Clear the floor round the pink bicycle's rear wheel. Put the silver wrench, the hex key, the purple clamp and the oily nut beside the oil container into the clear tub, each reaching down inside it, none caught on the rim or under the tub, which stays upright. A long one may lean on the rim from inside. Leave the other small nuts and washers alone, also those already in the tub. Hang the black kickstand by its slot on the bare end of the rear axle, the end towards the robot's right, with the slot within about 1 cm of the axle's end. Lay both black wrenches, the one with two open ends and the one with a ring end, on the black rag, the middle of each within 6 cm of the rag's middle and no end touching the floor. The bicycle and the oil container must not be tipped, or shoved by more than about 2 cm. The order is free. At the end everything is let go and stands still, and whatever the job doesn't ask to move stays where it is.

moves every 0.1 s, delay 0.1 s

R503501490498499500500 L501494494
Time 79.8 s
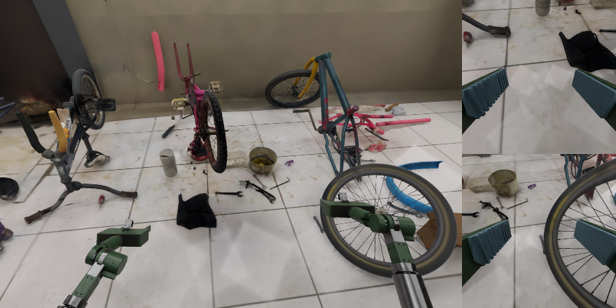C541 R607688388503566575600499497086e609656251 L406711371501570571600500499086e398659236 E500541

R504497482498498500500 L501490486498500500500
R508498469496497500500 L501483480497500500500
R511500458494496500500 L501479474497500501500
R514502451493496499500 L502472469497500501500
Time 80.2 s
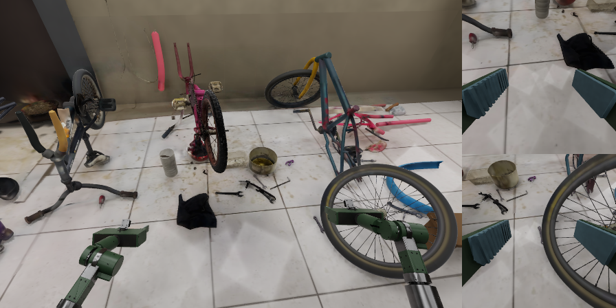C541 R610689377501571571600499499086e614656244 L406704366501571570600500499086e397659232 E500541

R516502445492495499500 L503469463495499500500
R516502445491495500500 L503468463495499500500
R516502444491495499500 L503467463496500500500
R516502444492495499500 L503467462496500500500
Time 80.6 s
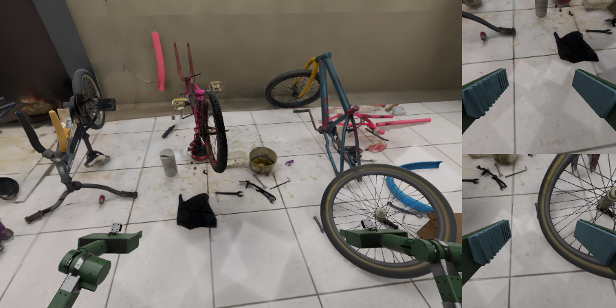C541 R617691353497580560600500505086e624654229 L408690352501575566600500499086e397658224 E500541

R516502444492495499500 L503468463495500500500
R516502445492495499500 L502469465496500501500
R515502446492495499500 L502469466496499501500
R514502451492496499500 L502474470496499500500
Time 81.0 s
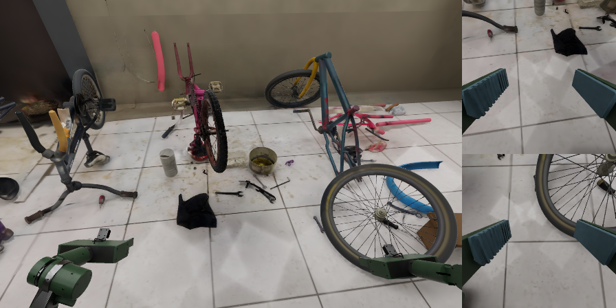C542 R625692329494587549599500512086e635648212 L409675336500579562600500499086e398658220 E500541

R511502459494496499500 L502477476497500500500
R508501469496496499500 L501484481
R506501476497497499500 L500487485
R502499489 L500494492
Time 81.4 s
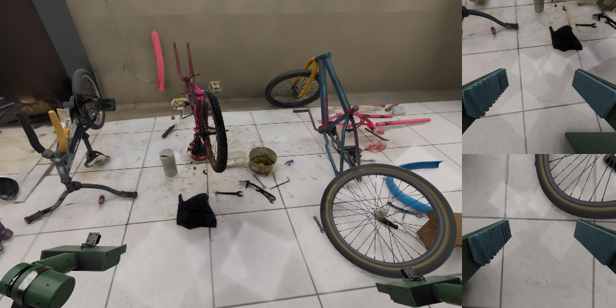C542 R630694312493591540599500517086e641641201 L410666327500581559600500499086e400658219 E500541

R498498499 L500500497
R498498502 L499501498
R498498503 L499501498
R498498503 L499502499
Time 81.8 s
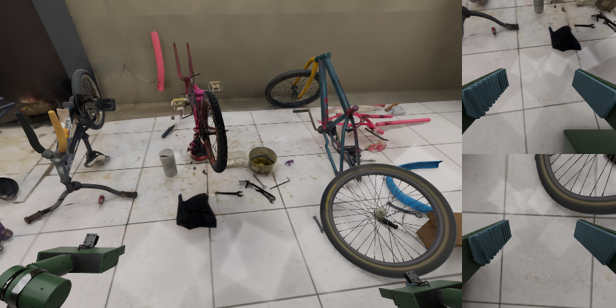C542 R630694310493592539599500517086e642640199 L410664326501581559600500499086e401658219 E500541

R498498503 L499502499
R498499501
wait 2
B504498506
B508496512
B511494517
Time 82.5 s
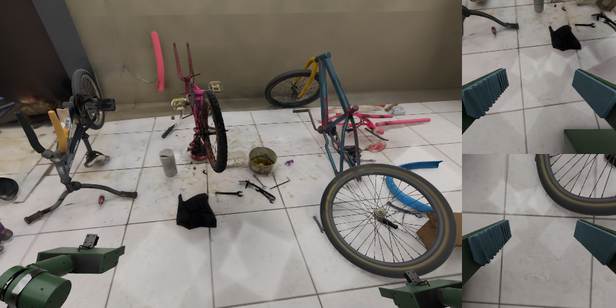C542 R630694310493592540598500518086e643640200 L410665326500581559600500499086e401658219 E500541

B514492519
B514491520
B515491520
B515491521
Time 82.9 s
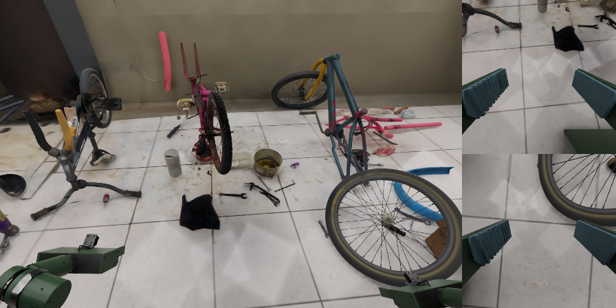C541 R630696310494592540599500516086e640642199 L410667329501581559600500497086e399660223 E500541

B515491521
B515491521
B514492521
B514492521
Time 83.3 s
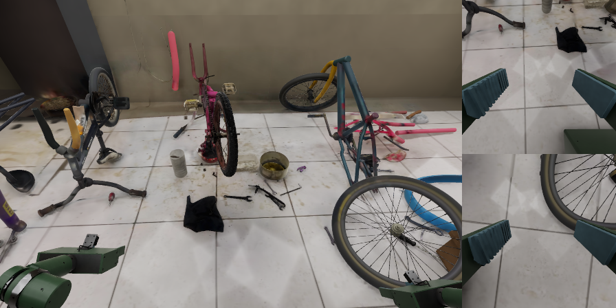C542 R629693310493592540598500517086e641639199 L409664326501581559600500498086e399658220 E500541

B514492521
B514491521
B515491521
B515491521
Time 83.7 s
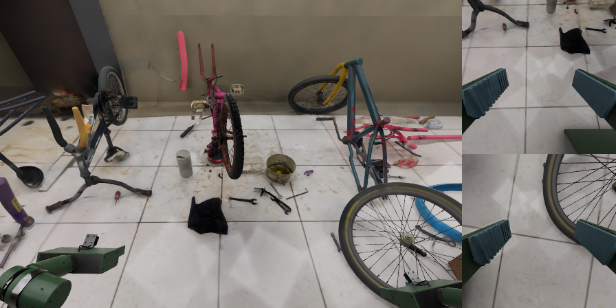C540 R627687313493592540598500518086e640633202 L407658327500581559600500499086e398652221 E500541

B515491521
B515491521
B514491521
B514492521
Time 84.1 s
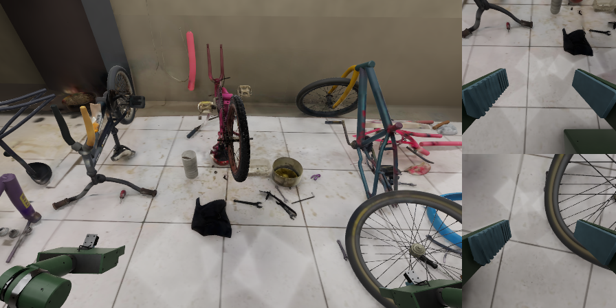C541 R628690311493592540598500517086e640637200 L408661328501581559600500498086e398655221 E500541

B514492521
B514492521
B514491521
B514491521
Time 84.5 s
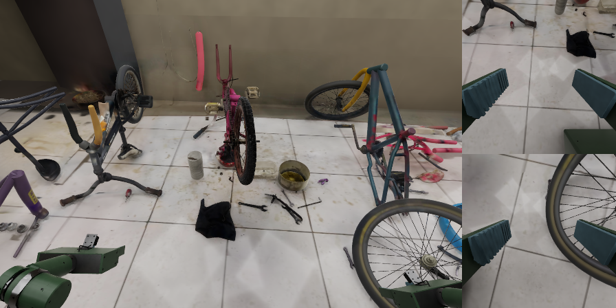C541 R626691315493592540598500518086e639637204 L406662330500581559600500499086e397655224 E500541

B515491520
B515491520
B515491520
B514491521
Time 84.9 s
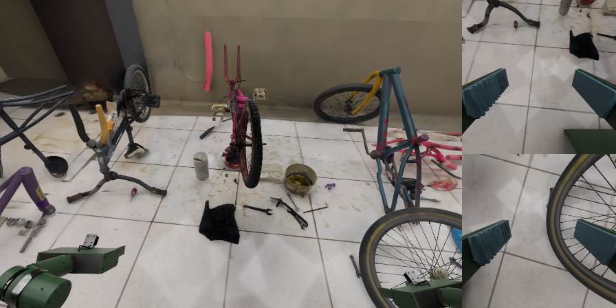C541 R628691311493592540598500517086e640638200 L408662327501581559600500498086e399656220 E500541

B514491521
B514491521
B514492521
B514492521
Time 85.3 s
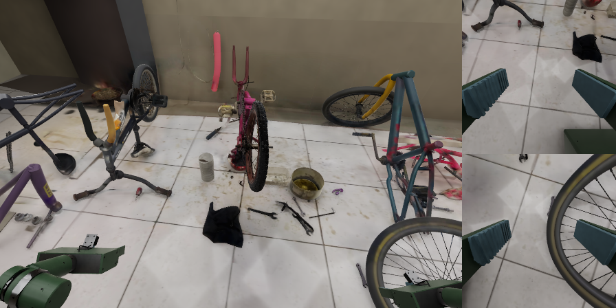C541 R626692311494592540599500516086e637639200 L406663329501581559600500497086e396657223 E500541

B514492521
B514491521
B515491521
B515491521
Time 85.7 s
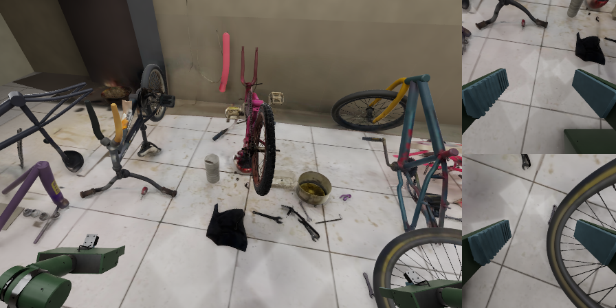C541 R628693312493592540598500518086e641639201 L408664326500581559600500499086e399657219 E500541

B515491521
B514491521
B514491521
B514491521
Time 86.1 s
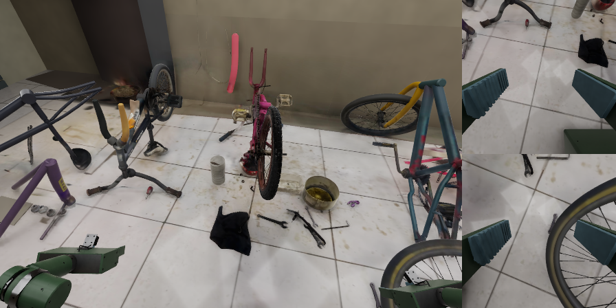C541 R628693312493592540598500518086e641639201 L408664327500581559600500499086e399658220 E500541

B514491520
B514491521
B514491521
B514491521
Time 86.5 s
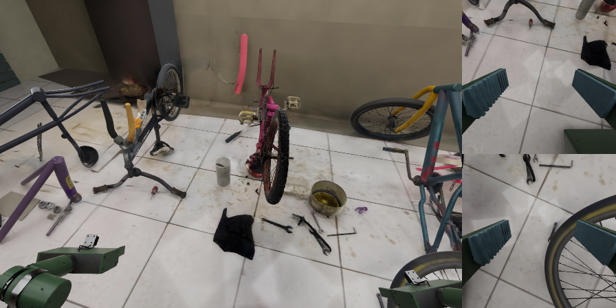C541 R629693310493592540598500518086e641639199 L408664325500581559600500499086e399658219 E500541

B514491521
B514491521
B514491520
B514491520
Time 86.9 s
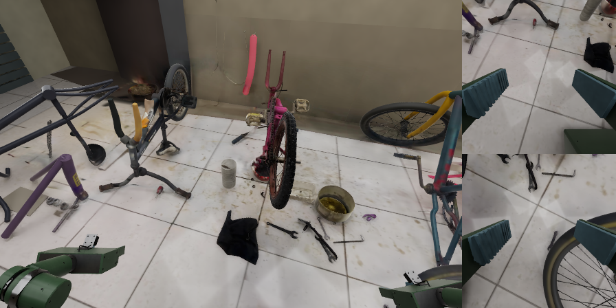C540 R629688312493592540598500517086e641635201 L409659328501581559600500498086e399653221 E500541

B514491521
B514492521
B514492521
B514492521
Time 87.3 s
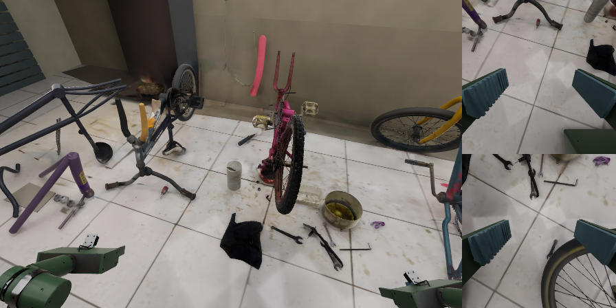C541 R628691312493592540598500518086e640638201 L407662327500581559600500499086e398656220 E500541

B514491521
B514491521
B514491521
B514491521
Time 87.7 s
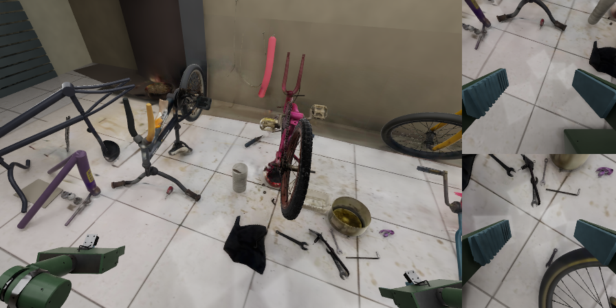C541 R628691313493592540598500518086e640637202 L408662329500581559600500499086e399656222 E500541

B514491521
B514491521
B514491521
B514491521
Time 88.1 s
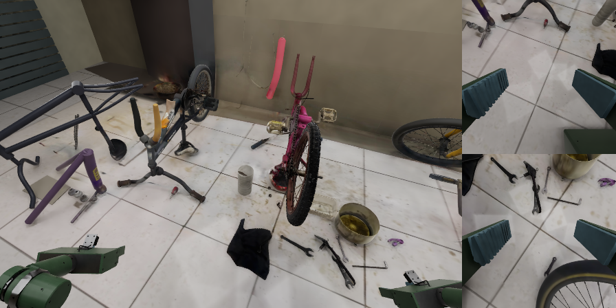C540 R628691316493592540598500518086e640637205 L408662331500581559600500499086e398655224 E500541

B514492521
B514492521
B515492520
B515492520
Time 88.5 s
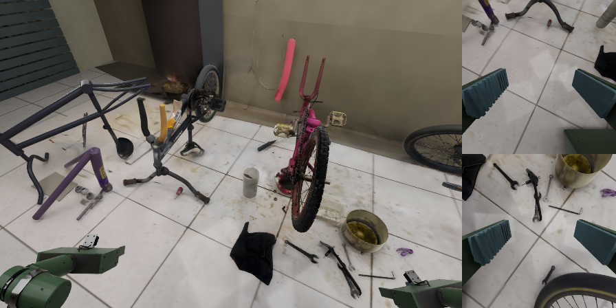C541 R628691314493592540598500518086e640638203 L408663330501581559600500499086e399656223 E500541

B515492521
B515492521
B515493521
B515493521
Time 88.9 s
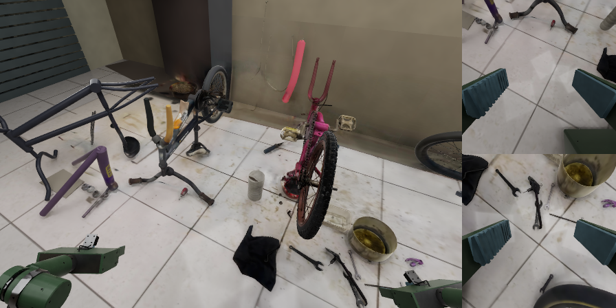C540 R627693314493592540599500517086e639640203 L407664330501581559600500498086e397658224 E500541

B515493521
B515493521
B515493521
B515493521
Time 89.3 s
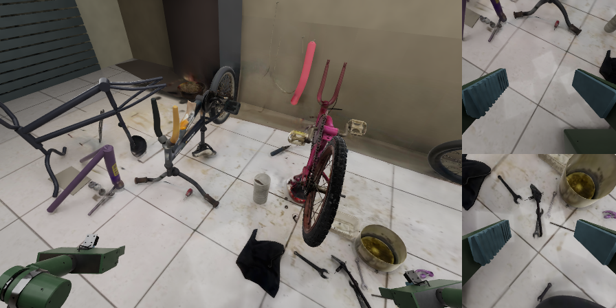C541 R630689312493592540598500518086e642635201 L410660327500581559600500499086e401653220 E500541

B515493521
B515492520
B515492520
B515492521
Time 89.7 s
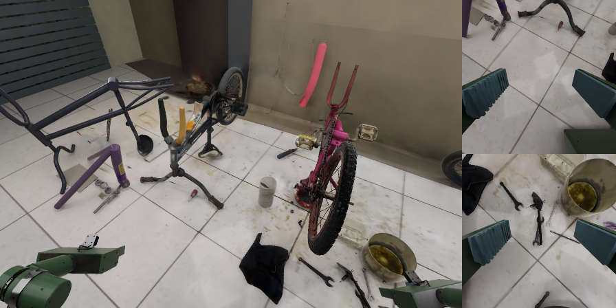C541 R628690314493592540598500518086e640636203 L408661330501581559600500499086e399655223 E500541

B515493521
B515493521
B511495515
B507497509
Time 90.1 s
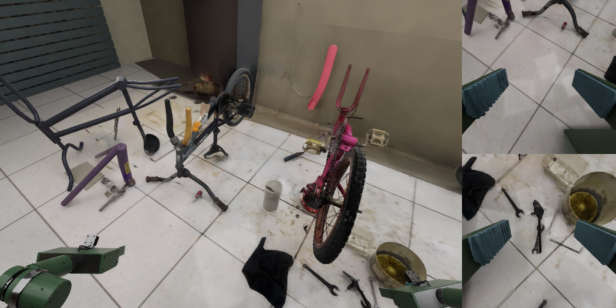C540 R629690312493592540598500517086e641636200 L409661328501581559600500498086e399655222 E500541

hold
hold
hold
hold
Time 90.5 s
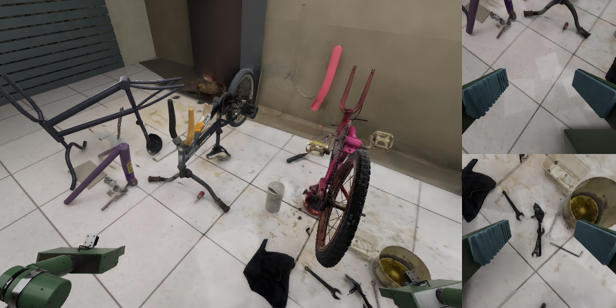C540 R629690312494592540599500517086e640637201 L409661329501581559600500498086e399655223 E500541

hold
R500506500e500507502 L500507500e501507503
R500513500e500514501 L500514500e501514503
R500518500e500518501 L501518500e501518503
R500512500e500511501 L500512500e500511502
R500506500e500505501 L500505500e500504502
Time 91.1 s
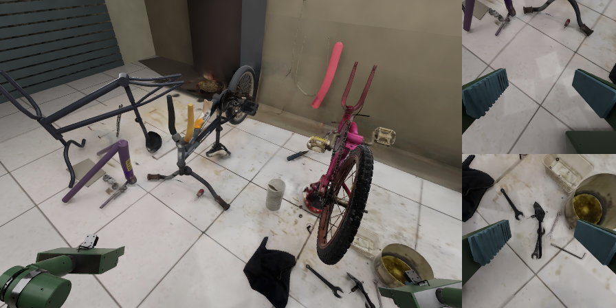C541 R628692310494591540599499516086e639639199 L408664329501581558600501497086e397657223 E500541

R500503501e500502501 L500502500e500502502
R500503500e500503501 L500503500e500503503
R500503500e500504501 L500503500e500504503
R500503500e501505501 L500503500e500505505
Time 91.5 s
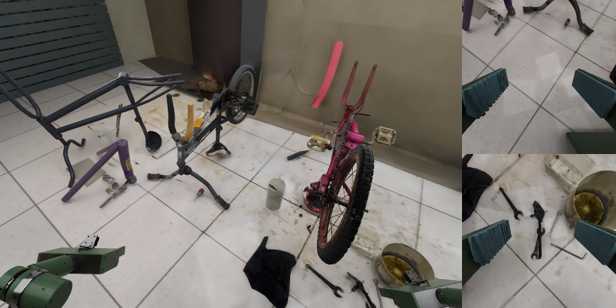C541 R628693310494591540599500516086e638639199 L408664329501581558600501497086e397657222 E500541

R500503500e500504501 L500503500e501504503
R500503500e500503501 L500502500e501503502
R500503500e501503501 L500503500e500504503
R500503500e501504501 L500503500e500505504
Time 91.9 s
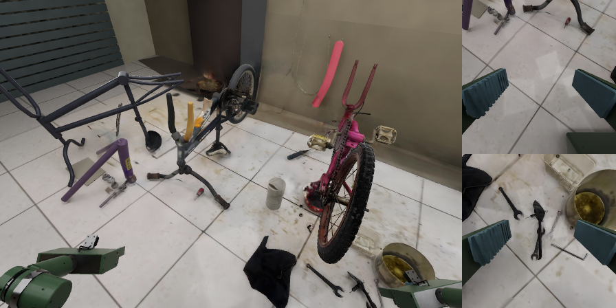C541 R626692311493591540599500517086e638638200 L407663328501581559600501498086e397656221 E500541

R500503500e501505501 L500503500e500506505
R500504499e500504501 L500504499e500504502
R501502500e500503501 L500503500e500503502
R500502500e500504502 L500503500e500504503
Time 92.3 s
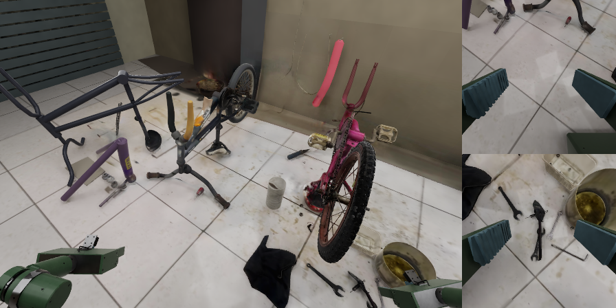C541 R626691311493591540599500517086e638638200 L406663328501581558600501498086e397656221 E500541

R500503500e501504501 L500503500e500505505
R500503500e500502501 L500502500e500503503
Re500501501 Le501501503
Re500500501 Le501501503
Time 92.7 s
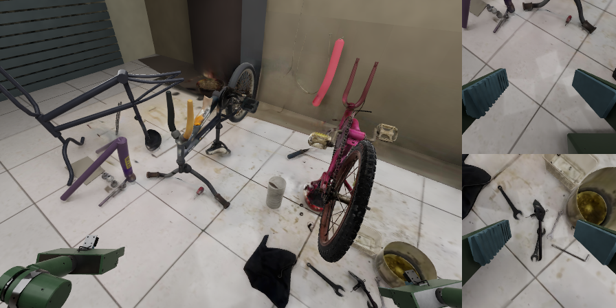C540 R629689315493591540598500518086e642636204 L409661329500581558600501499086e400654223 E500541

Re500500501 Le500501503
Re500501501 Le500501503
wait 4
R499511501500500500460
R499522502500500500460
R498534504499500500460
R498544505499500500479
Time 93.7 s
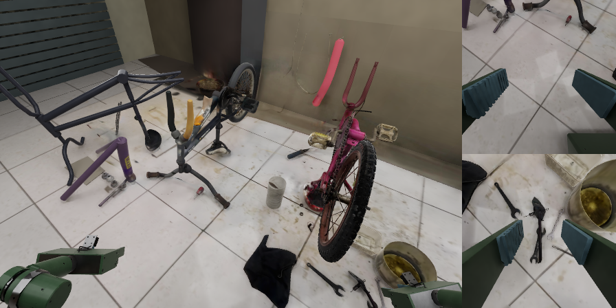C540 R629696315493592539598500518045e640637204 L409661329500581558600501499086e400654223 E500541

R498543505500500500492
R497540504
R498530503
R498522503
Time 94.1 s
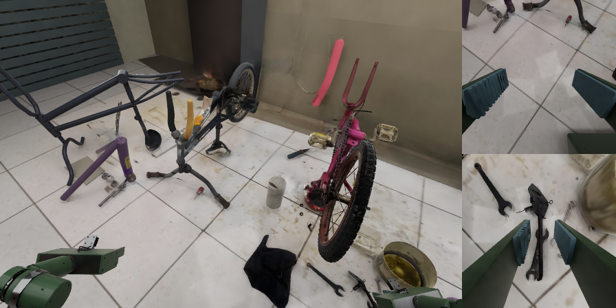C540 R628713317493592539598500518032e635641205 L409661329500581558600501499086e400654223 E500541

R499511502
R499503500
hold
hold
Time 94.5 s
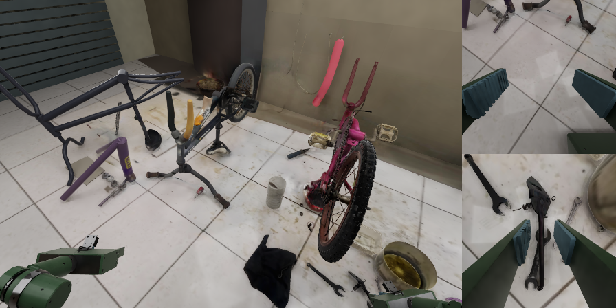C540 R628717318493592539598500518031e633642206 L409661329500581558600501499086e400654223 E500541

hold
R499509504
R498518507500499500500
R499521506
R499520504
R499516502
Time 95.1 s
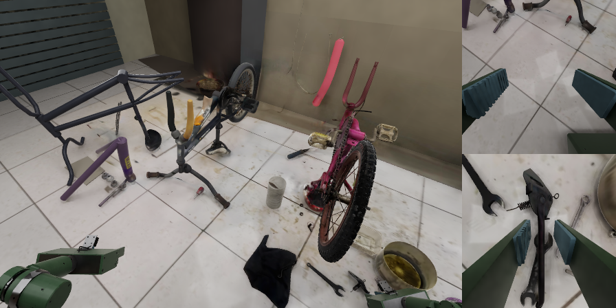C540 R628724320493592539598500519031e631643209 L409661329500581558600501499086e400654223 E500541

R499512502
R500506501
hold
hold
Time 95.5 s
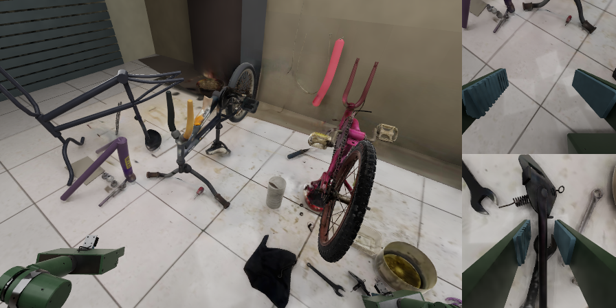C540 R627729320493592539598500519031e630644210 L409661329500581558600501499086e400654223 E500541

hold
R500501500500500500469
R500501500500500500469
R500500500500500500485
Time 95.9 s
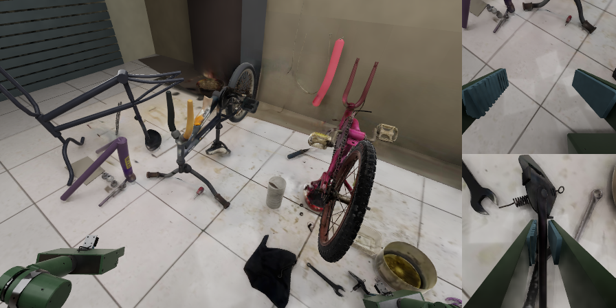C540 R627729320493592539598500519013e630644210 L409661329500581558600501499086e400654223 E500541

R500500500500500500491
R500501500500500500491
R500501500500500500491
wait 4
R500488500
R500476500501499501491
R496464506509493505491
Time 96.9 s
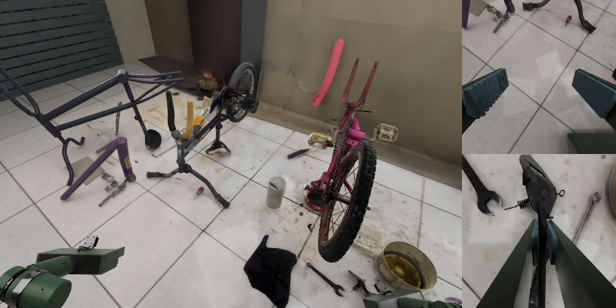C540 R627725320492592539598500520010e631643209 L409661329500581558600501499086e400654223 E500541

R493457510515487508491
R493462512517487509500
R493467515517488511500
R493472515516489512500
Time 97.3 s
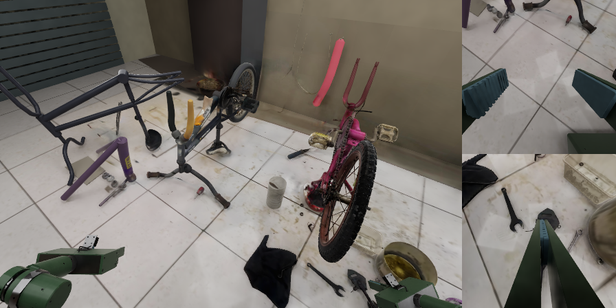C540 R623708326473579555592505538000e640637203 L409661329500581558600501499086e400654223 E500541

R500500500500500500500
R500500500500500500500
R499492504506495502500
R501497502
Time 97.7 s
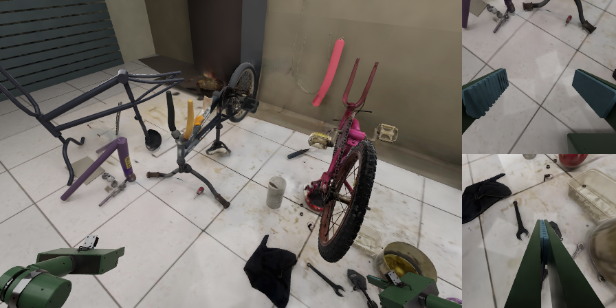C540 R622704328465572560589507544000e643635203 L409661329500581558600501499086e400654223 E500541

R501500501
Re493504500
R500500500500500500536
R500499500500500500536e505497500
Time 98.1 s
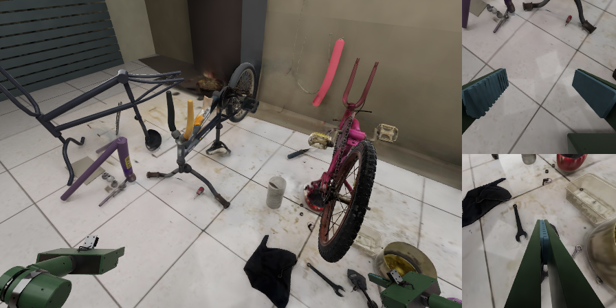C540 R622703329464571561589507544006e643635203 L409661329500581558600501499086e400654223 E500541

R500499500500500500523e507496500
hold
hold
hold
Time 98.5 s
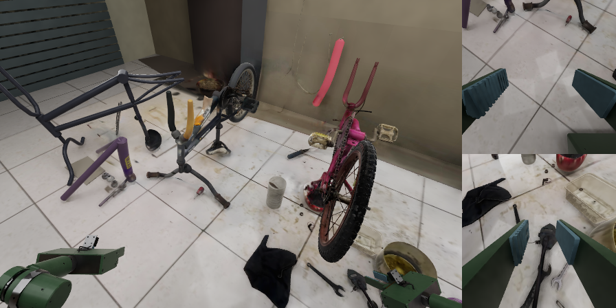C540 R623703329464571561589507544036e644634203 L409661329500581558600501499086e400654223 E500541

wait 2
R501503498499502497494
R502505497498503494494
R502508495498504491500
R502509495497506489500
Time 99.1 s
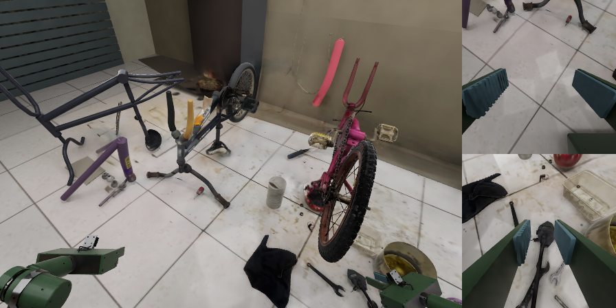C540 R624704328471574560591502541031e643635202 L409661329500581558600501499086e400654223 E500541

R502511493496507487500
R503512493496507485500
R503513493496508485500
R503512493496508485500
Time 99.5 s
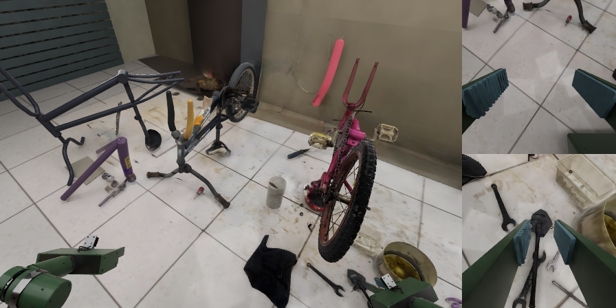C540 R625709325493581558594486532031e633639200 L409661329500581558600501499086e400654223 E500541

R502512493495508485500
R503512493495508485500
R501510494496507488500
R501509495497506489500
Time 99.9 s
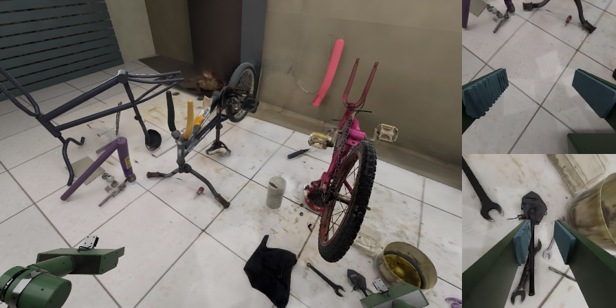C540 R626714322516584552592468523031e617645201 L409661329500581558600501499086e400654223 E500541

R501507496497505492500
R499505497498504494500
R500503499499502497500
hold
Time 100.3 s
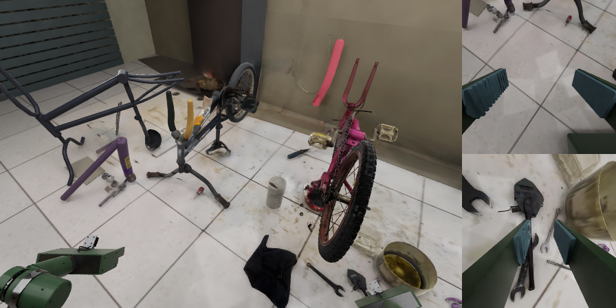C540 R627717320531583547589457517031e605648203 L409661329500581558600501499086e400654223 E500541

hold
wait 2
R499509504
R499518507
R499521506
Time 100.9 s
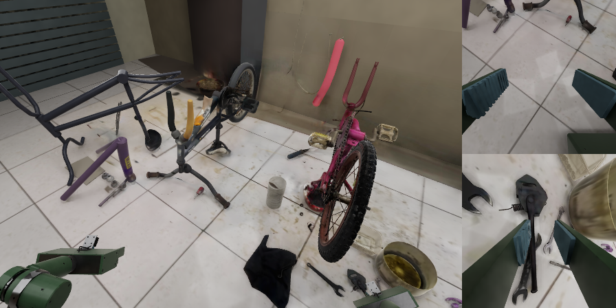C540 R627720320531583546589457517031e605649204 L409661329500581558600501499086e400654223 E500541

R498521504
R499517503
R499512502
R500506501
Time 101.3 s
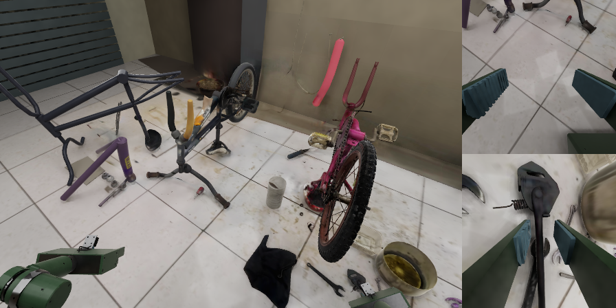C540 R627727322531583546589457517031e604650207 L409661329500581558600501499086e400654223 E500541

R500502501
hold
hold
hold
R500500500501500500469
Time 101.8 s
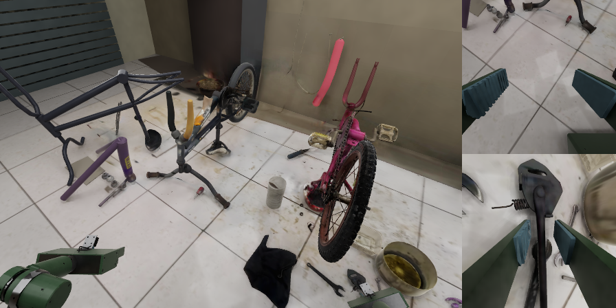C540 R627728322531583546589457517031e603650207 L409661329500581558600501499086e400654223 E500541

R500500500501500500469
R500501500500500500486
R500501500500500500490
R500500500500500500490
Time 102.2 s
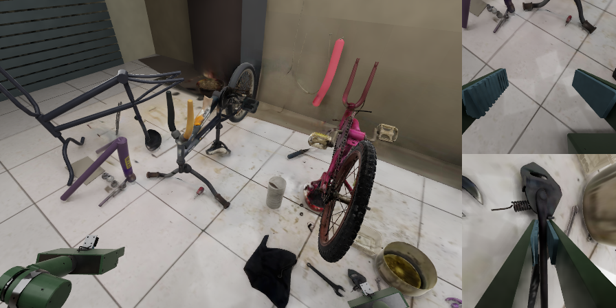C540 R627728323531583546589457517011e603650207 L409661329500581558600501499086e400654223 E500541

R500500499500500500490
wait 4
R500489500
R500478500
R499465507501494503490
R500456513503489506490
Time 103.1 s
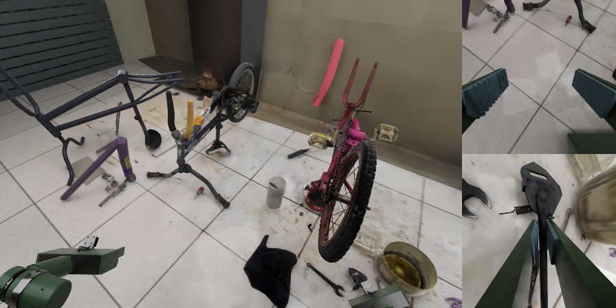C540 R625722323529583547589458519007e606649206 L409661329500581558600501499086e400654223 E500541

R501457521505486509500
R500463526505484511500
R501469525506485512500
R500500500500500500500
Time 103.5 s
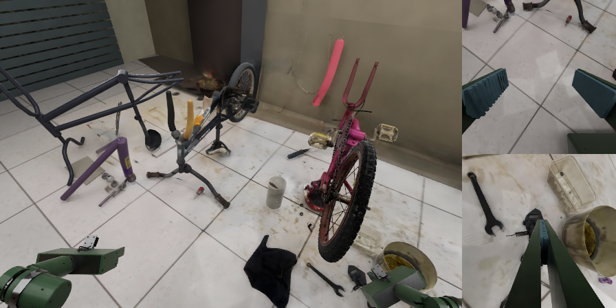C540 R625705332506582557589470535000e624645207 L409661329500581558600501499086e400654223 E500541

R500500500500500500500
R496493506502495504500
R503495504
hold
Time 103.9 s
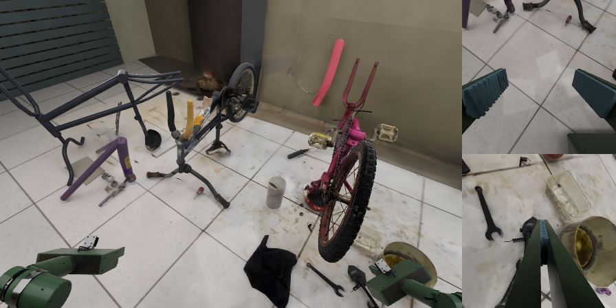C540 R626702334502581559588471537000e630644208 L409661329500581558600501499086e400654223 E500541

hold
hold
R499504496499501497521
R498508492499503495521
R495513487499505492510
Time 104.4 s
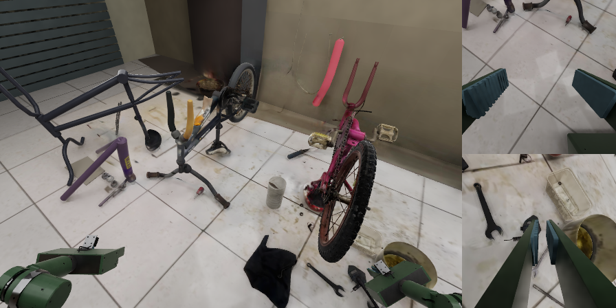C540 R626703333505581558588469536016e627644207 L409661329500581558600501499086e400654223 E500541

R494517483499506489500
R493520482498506487500
R493522481498507487500
R494522483498507487500
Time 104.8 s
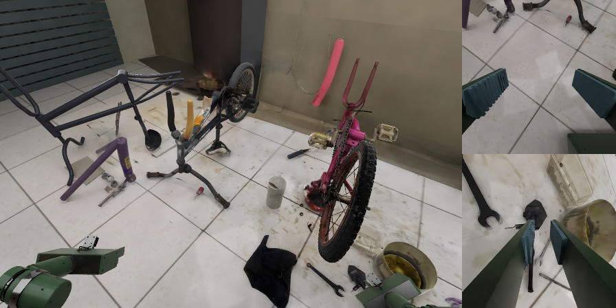C540 R624711326524580555584455529021e612647203 L409661329500581558600501499086e400654223 E500541

R495522485498507487500
R497519491499505489500
R500517495499504491500
R502514499499503493500
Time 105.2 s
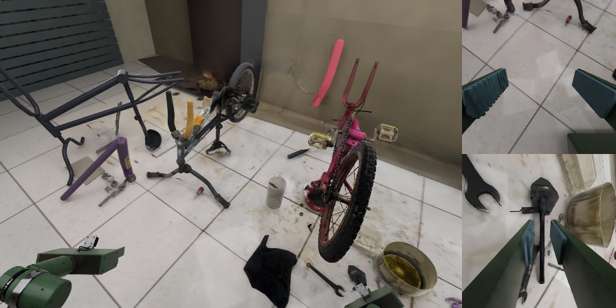C540 R622720320543575550577441523021e594649202 L409661329500581558600501499086e400654223 E500541

R503510503500502494500
R502505502
hold
hold
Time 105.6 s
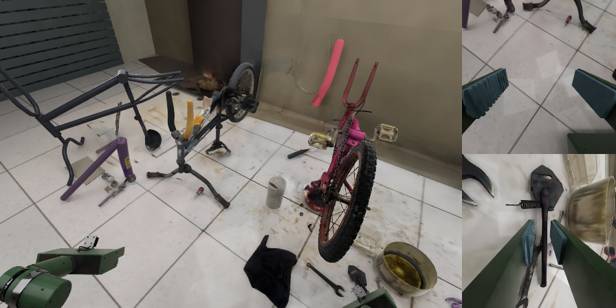C540 R623723320549572548573436521021e589650205 L409661329500581558600501499086e400654223 E500541

hold
R504504506
R508507512499500500500
R509509513
R508509511
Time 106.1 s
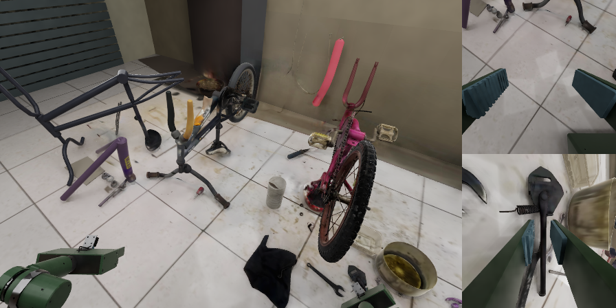C540 R625725324549573548574436522021e590651208 L409661329500581558600501499086e400654223 E500541

R506508507
R505507505
R503504502
hold
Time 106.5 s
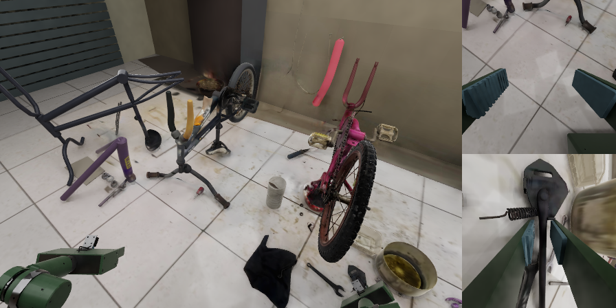C540 R627728326549573548573436522021e591652211 L409661329500581558600501499086e400654223 E500541

hold
hold
R500500500500501500479
R500500500500501500479
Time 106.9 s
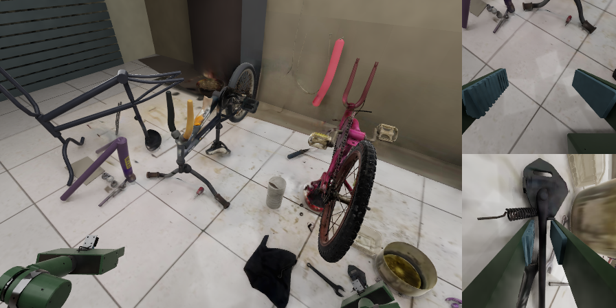C540 R628728326550573548573436522016e592652211 L409661329500581558600501499086e400654223 E500541

R501500501500500500491
R500500500500500500491
R500500500500500500491
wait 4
R500495500
R500488500
R500487500
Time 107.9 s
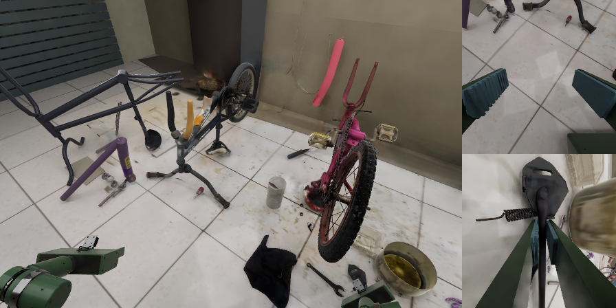C540 R628727327550573548574436521010e592652211 L409661329500581558600501499086e400654223 E500541

R500489499
R500494500
hold
hold
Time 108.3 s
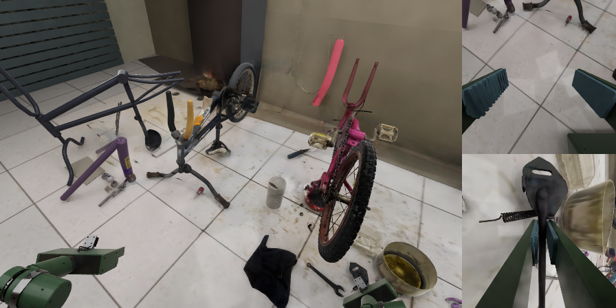C540 R628723326550573547574436521010e592651210 L409661329500581558600501499086e400654223 E500541

hold
R499489501500499501491
R499477503500498501491
R495468510500494503491
R491461516500491506491
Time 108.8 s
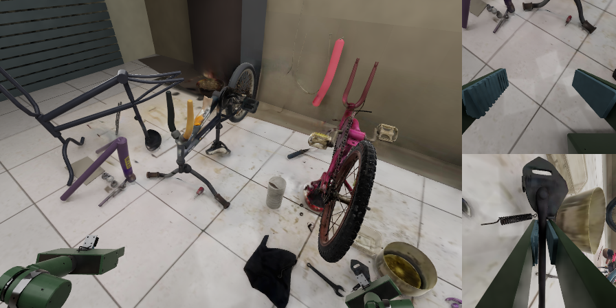C540 R627716328547574549574437524010e595651210 L409661329500581558600501499086e400654223 E500541

R492463517501489508491
R494466517502487509491
R495473515502487510491
R496477514502488510491
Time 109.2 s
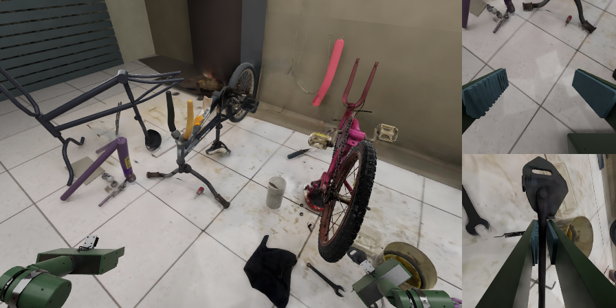C540 R623702335528578556576446536010e609650210 L409661329500581558600501499086e400654223 E500541

R498479512503489510491
R498481511503489511491
R500483510504489511491
R500485508504490512491
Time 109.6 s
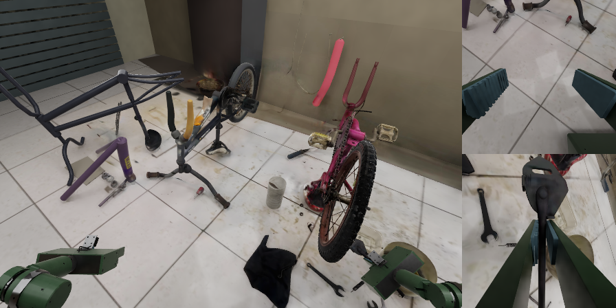C540 R622693340505578563577457548010e626646212 L409661329500581558600501499086e400654223 E500541

R499486507504491512491
R501486507505492512491
R499488507505493512491
R500489506504493511491
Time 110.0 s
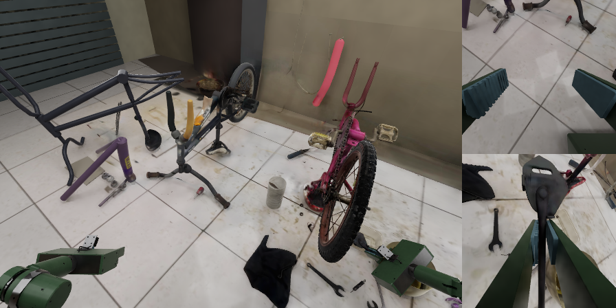C540 R621687343482572567576467556010e640640211 L409661329500581558600501499086e400654223 E500541

R500490505505494512491
R501490506505495512491
R501490506505495513491
R500490506506495513491
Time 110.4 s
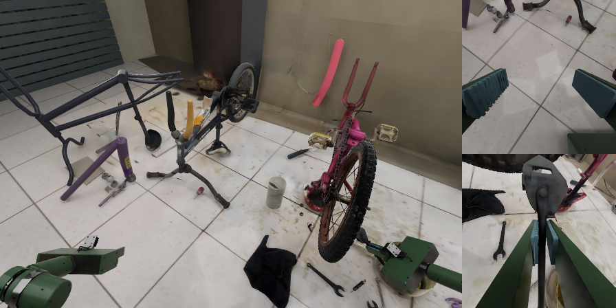C540 R621682346463562569576477561010e646637212 L409661329500581558600501499086e400654223 E500541

R500489506507495515491
R500488506508495517491
R500487507510496518491
R500487507511496519491
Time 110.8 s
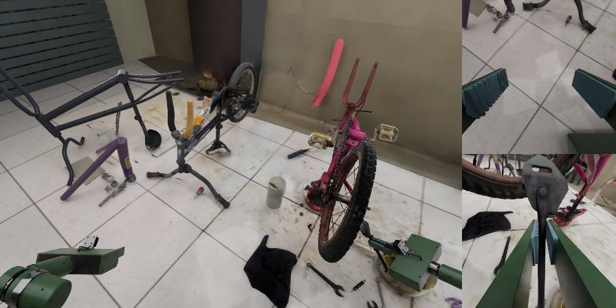C540 R621677349446543572575486565010e643639215 L409661329500581558600501499086e400654223 E500541

R500487507511497520491
R501487507512498520491
R501485508513499520491
R501488507513499519491
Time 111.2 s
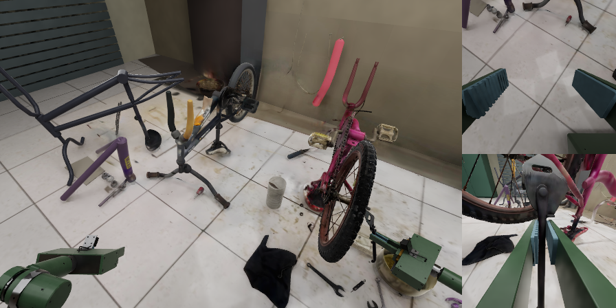C540 R622672351434512575575496566010e634645224 L409661329500581558600501499086e400654223 E500541

R501487508514499518491
R502485509514500519491
R503486508515501519491
R503487507515501517491
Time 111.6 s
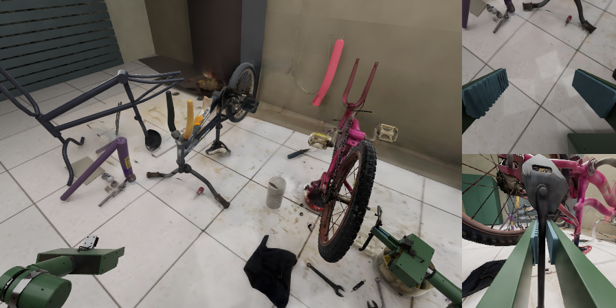C540 R622667354435478573574503567010e627649238 L409661329500581558600501499086e400654223 E500541

R503486509514501515491
R504489508512502513491
R495489507507501508491
R485490507
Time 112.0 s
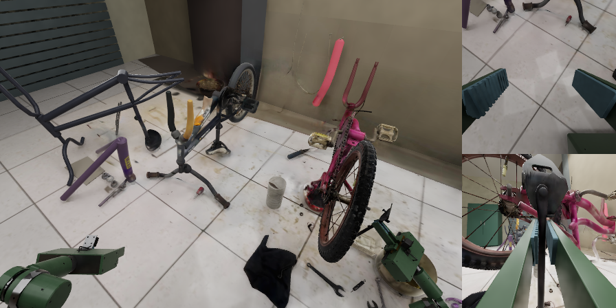C540 R623661357444453568575505566010e622650253 L409661329500581558600501499086e400654223 E500541

R490495503
R497500500
hold
hold
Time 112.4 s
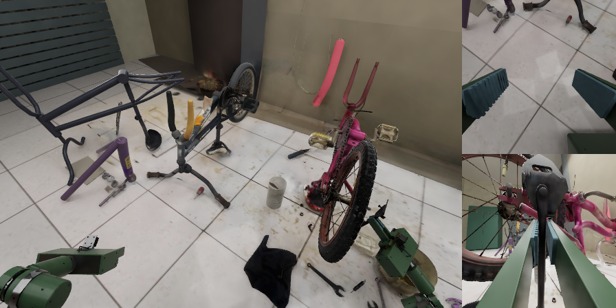C540 R619659359444451567575506566010e619651252 L409661329500581558600501499086e400654223 E500541

R494499494500501500491
R486498489500502499491
R478499487
R475499489499501500491
R479500495
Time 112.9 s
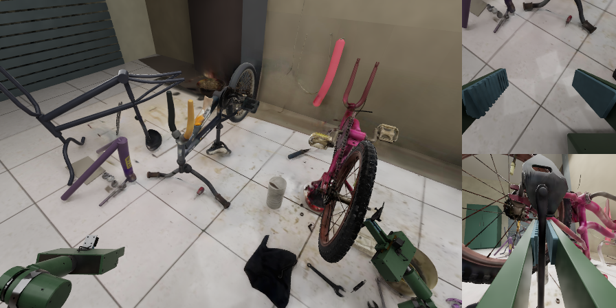C540 R613658355445452568576505565010e614653246 L409661329500581558600501499086e400654223 E500541

R483500500
R489499502
R493500502
R494500502
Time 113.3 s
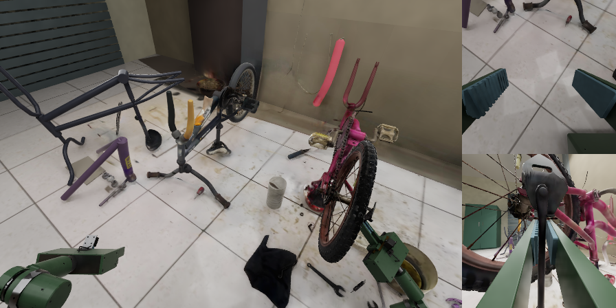C540 R607658355446452569577505564010e609654242 L409661329500581558600501499086e400654223 E500541

R494499503
R495498502
R496498502
R496497502
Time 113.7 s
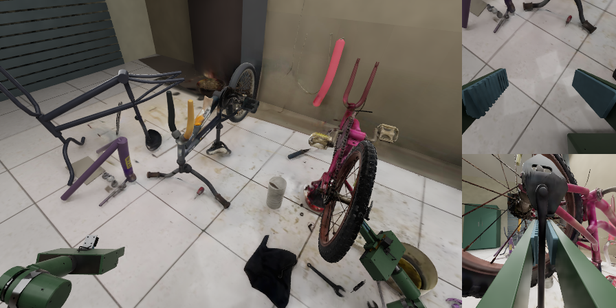C540 R605657356446452569577505564010e607654242 L409661329500581558600501499086e400654223 E500541

R495497502
R496499501
R498500500
hold
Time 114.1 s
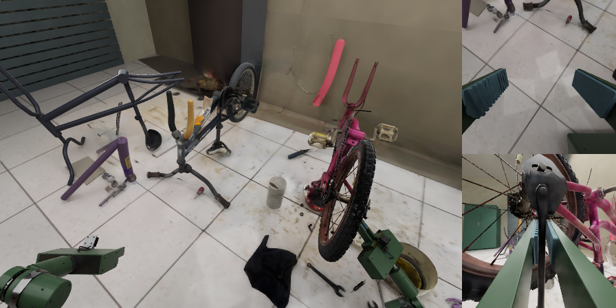C540 R603657356446452569577506564010e606654242 L409661329500581558600501499086e400654223 E500541

hold
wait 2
R500500500500501500535
R500501499500501500535
R503504496500500500522
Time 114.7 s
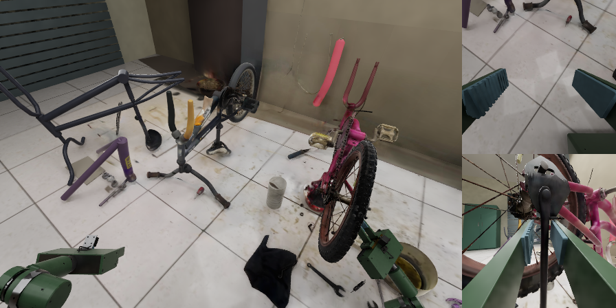C540 R603656356446452569577505564032e606654242 L409661329500581558600501499086e400654223 E500541

R506506493
R509509489
R512511485
R512511486
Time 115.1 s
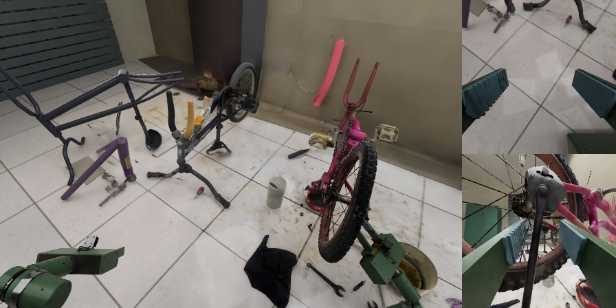C540 R605659353446451568576505564044e608654241 L409661329500581558600501499086e400654223 E500541

R511511488
R508508491
R505505494
R502503497
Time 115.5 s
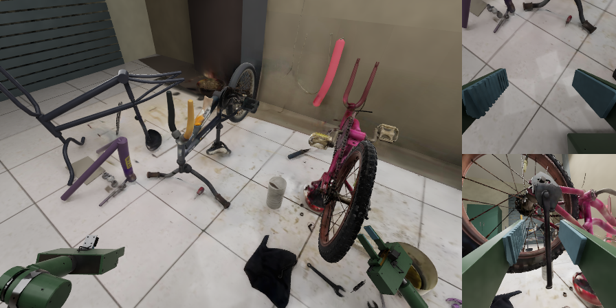C540 R609662348446451568576505564044e610654240 L409661329500581558600501499086e400654223 E500541

hold
hold
hold
hold
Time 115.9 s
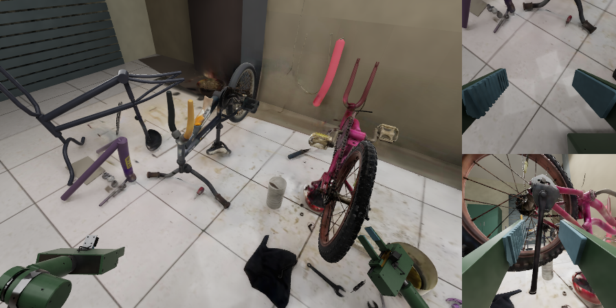C540 R610663347446451569576505564044e611654239 L409661329500581558600501499086e400654223 E500541

hold
hold
hold
hold
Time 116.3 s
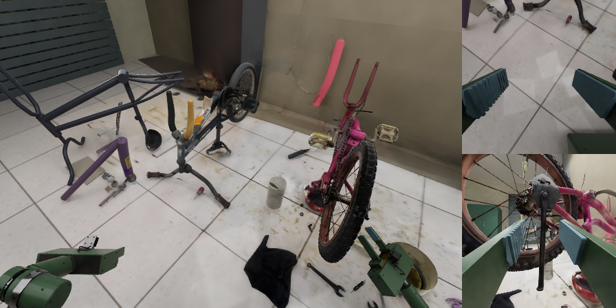C540 R610663347446452569576505564044e611654239 L409661329500581558600501499086e400654223 E500541

R505502493499499499476
R511504486497497497476
R520513478491492492491
R527520473486487487500
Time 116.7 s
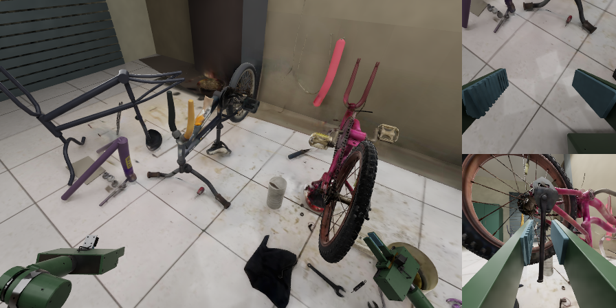C540 R613664343442456568574505567022e616652236 L409661329500581558600501499086e400654223 E500541

R528524473484485483500
R526527473484484480500
R524526476485485479500
R523525478486485478500
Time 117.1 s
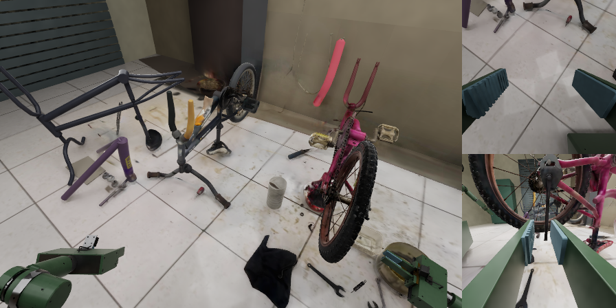C540 R624674332420489560559505580021e636645230 L409661329500581558600501499086e400654223 E500541

R523524478487487477500
R522524479487488476500
R522524479488488475500
R523525479490489474500
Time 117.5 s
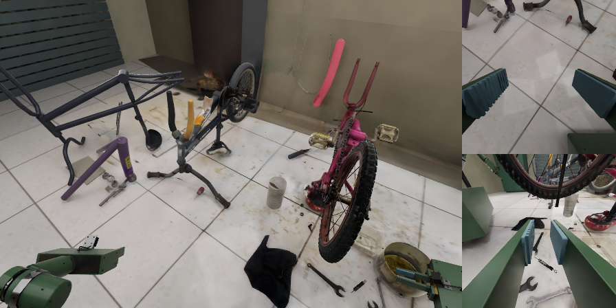C540 R633684322413529540543504590021e653635228 L409661329500581558600501499086e400654223 E500541

R523526479491491473500
R523525479491492473500
R524526478491493472500
R525528477492494471500e513483484
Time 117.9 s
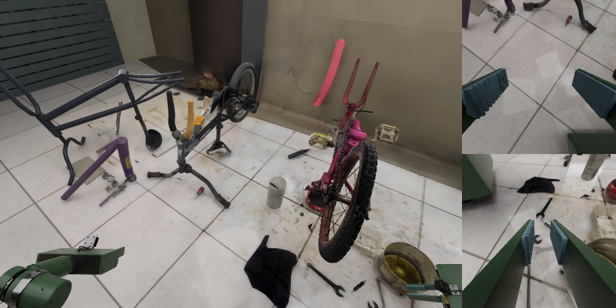C540 R641694315425562524533503594021e662627224 L409661329500581558600501499086e400654223 E500541

R525528476494496472500e509486482
R527530475494497472500
R526530476494499476500
R524528479496500479500
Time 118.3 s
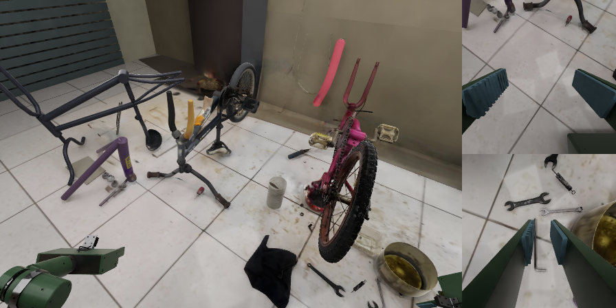C540 R654708304461592511528500596021e668619217 L409661329500581558600501499086e400654223 E500541

R517523484497500486500
R511519489498500491500
R505511495499500495500
R500503499
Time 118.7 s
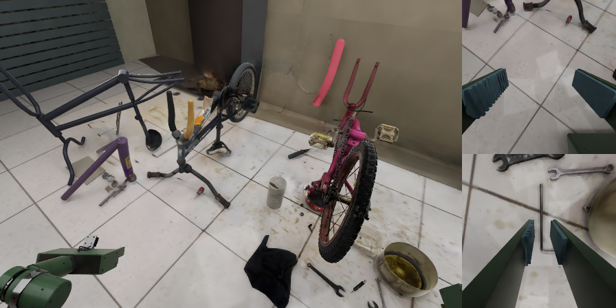C540 R661717297481598507527499596021e668618214 L409661329500581558600501499086e400654223 E500541

hold
hold
R499509502500500500509
R498519503500500500509
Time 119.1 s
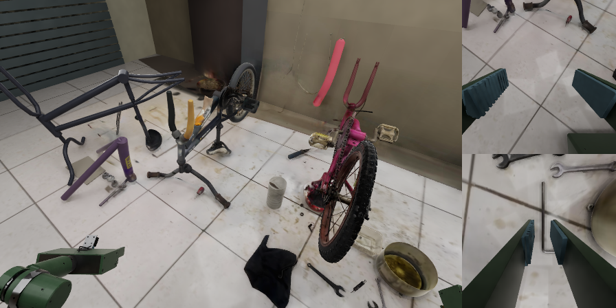C540 R661718297481598507527499596024e668618214 L409661329500581558600501499086e400654223 E500541

R497522504
R497521504
R497518502
R497515501
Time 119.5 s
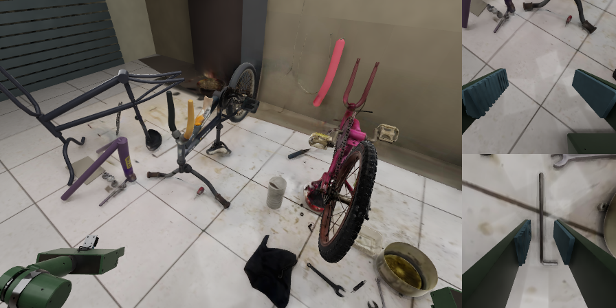C540 R660727298481598507527499596030e664623217 L409661329500581558600501499086e400654223 E500541

R498511501
R498509501
R499505501
hold
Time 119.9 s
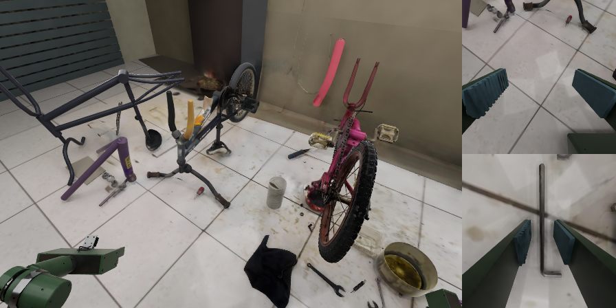C540 R659731299481598507528499596030e662626218 L409661329500581558600501499086e400654223 E500541

hold
hold
hold
R500500500501500501470
R500500500501500501470
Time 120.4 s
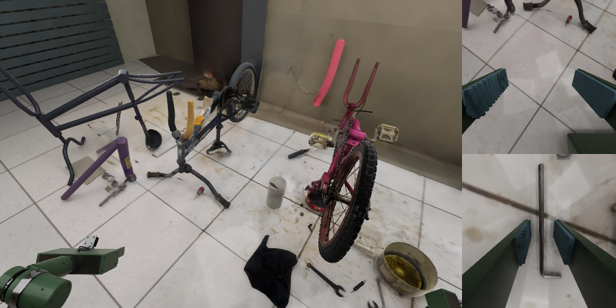C540 R659731299481598507527498596022e662626218 L409661329500581558600501499086e400654223 E500541

R500500500500500500486
R500500500500500500494
R500500499500500500494
R500500500500500500494
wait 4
R501489500
R502478499
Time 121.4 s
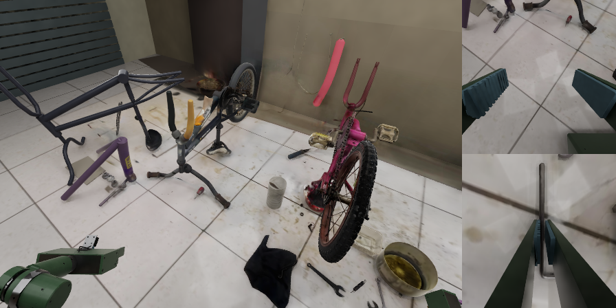C540 R659730299481598507527498596007e663625218 L409661329500581558600501499086e400654223 E500541

R499467510502500500494
R494459520503501499494
R488460533504502499494
R485464545504501500494
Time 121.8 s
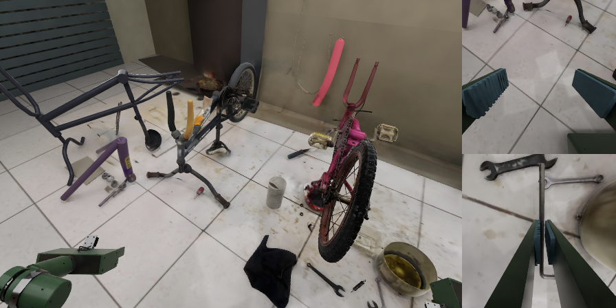C540 R657716305481598510529495596007e666622218 L409661329500581558600501499086e400654223 E500541

R485471553505501500494
R484476558506502500494
R484484559506502500494
R485488562507501500494
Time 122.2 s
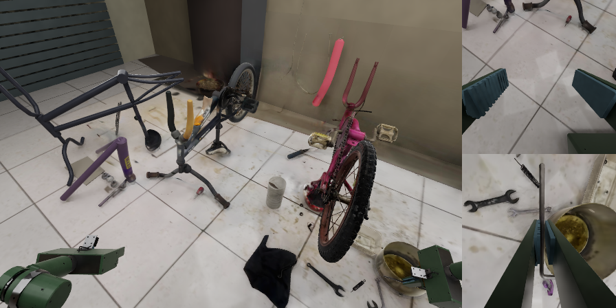C540 R651704328482597519531488594007e664626231 L409661329500581558600501499086e400654223 E500541

R486494562507501501494
R487498563506501501494
R487503563506500501494
R488507563506500502494
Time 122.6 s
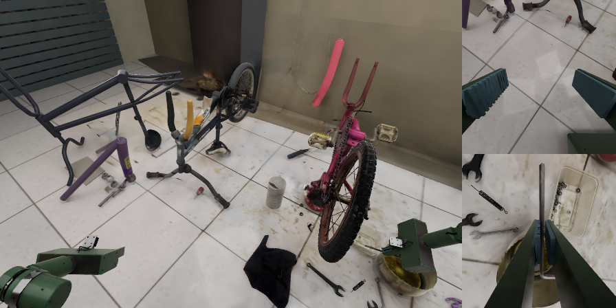C540 R645703354481594527533480592007e657632250 L409661329500581558600501499086e400654223 E500541

R492512550504500502494
R493513544503500501494
R496514529
R497514519502500500494
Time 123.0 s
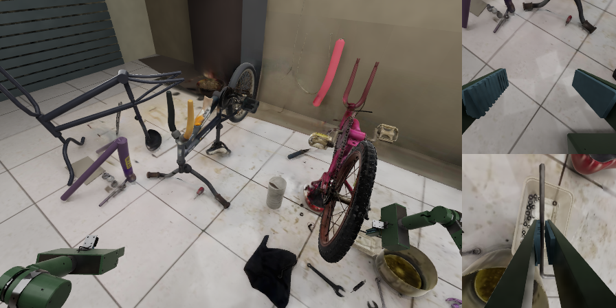C540 R642708374479592532533476591007e648634267 L409661329500581558600501499086e400654223 E500541

R498508509
R499502503
hold
hold
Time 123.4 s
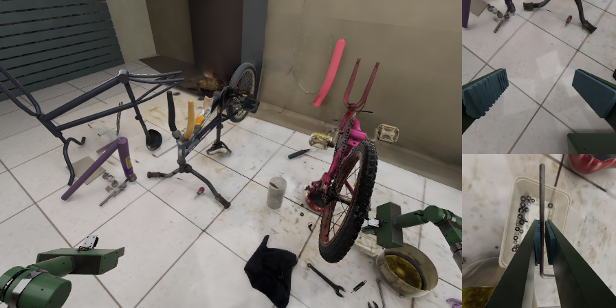C540 R642711377480592533533474591007e645635271 L409661329500581558600501499086e400654223 E500541

hold
R499512500
R498523501
R498529501
R499532501
R499525500
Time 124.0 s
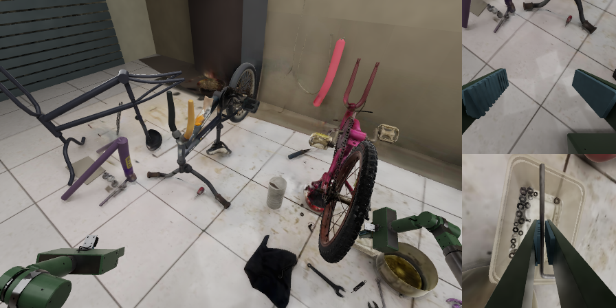C540 R642721377480592533533474591007e642636272 L409661329500581558600501499086e400654223 E500541

R499518501
R499509501
R499502500
hold
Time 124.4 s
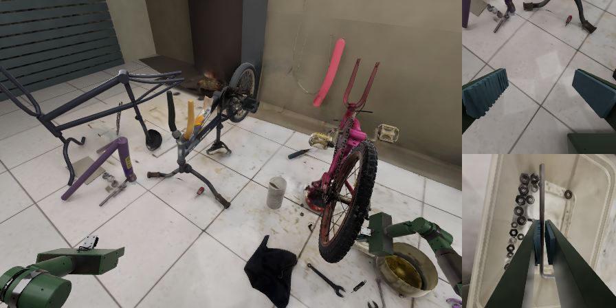C540 R642728377480592533533474591007e640636275 L409661329500581558600501499086e400654223 E500541

hold
hold
R500500500500500501514
R500499500500500501514
R500499500500500500506
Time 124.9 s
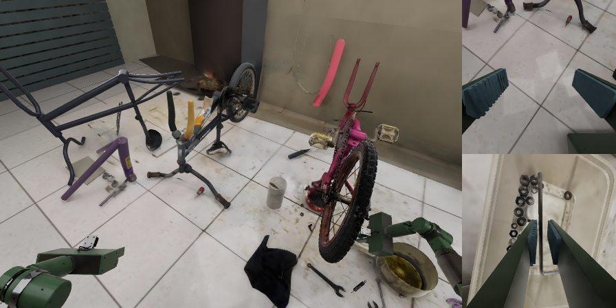C540 R641728377479592533533474591017e640636275 L409661329500581558600501499086e400654223 E500541

hold
hold
hold
R500488500
R500476500
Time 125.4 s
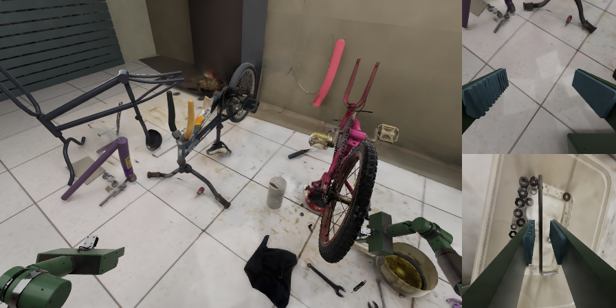C540 R641726377479592533533474591020e640636274 L409661329500581558600501499086e400654223 E500541

R499467496499507501500
R497463492498514502500
R492478478498519503500
R488492466498523504500
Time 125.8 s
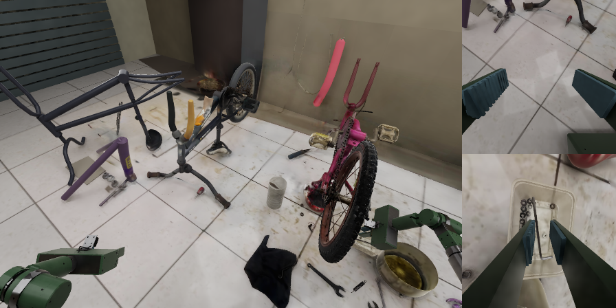C540 R639712376482592536548476585020e644637267 L409661329500581558600501499086e400654223 E500541

R488500461497525505500
R491505459497528505500
R495506460498528505500
R496507460498528505500
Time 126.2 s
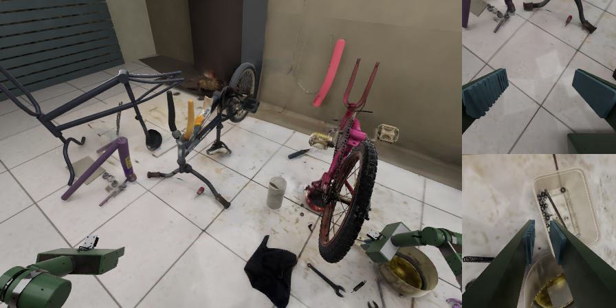C540 R636712362489592538576483563020e644641251 L409661329500581558600501499086e400654223 E500541

R499507461498529505500
R500507461498528505500
R504507459498528504500
R506506458498528504500
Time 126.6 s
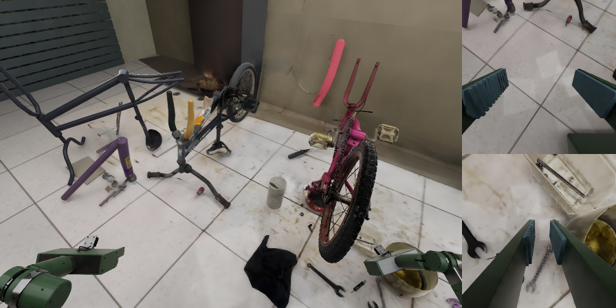C540 R635714343500592538598492519020e637645232 L409661329500581558600501499086e400654223 E500541

R509507458499524504500
R510507462499520504500
R510507469499515503500
R509506478500509502500
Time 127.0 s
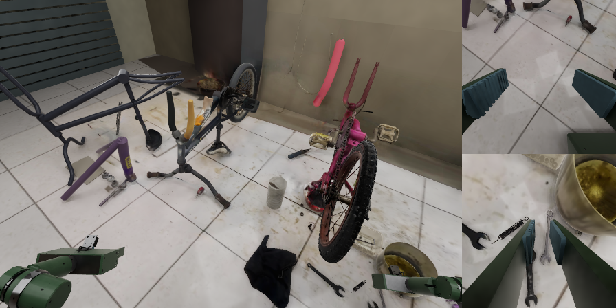C540 R639717327507593535599498485020e631646218 L409661329500581558600501499086e400654223 E500541

R506504488500505501500
R501502497
hold
hold
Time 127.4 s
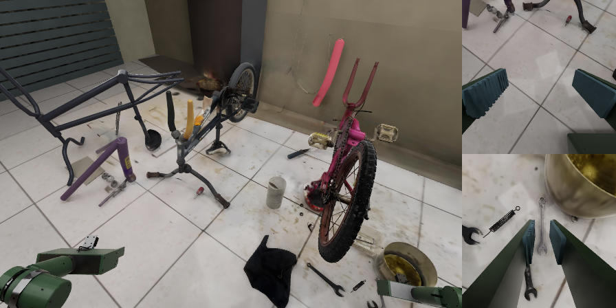C540 R641718322508594534598499479020e629646214 L409661329500581558600501499086e400654223 E500541

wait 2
R501509502500500500511
R502518505500499499511
R502521506
R501521505
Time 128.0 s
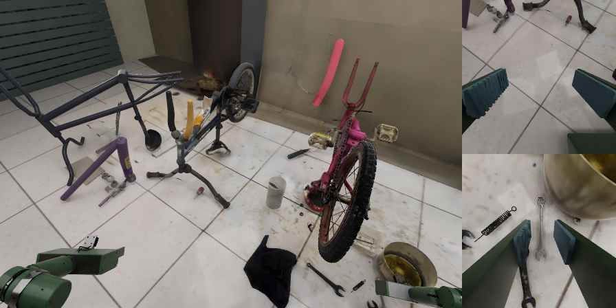C540 R642722324509593535598498479031e628646215 L409661329500581558600501499086e400654223 E500541

R501518504
R500514503
R500511502
R500508501
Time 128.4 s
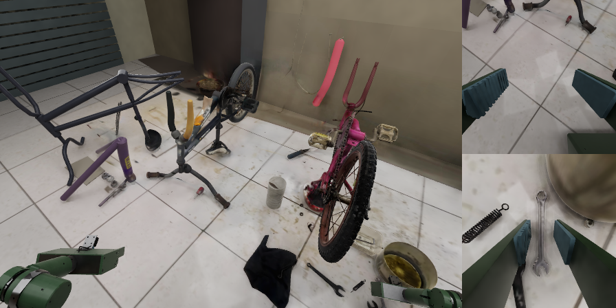C540 R642730325509593535598498479031e627648218 L409661329500581558600501499086e400654223 E500541

R500504501
hold
hold
hold
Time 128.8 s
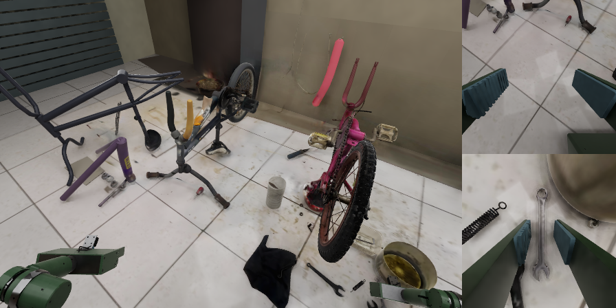C540 R642731325509593535598498479031e626648218 L409661329500581558600501499086e400654223 E500541

R500501500500500500469
R500500500500500500469
R501500499500500500485
R501500499500500500494
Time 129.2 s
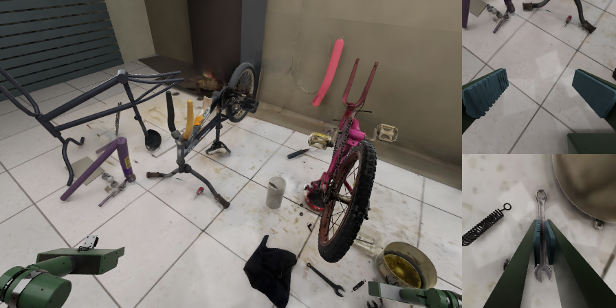C540 R641731326508593535598499479007e626648218 L409661329500581558600501499086e400654223 E500541

R500500500500500500494
R500501500500500500494
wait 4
R499489499499499499494
R498477499499498499494
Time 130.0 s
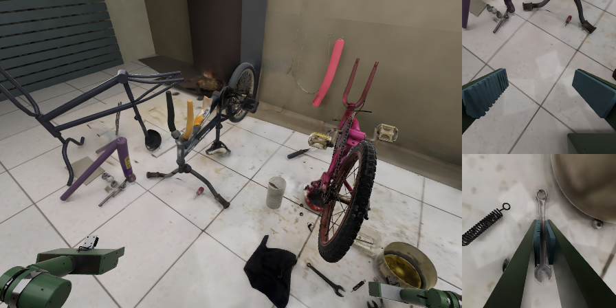C540 R641730325508593535598499480007e626648219 L409661329500581558600501499086e400654223 E500541

R492471516499492499494
R485467531498486499494
R484466547499480498494
R487468555499475497494
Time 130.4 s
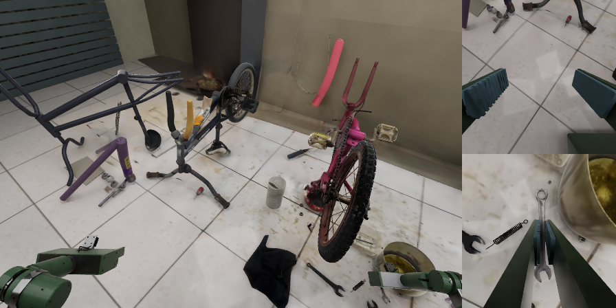C540 R638718334505594533600496495007e631647227 L409661329500581558600501499086e400654223 E500541

R494473558500474496494
R500474562501473496494
R507482561502474497494
R514488560503476498494
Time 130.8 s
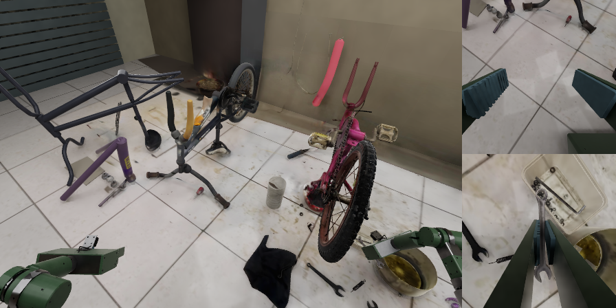C540 R636708358497594533593491535007e638644250 L409661329500581558600501499086e400654223 E500541

R517497550503482499494
R518505541502487500494
R512512526501491500494
R507514515502495500494
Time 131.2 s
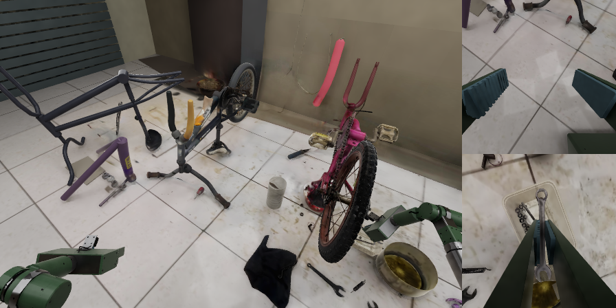C540 R642708377489594534580488558007e640638269 L409661329500581558600501499086e400654223 E500541

R503508506
R500503501
hold
hold
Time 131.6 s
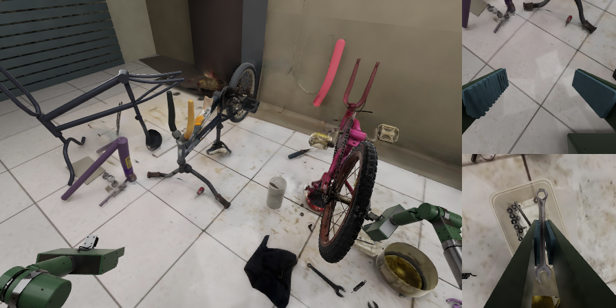C540 R644711379488593534578488561007e639637272 L409661329500581558600501499086e400654223 E500541

hold
R496511502
R492522503500500501494
R493529502
R497531502
R498525500
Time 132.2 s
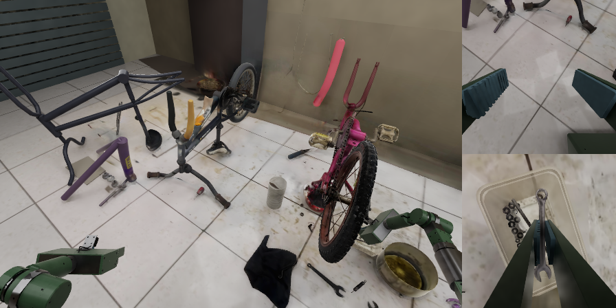C540 R642721380488593534578488561007e637638274 L409661329500581558600501499086e400654223 E500541

R499519500
R499510501
R499502501
hold
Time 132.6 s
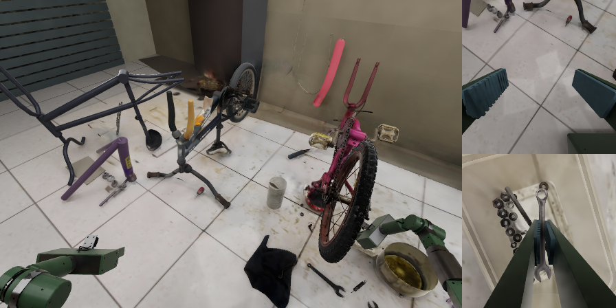C540 R642728380487593534579488561007e634638276 L409661329500581558600501499086e400654223 E500541

hold
R500499500500500500514
R500499499500500500514
R500499500500500500506
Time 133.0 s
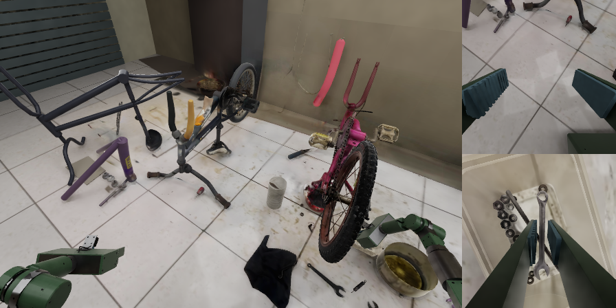C540 R642727380487593535578488561017e634638276 L409661329500581558600501499086e400654223 E500541

hold
hold
hold
R500490499
R500479500
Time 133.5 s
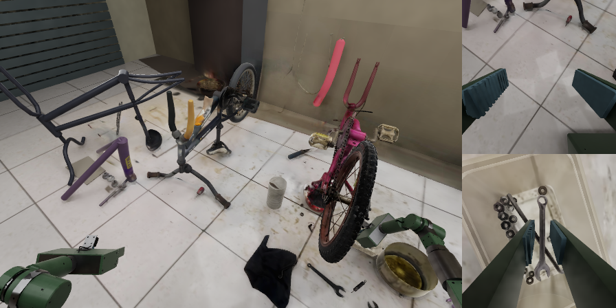C540 R641726381487593535578488561020e635638276 L409661329500581558600501499086e400654223 E500541

R500467496498492499500
R500457492497485499500
R498465478496479498500
R498474466495474496500
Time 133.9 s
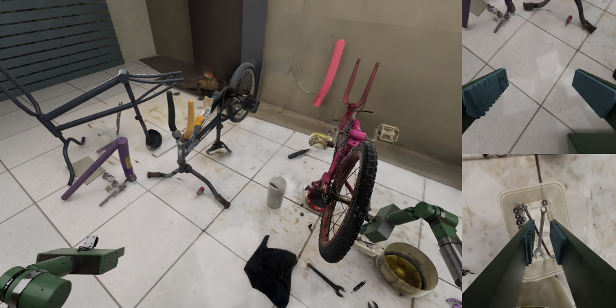C540 R640711378483594530568489573020e640636274 L409661329500581558600501499086e400654223 E500541

R499484462495473495500
R499489464496474495500
R501492464496473495500
R502494465496473494500
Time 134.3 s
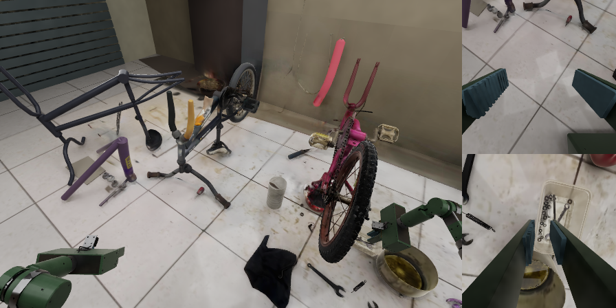C540 R639704363481597516532491594020e648634268 L409661329500581558600501499086e400654223 E500541

R503496466497473494500
R503497468498473494500
R505499467499474493500
R506501468499474494500
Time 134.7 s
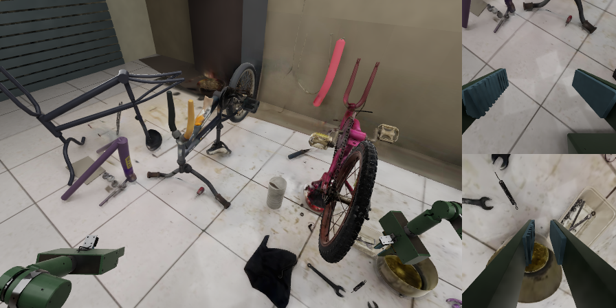C540 R640702349486599505490494599020e655631262 L409661329500581558600501499086e400654223 E500541

R508503467500473494500
R509503466501473493500
R512505467501473494500
R514508467501473494500
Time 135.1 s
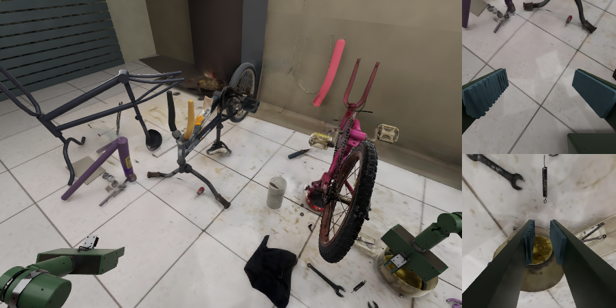C540 R643703334494600501450496586020e662627252 L409661329500581558600501499086e400654223 E500541

R517512468503474494500
R520516469503474495500
R522522473502478496500
R520525479502482497500
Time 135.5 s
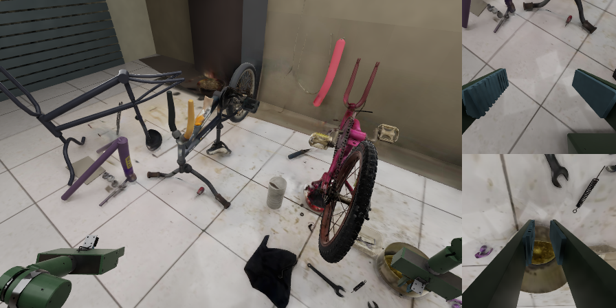C540 R650708323501600503422499563020e669622240 L409661329500581558600501499086e400654223 E500541

R514523487502487497500
R508520495501492498500
R503511498500496499500
R500502499
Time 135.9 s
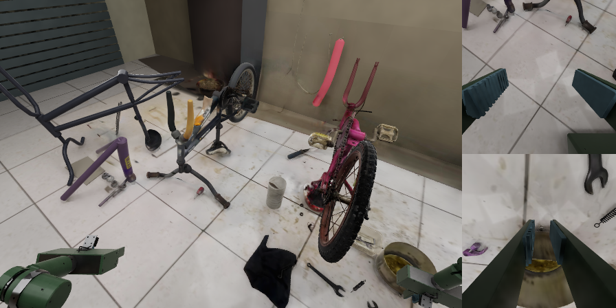C540 R656717317504600506411500545020e671620235 L409661329500581558600501499086e400654223 E500541

hold
hold
hold
R502510503500498501500
R504519507499496501500
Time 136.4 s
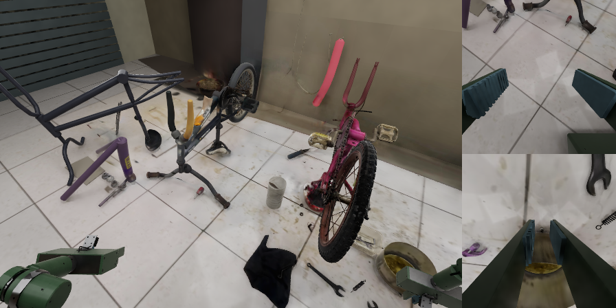C540 R656718317504600506410501544020e670620235 L409661329500581558600501499086e400654223 E500541

R502522508499497501500
R501522508
R502519506e499501513
R501515505e502498513
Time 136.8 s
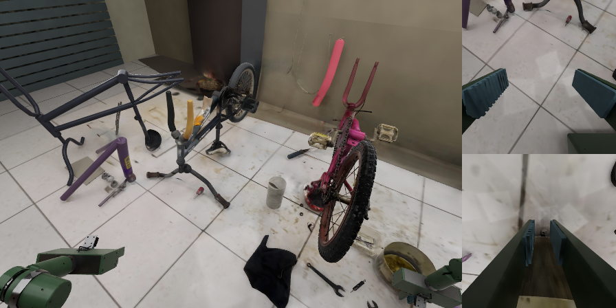C540 R658728319502600505409500541020e667624239 L409661329500581558600501499086e400654223 E500541

R502510505
R500508503
R499505502
Re502498504
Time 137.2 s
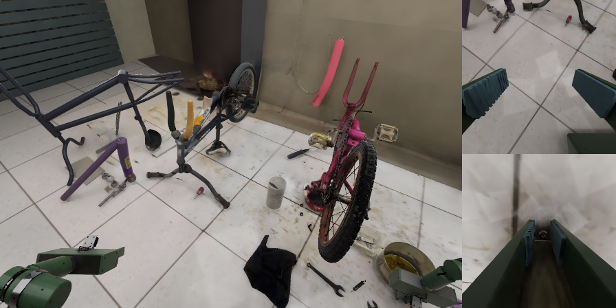C540 R658732321503600505409500541020e667624242 L409661329500581558600501499086e400654223 E500541

Re503497503
hold
hold
hold
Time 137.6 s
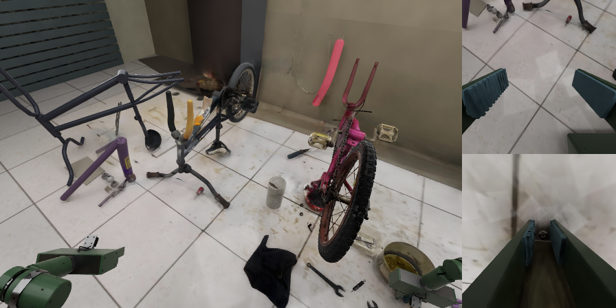C540 R658732321502600505409500541020e668623243 L409661329500581558600501499086e400654223 E500541

R500500500500499500480
R500500500500499500480
R499500500500500500491
R499500500500500500491
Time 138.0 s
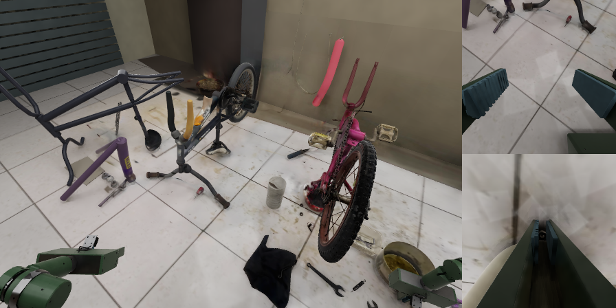C540 R659732321503600505409500541010e668623242 L409661329500581558600501499086e400654223 E500541

R500500500500500500491
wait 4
R498500495
R496499490
R495497490
R496494491
R498485493e513485498
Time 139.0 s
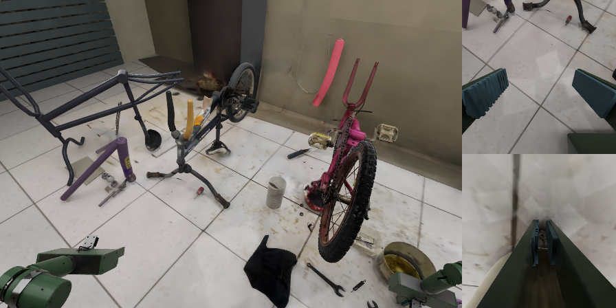C540 R656731318502600506409500540010e669622240 L409661329500581558600501499086e400654223 E500541

R500477496e516481499
R491465501498510502491
R482456502497519504491
R475461514498524506491
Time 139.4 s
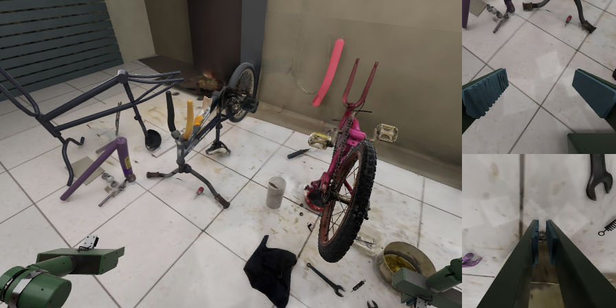C540 R653719316501600503414499550010e673617240 L409661329500581558600501499086e400654223 E500541

R471470523498526507491
R475480530498527507491
R480485538499528508491
R487491540501527507491
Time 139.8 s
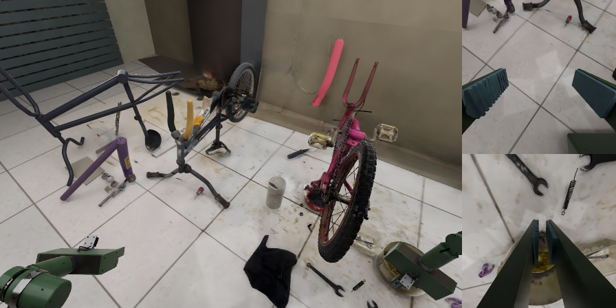C540 R642707327492600502441493581010e670619246 L409661329500581558600501499086e400654223 E500541

R491494540502527507491
R494497542502528507491
R498499541503528506491
R500500543504528505491
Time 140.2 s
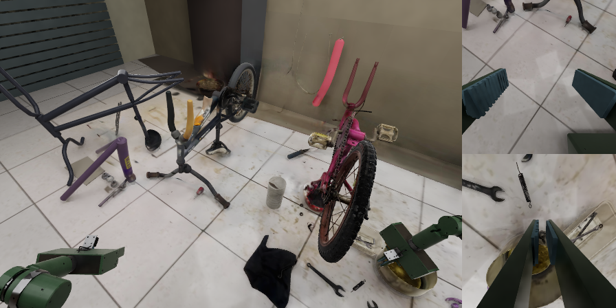C540 R639705344484598510482488598010e664625255 L409661329500581558600501499086e400654223 E500541

R502502545504528504491
R505504546505527503491
R508505548506526503491
R509506546505522502491
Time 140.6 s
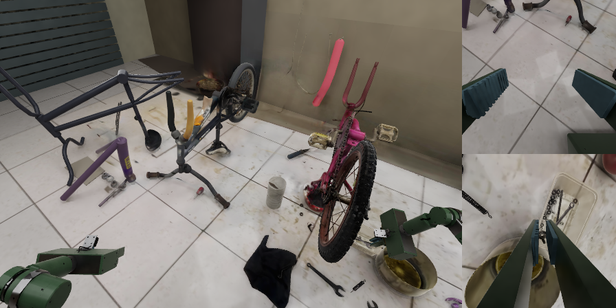C540 R642707363486596523525481595010e657629264 L409661329500581558600501499086e400654223 E500541

R508507542504518501491
R506509531502513501491
R504510521501507500491
R502505511501503500491
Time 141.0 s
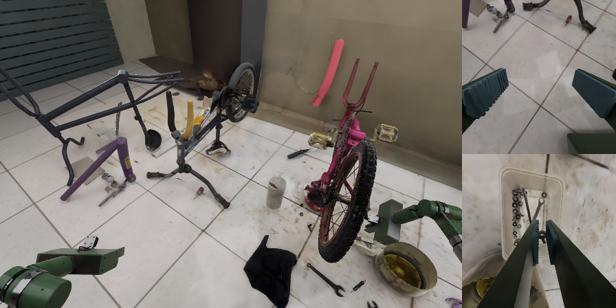C540 R645710379491595531548477585010e650631273 L409661329500581558600501499086e400654223 E500541

R500501503
hold
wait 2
R499511502500501499491
R498521504500502499491
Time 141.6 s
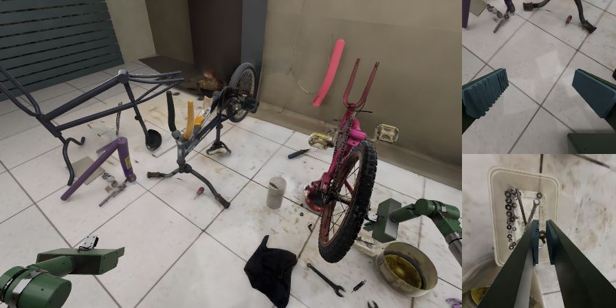C540 R646712381492594532550476583010e648631275 L409661329500581558600501499086e400654223 E500541

R497526503
R499529501
R499524500
R499517500
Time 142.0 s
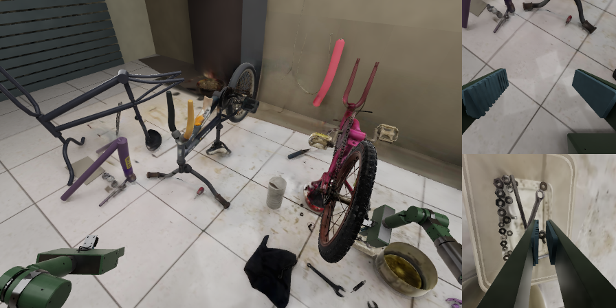C540 R646723381493595532551476583010e644633278 L409661329500581558600501499086e400654223 E500541

R499509501
R499503500
hold
hold
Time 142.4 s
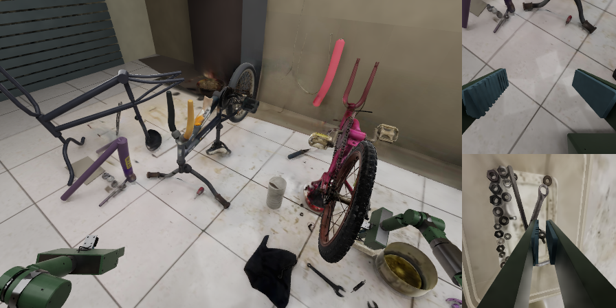C540 R645726381493595532551476583010e642633279 L409661329500581558600501499086e400654223 E500541

R500499501501500500514
R500498501501500500513
R500499499500500500505
hold
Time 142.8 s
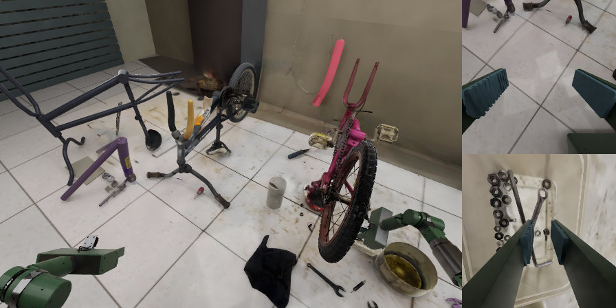C540 R645726382493594532551475583023e642633278 L409661329500581558600501499086e400654223 E500541

hold
hold
hold
R500489500
R500477500
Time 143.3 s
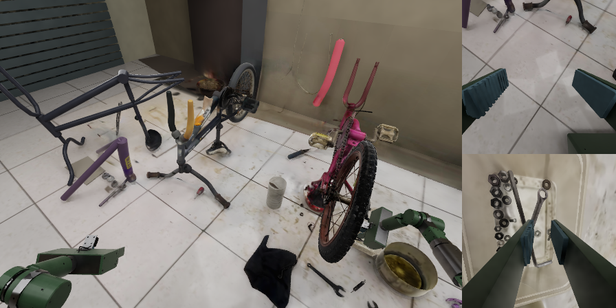C540 R645725382493594533551475583023e643633278 L409661329500581558600501499086e400654223 E500541

R504466497499507500500
R508457494498514500500
R520461482497521500500
R529471472496527501500
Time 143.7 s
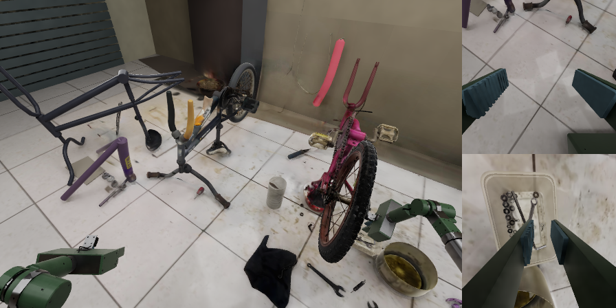C540 R647709380497595532563477574023e648631274 L409661329500581558600501499086e400654223 E500541

R530480469496528502500
R530486469497528502500
R529491469497528502500
R527493471497528502500
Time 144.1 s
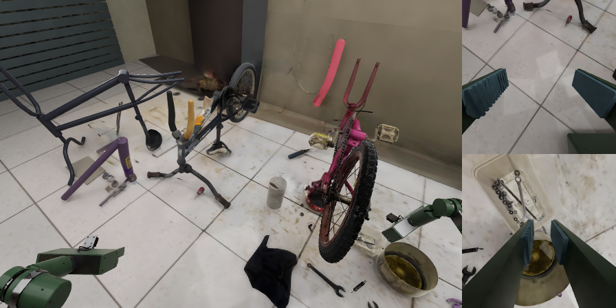C540 R659701367506596526590483541023e655630265 L409661329500581558600501499086e400654223 E500541

R526495472497528503500
R525497472498528503500
R524499472498528503500
R524500472499528504500
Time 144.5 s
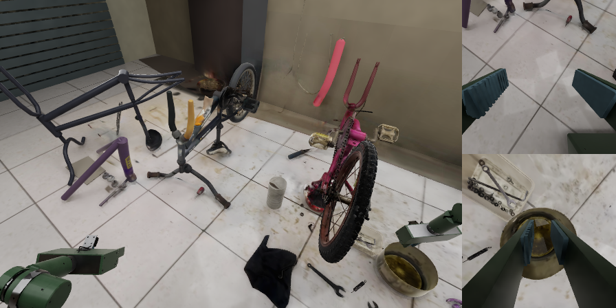C540 R670699355511598518599489499023e658629258 L409661329500581558600501499086e400654223 E500541

R524501472500528504500
R524503471499528504500
R524505471500529504500
R523506471501529503500
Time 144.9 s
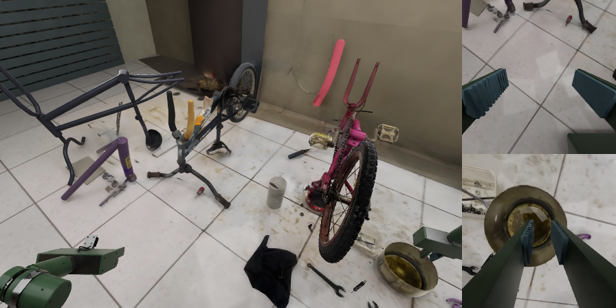C540 R680699343512598513590495456023e659629251 L409661329500581558600501499086e400654223 E500541

R524509469501528503500
R524511469501528504500
R525515467502528503500e495506479
R525519467502527502500e493507478
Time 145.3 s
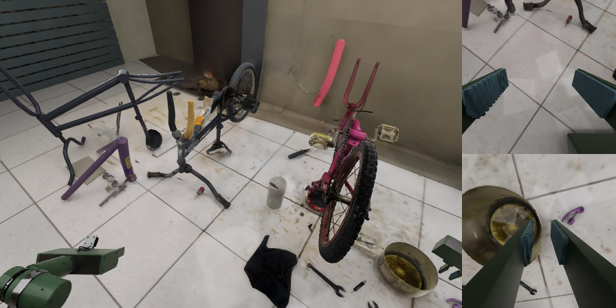C540 R691703330512599509562500422023e660630243 L409661329500581558600501499086e400654223 E500541

R521523471502524502500
R517527473502520502500
R511525483502514501500
R505522492501509501500
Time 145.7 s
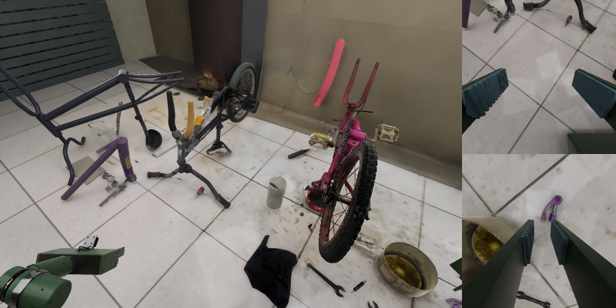C540 R699713318512599508533504406022e657632236 L409661329500581558600501499086e400654223 E500541

R501512497500504501500
R500503499
hold
hold
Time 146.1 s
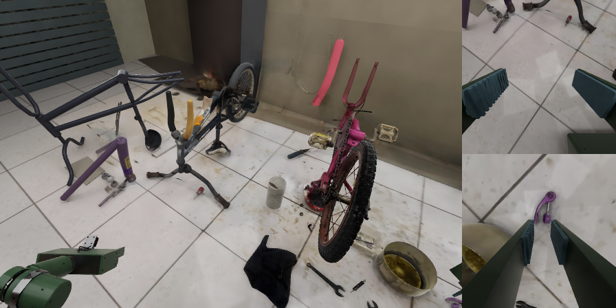C540 R700717316512599508527504404022e655634236 L409661329500581558600501499086e400654223 E500541

hold
R504510502500506499538
R508519504500512499538
R507524504500508500522
R506526503501503500500
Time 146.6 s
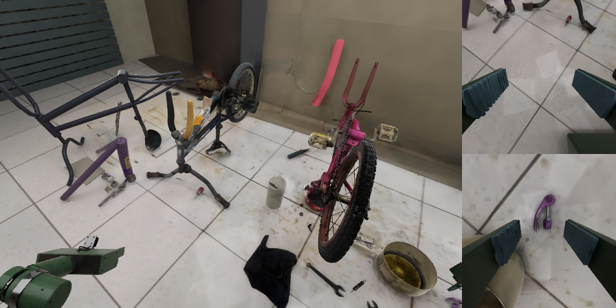C540 R702722317514599507517505402059e654635239 L409661329500581558600501499086e400654223 E500541

R504522502
R502516501
R501508500
hold
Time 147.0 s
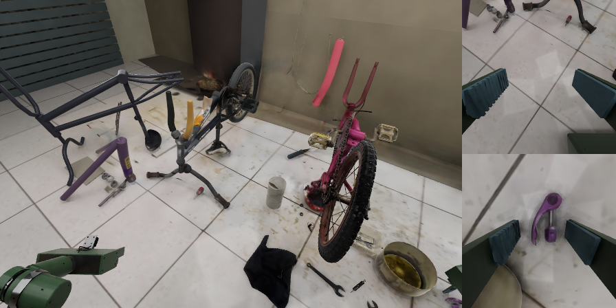C540 R704730317514599507515505401060e652636243 L409661329500581558600501499086e400654223 E500541

hold
hold
R500500501500500500460
R500500500499500500460
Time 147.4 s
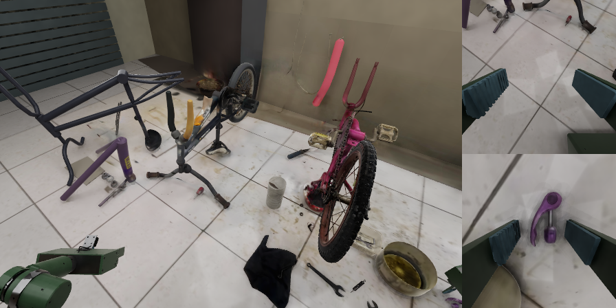C540 R704731318514599507515505401052e652636244 L409661329500581558600501499086e400654223 E500541

R500500500500500500460
R500500500500500500468
R500500499500500500468
R500500500500500500468
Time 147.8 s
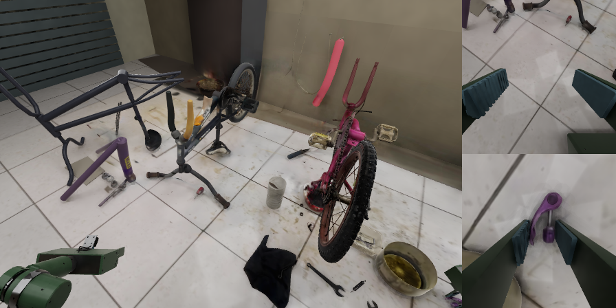C540 R704730318514599507515505401033e652636244 L409661329500581558600501499086e400654223 E500541

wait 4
R498490500
R496479500500498500490
R493466504500493500490
R491457507500489499490
R482456518500484499490
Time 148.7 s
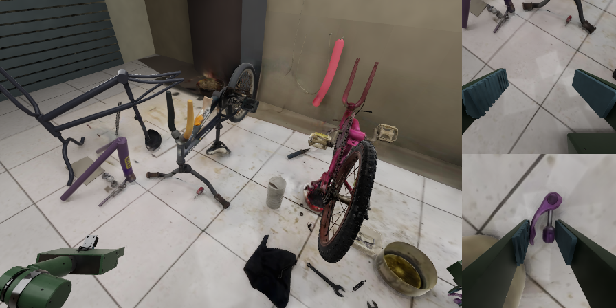C540 R701720319514599508522505403033e654635241 L409661329500581558600501499086e400654223 E500541

R472459527500481499490
R464469534500478499490
R459478538500476499490
R458484541501476499490
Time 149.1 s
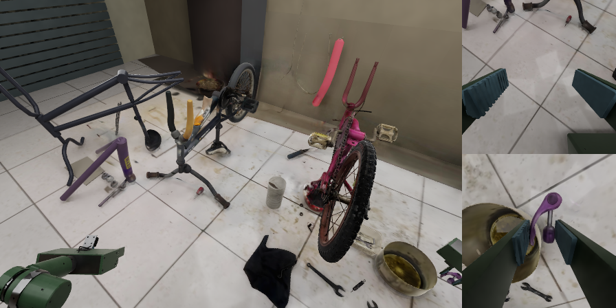C540 R689704331512599512551504414033e656633243 L409661329500581558600501499086e400654223 E500541

R455490542501475499490
R455496542501475499490
R454500543501474499490
R455503542501476499490
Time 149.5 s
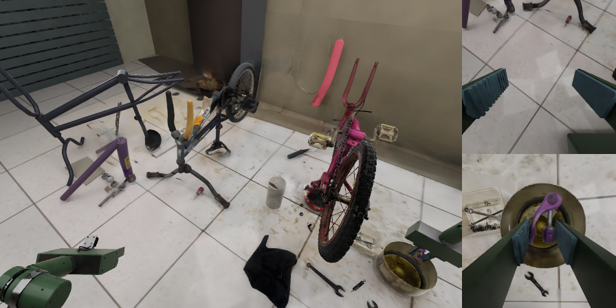C540 R670701349508598516580503439033e652635255 L409661329500581558600501499086e400654223 E500541

R455506541501478499490
R455509541502479500490
R457510539502481500490
R462511534501486500490
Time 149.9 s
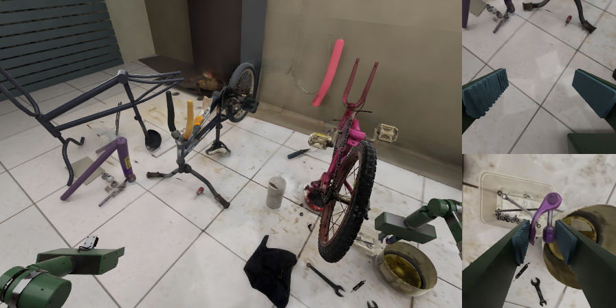C540 R651705366503598519595503469033e645636268 L409661329500581558600501499086e400654223 E500541

R468511529501490500490
R478511521501493500490
R484510514501495500490
R492506507
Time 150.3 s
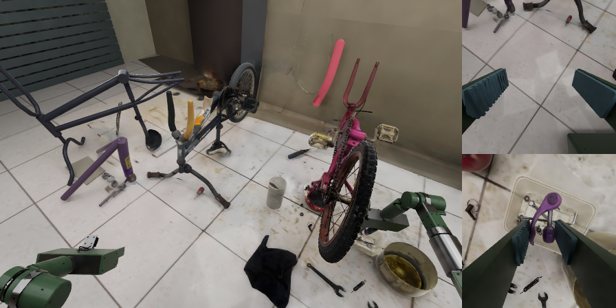C540 R639710376500598521598504483033e637636277 L409661329500581558600501499086e400654223 E500541

R498501502
hold
hold
R500512503
R500523506500499500490
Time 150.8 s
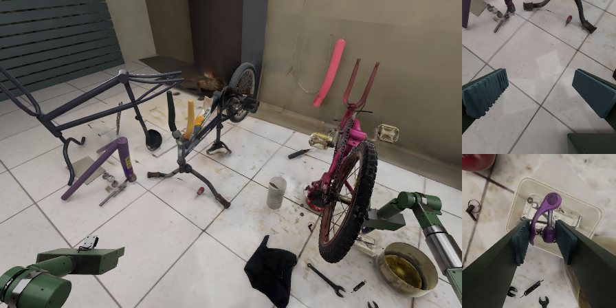C540 R639711378500598521599504484033e636636279 L409661329500581558600501499086e400654223 E500541

R499529504
R499532502
R499526500
R500519500
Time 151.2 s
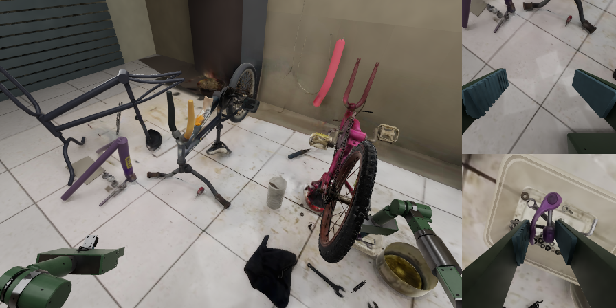C540 R639724378499598521599504485033e633637281 L409661329500581558600501499086e400654223 E500541

R499509501
hold
hold
hold
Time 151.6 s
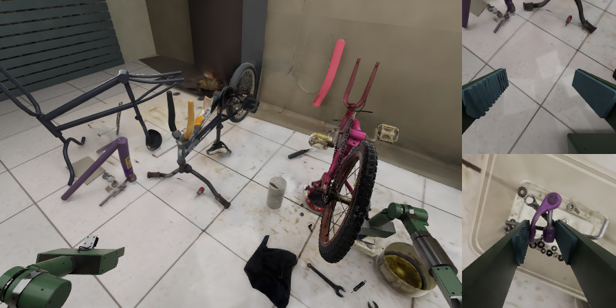C540 R639727379500598521599504485033e631637282 L409661329500581558600501499086e400654223 E500541

R500500500499500500514
R500499500499500500511
R500498500500500500507
hold
hold
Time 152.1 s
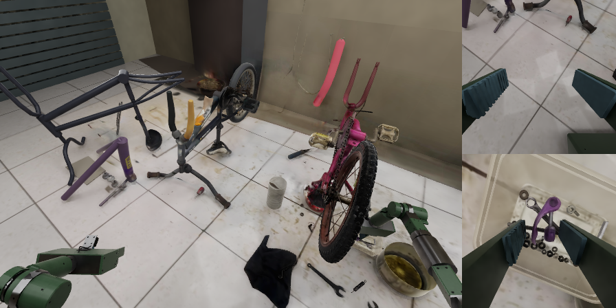C540 R638726379500598521599504486044e631636283 L409661329500581558600501499086e400654223 E500541

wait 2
R500488500
R500476500
R499471488501502499500
R496468478503504499500
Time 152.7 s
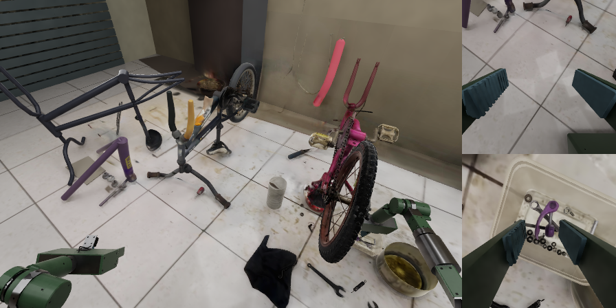C540 R637719379500598522599504485044e633637279 L409661329500581558600501499086e400654223 E500541

R494485454504505499500
R492501438505505498500
R491507432505504497500
R492508432506503497500
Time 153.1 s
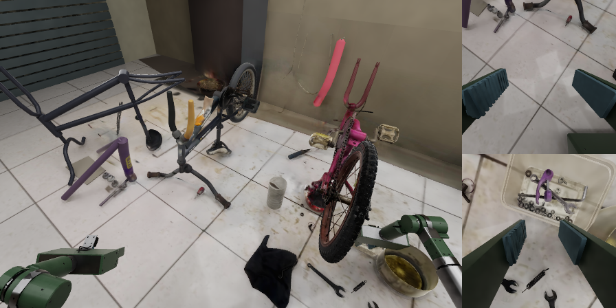C540 R634713359504596528597503478044e639642256 L409661329500581558600501499086e400654223 E500541

R493508432506499497500
R494507431506496497500
R495506431506494498500
R495507431505492498500e510475424
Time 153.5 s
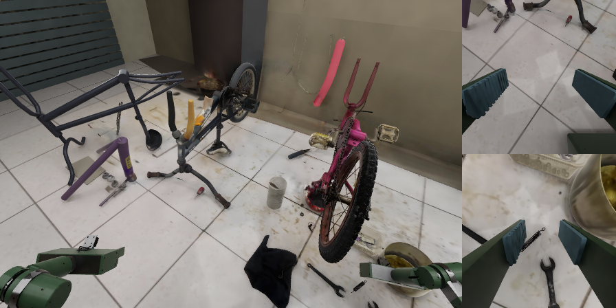C540 R631715331507592538598501480044e644640223 L409661329500581558600501499086e400654223 E500541

R497504440504492498500e508473436
R498503447503493499500
R499504463502495499500
R500505472501497499500
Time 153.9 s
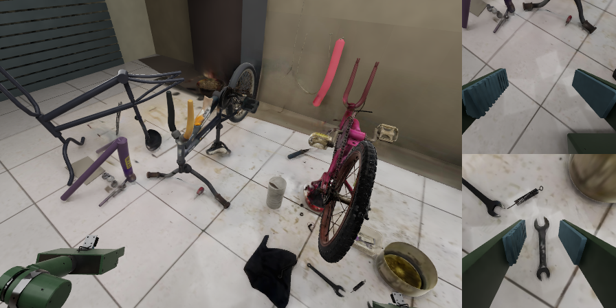C540 R629717308504589545600500491044e648630199 L409661329500581558600501499086e400654223 E500541

R500503487
R501502496
hold
hold
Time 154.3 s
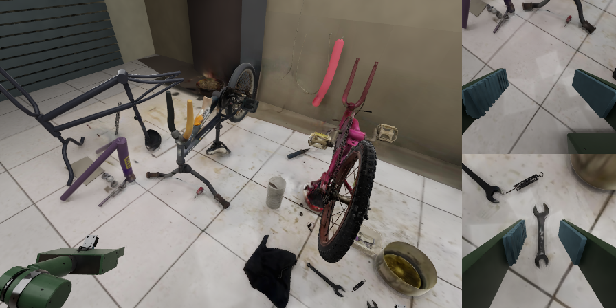C540 R629718303503589545600500492044e649627194 L409661329500581558600501499086e400654223 E500541

hold
R500509501500499500494
R499519502500498501494
R499522502
R499520503
R499517502
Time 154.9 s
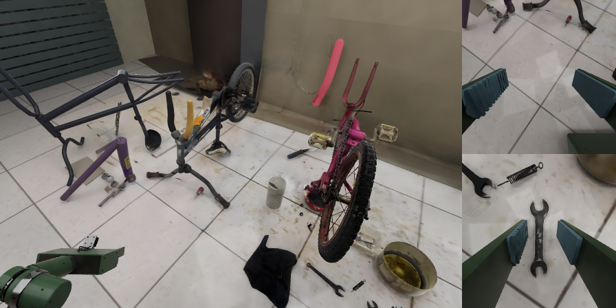C540 R630724304503589546600500494039e648628196 L409661329500581558600501499086e400654223 E500541

R499515501
R500511501
R500508501
R500504501
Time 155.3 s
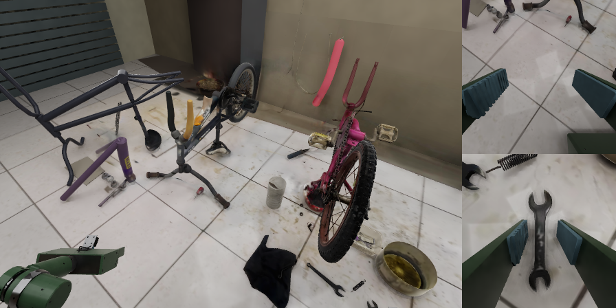C540 R630730305502589546600500494039e647630197 L409661329500581558600501499086e400654223 E500541

hold
hold
hold
R500501500500500500461
R500501499500500500461
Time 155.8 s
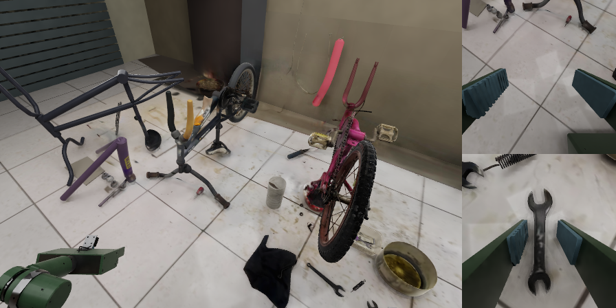C540 R630731305502589546600500494031e646631198 L409661329500581558600501499086e400654223 E500541

R499500499500500500478
R500500500500500500487
R500500500500500500487
R500500500500500500487
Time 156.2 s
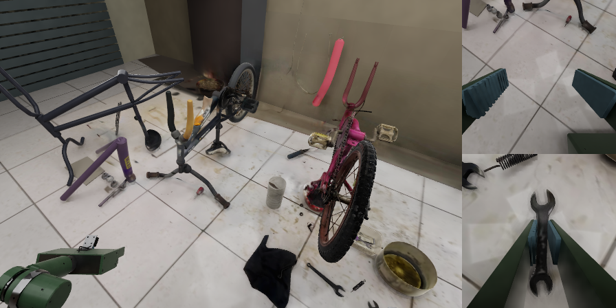C540 R630731305502589546600500494014e646631198 L409661329500581558600501499086e400654223 E500541

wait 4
R499490499
R499478499
R483472500499503500490
R467470501497505501490
R453475504497507502490
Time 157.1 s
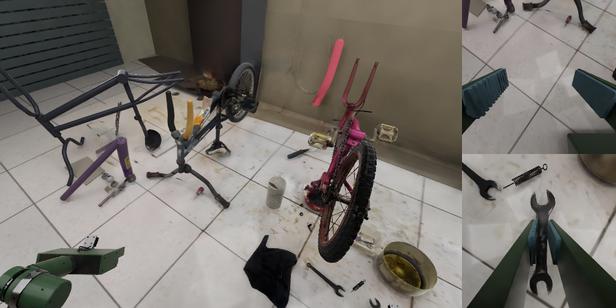C540 R625721305503590544600500491014e643631196 L409661329500581558600501499086e400654223 E500541

R444481506497508502490
R441485509497509502490
R438487513498509503490
R439490515499509503490
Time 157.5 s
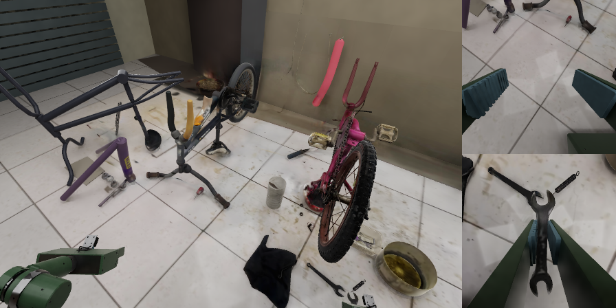C540 R601713308506591540598503479014e624643200 L409661329500581558600501499086e400654223 E500541

R440492517499509502490
R440494520500508502490
R439495522502508502490e435510521
R441498524503507501490e439505521
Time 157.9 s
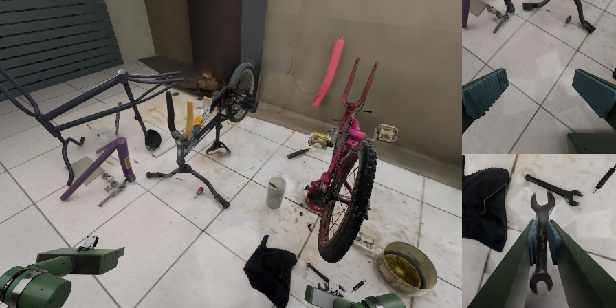C540 R576710315509592539594505466014e598651209 L409661329500581558600501499086e400654223 E500541

R441499528503507501490
R445502531503505501490
R447504534504504500490
R454507537504504500490
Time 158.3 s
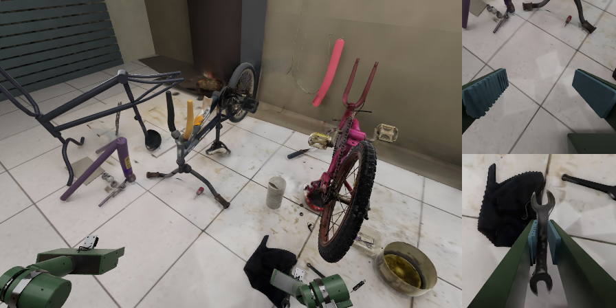C540 R552712327512590541590507457013e576652220 L409661329500581558600501499086e400654223 E500541

R458508539504503500490
R469513536503502500490
R479515535502501500490
R493519524
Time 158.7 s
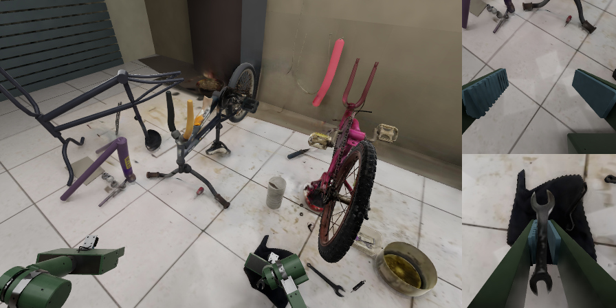C540 R536717342514588545588510454013e565651235 L409661329500581558600501499086e400654223 E500541

R505522516e512504521
R505517511e514504516
R505514507
R501508503
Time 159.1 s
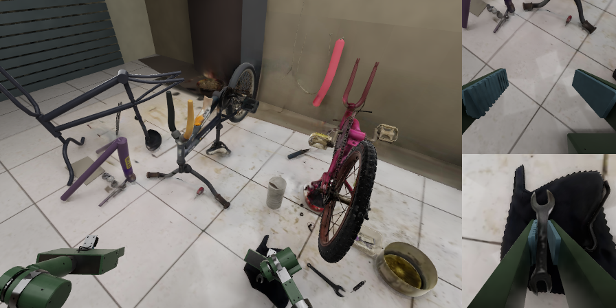C540 R537725349515588545588509453013e567652243 L409661329500581558600501499086e400654223 E500541

R501502502
hold
hold
hold
R500499500500500500514
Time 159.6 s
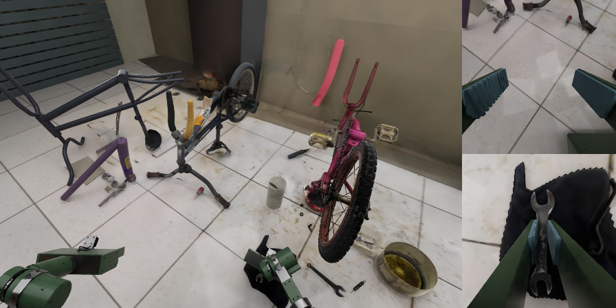C540 R537726349515588545588509453013e567652244 L409661329500581558600501499086e400654223 E500541

R500499500500500500511
R500499500
hold
hold
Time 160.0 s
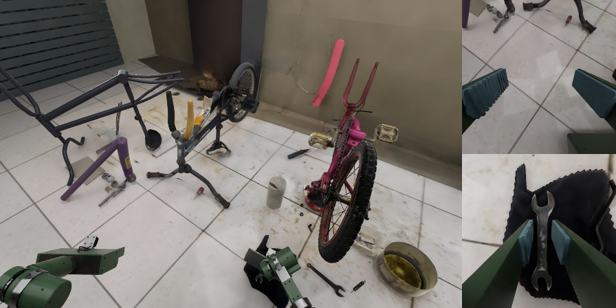C540 R537725350514588546588510453025e567652243 L409661329500581558600501499086e400654223 E500541

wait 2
R499488499501499499500
R500475499501498499500
R509475480503490497500
R519480461505483496500
R535492459504476496500
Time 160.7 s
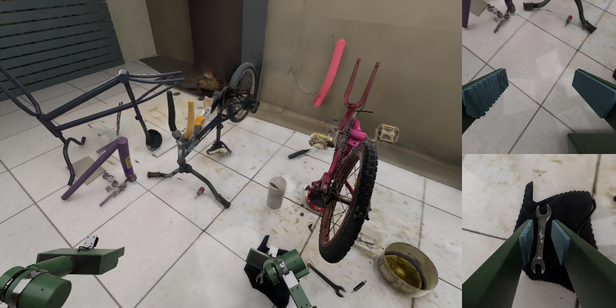C540 R539715345512585551593509464025e574653237 L409661329500581558600501499086e400654223 E500541

R547501464504471495500
R551503476503471496500
R554505484500471496500
R551503492498471497500
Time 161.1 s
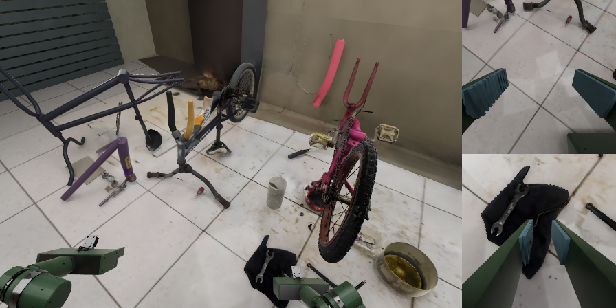C540 R557715331493583555600504507024e608653223 L409661329500581558600501499086e400654223 E500541

R553502498497472496500
R553502502496473495500
R552501506496473495500
R546502507496478496500
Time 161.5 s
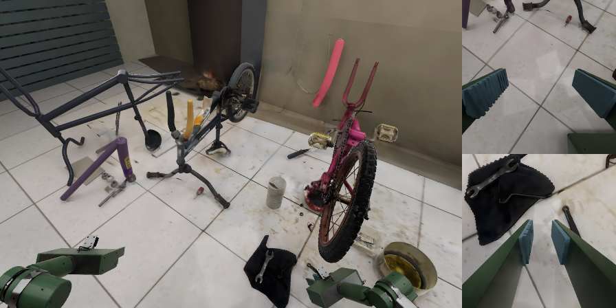C540 R578716331475586544587501549024e644642232 L409661329500581558600501499086e400654223 E500541

R543502510497483496500
R532503508498489497500
R523504507499493498500
R512503504499496499500
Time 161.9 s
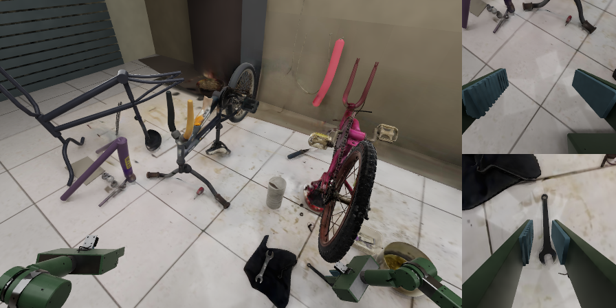C540 R593717334470589534574499568024e658632240 L409661329500581558600501499086e400654223 E500541

R503500502
hold
hold
hold
R499510500500500500514
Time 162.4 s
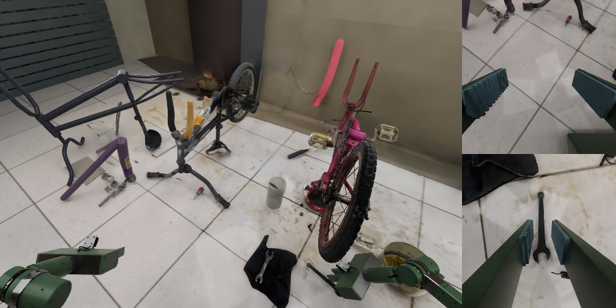C540 R595717335470589533572499569024e659632242 L409661329500581558600501499086e400654223 E500541

R498519501500500500514
R497522501
R497522501
R498519501
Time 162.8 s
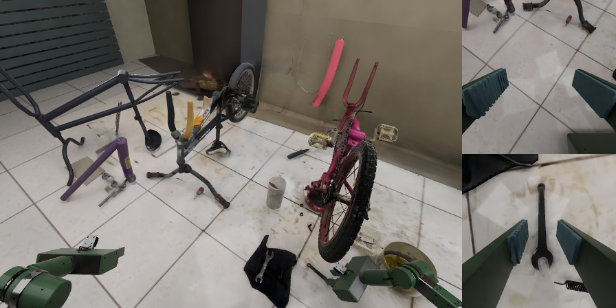C540 R595725335470590533572499569038e657634242 L409661329500581558600501499086e400654223 E500541

R498515502
R498511502
R498508501
R499504500
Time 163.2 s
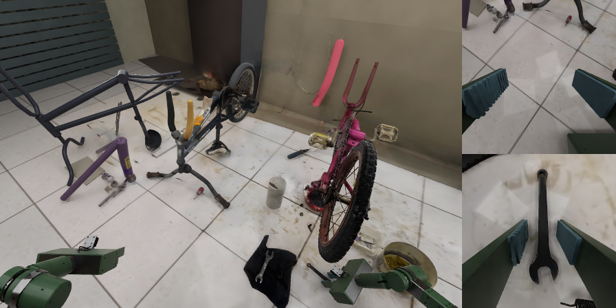C540 R594730336470590533572499569038e654636243 L409661329500581558600501499086e400654223 E500541

hold
hold
hold
R500500501500499500462
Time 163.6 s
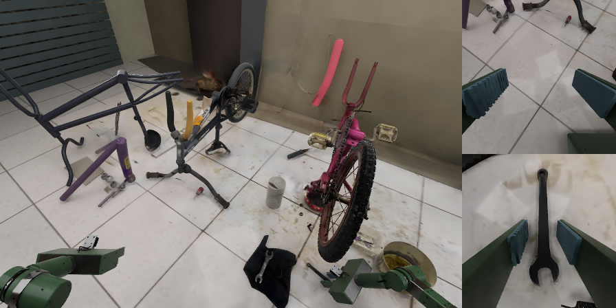C540 R594731336470590533572499569038e654636243 L409661329500581558600501499086e400654223 E500541

R500500501500499500462
R501501500500500499478
R501501500500500499488
R500500500500500500488
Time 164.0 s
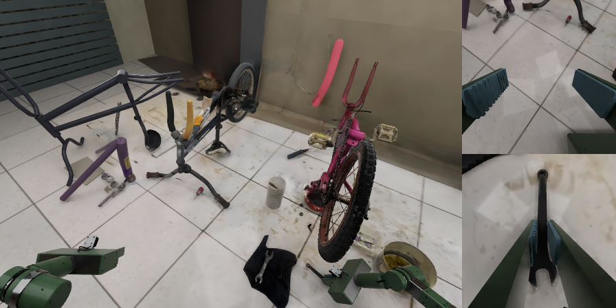C540 R593731336470590532572499570013e653636244 L409661329500581558600501499086e400654223 E500541

R501500500500500500488
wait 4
R500490499500501501490
R501479498501503501490
R489478495503509502490
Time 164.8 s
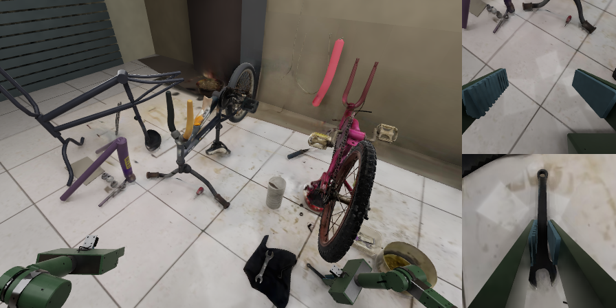C540 R593728335470589533573499569013e653636242 L409661329500581558600501499086e400654223 E500541

R477481492504514503490
R469485491504518503490
R464489490504522503490
R464492492504523502490
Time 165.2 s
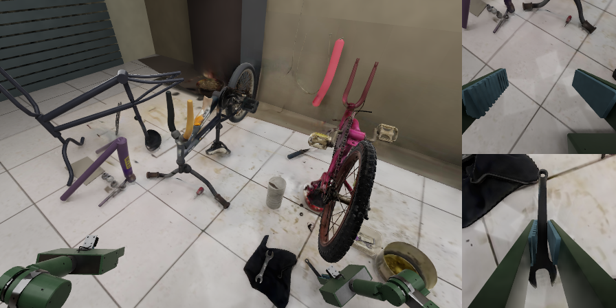C540 R584720333476586545588499548013e647640233 L409661329500581558600501499086e400654223 E500541

R465494493503523501490
R461495495501524501490
R459495496500525500490
R458495499498526500490
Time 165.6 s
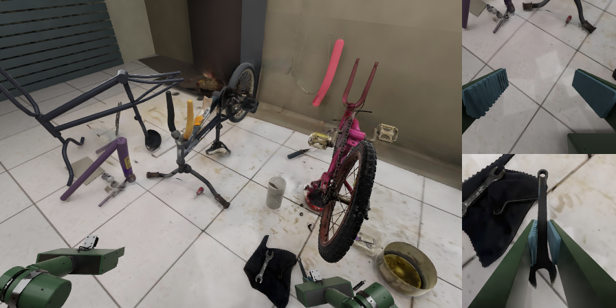C540 R569718330494584554599498513013e619651222 L409661329500581558600501499086e400654223 E500541

R454495501497528501490e400508499
R452496507495526501490e403501513
R451496512494524502490
R461500521495519502490
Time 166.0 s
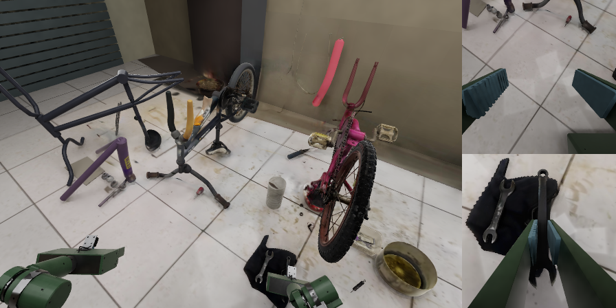C540 R551717331515587547596498473013e582654224 L409661329500581558600501499086e400654223 E500541

R470508524496513502490
R487514523498507501490
R501521516
R505519510e511503514
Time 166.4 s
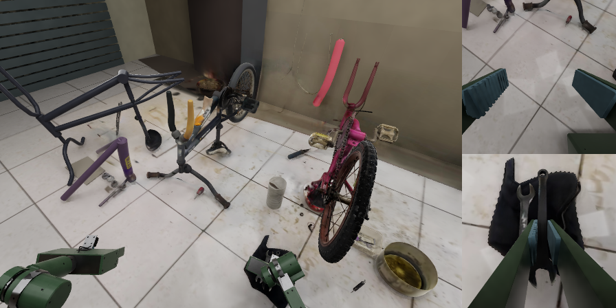C540 R542721340521589540590498457013e565652237 L409661329500581558600501499086e400654223 E500541

R503514506e510503510
R502507503
hold
hold
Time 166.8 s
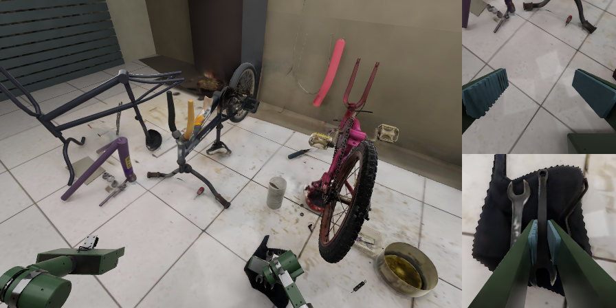C540 R544726342521589539590498457013e568652241 L409661329500581558600501499086e400654223 E500541

hold
R500500500500500500514
R500499500500500500511
hold
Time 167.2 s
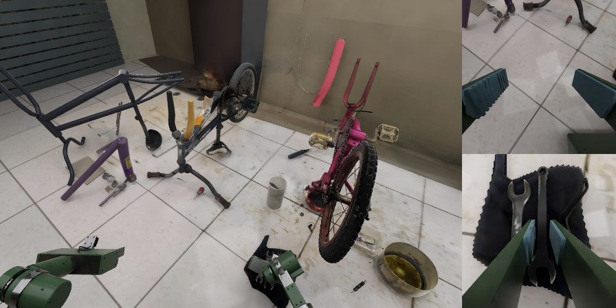C540 R543726342521589540590498457022e568652241 L409661329500581558600501499086e400654223 E500541

hold
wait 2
R500489500
R500479500
R499468497499501501500
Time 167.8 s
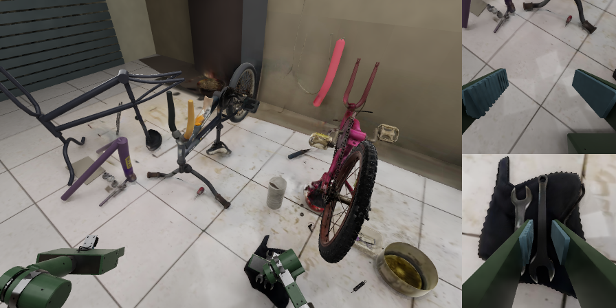C540 R544722343521589540590498457024e568652241 L409661329500581558600501499086e400654223 E500541

R498460494
R495461492
R494464489e500500497
R495473491501499500500e504502499
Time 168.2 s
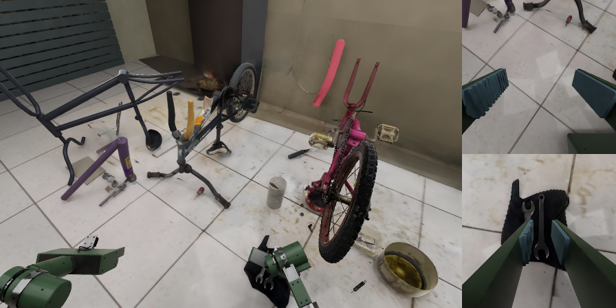C540 R542706340521590539590499456024e565652239 L409661329500581558600501499086e400654223 E500541

R497481493
R498490497
R499498499
hold
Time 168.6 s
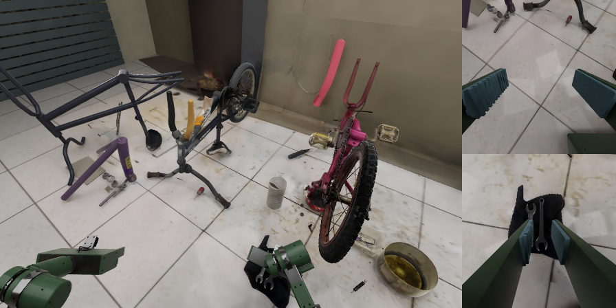C540 R541699338520589540590499457024e566652238 L409661329500581558600501499086e400654223 E500541

hold
hold
hold
hold
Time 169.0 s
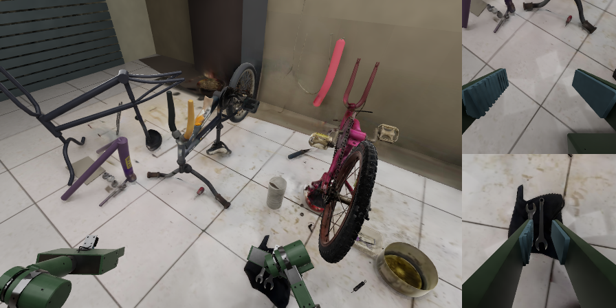C540 R541699338520589540590499457024e566652238 L409661329500581558600501499086e400654223 E500541

hold
hold
hold
hold
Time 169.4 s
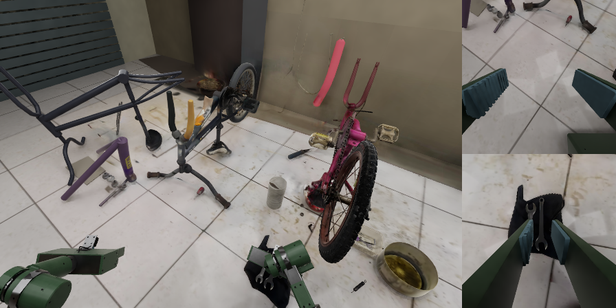C540 R541699338520589540590499457024e566652238 L409661329500581558600501499086e400654223 E500541

hold
hold
hold
hold
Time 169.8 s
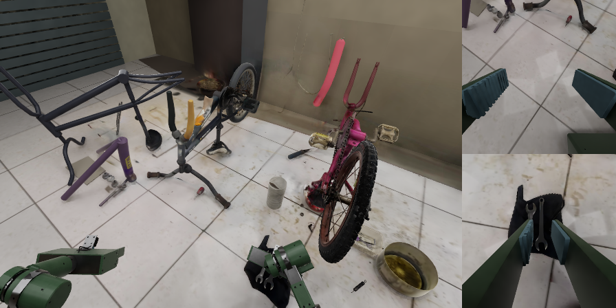C540 R541699338520589540590499457024e566652238 L409661329500581558600501499086e400654223 E500541

done
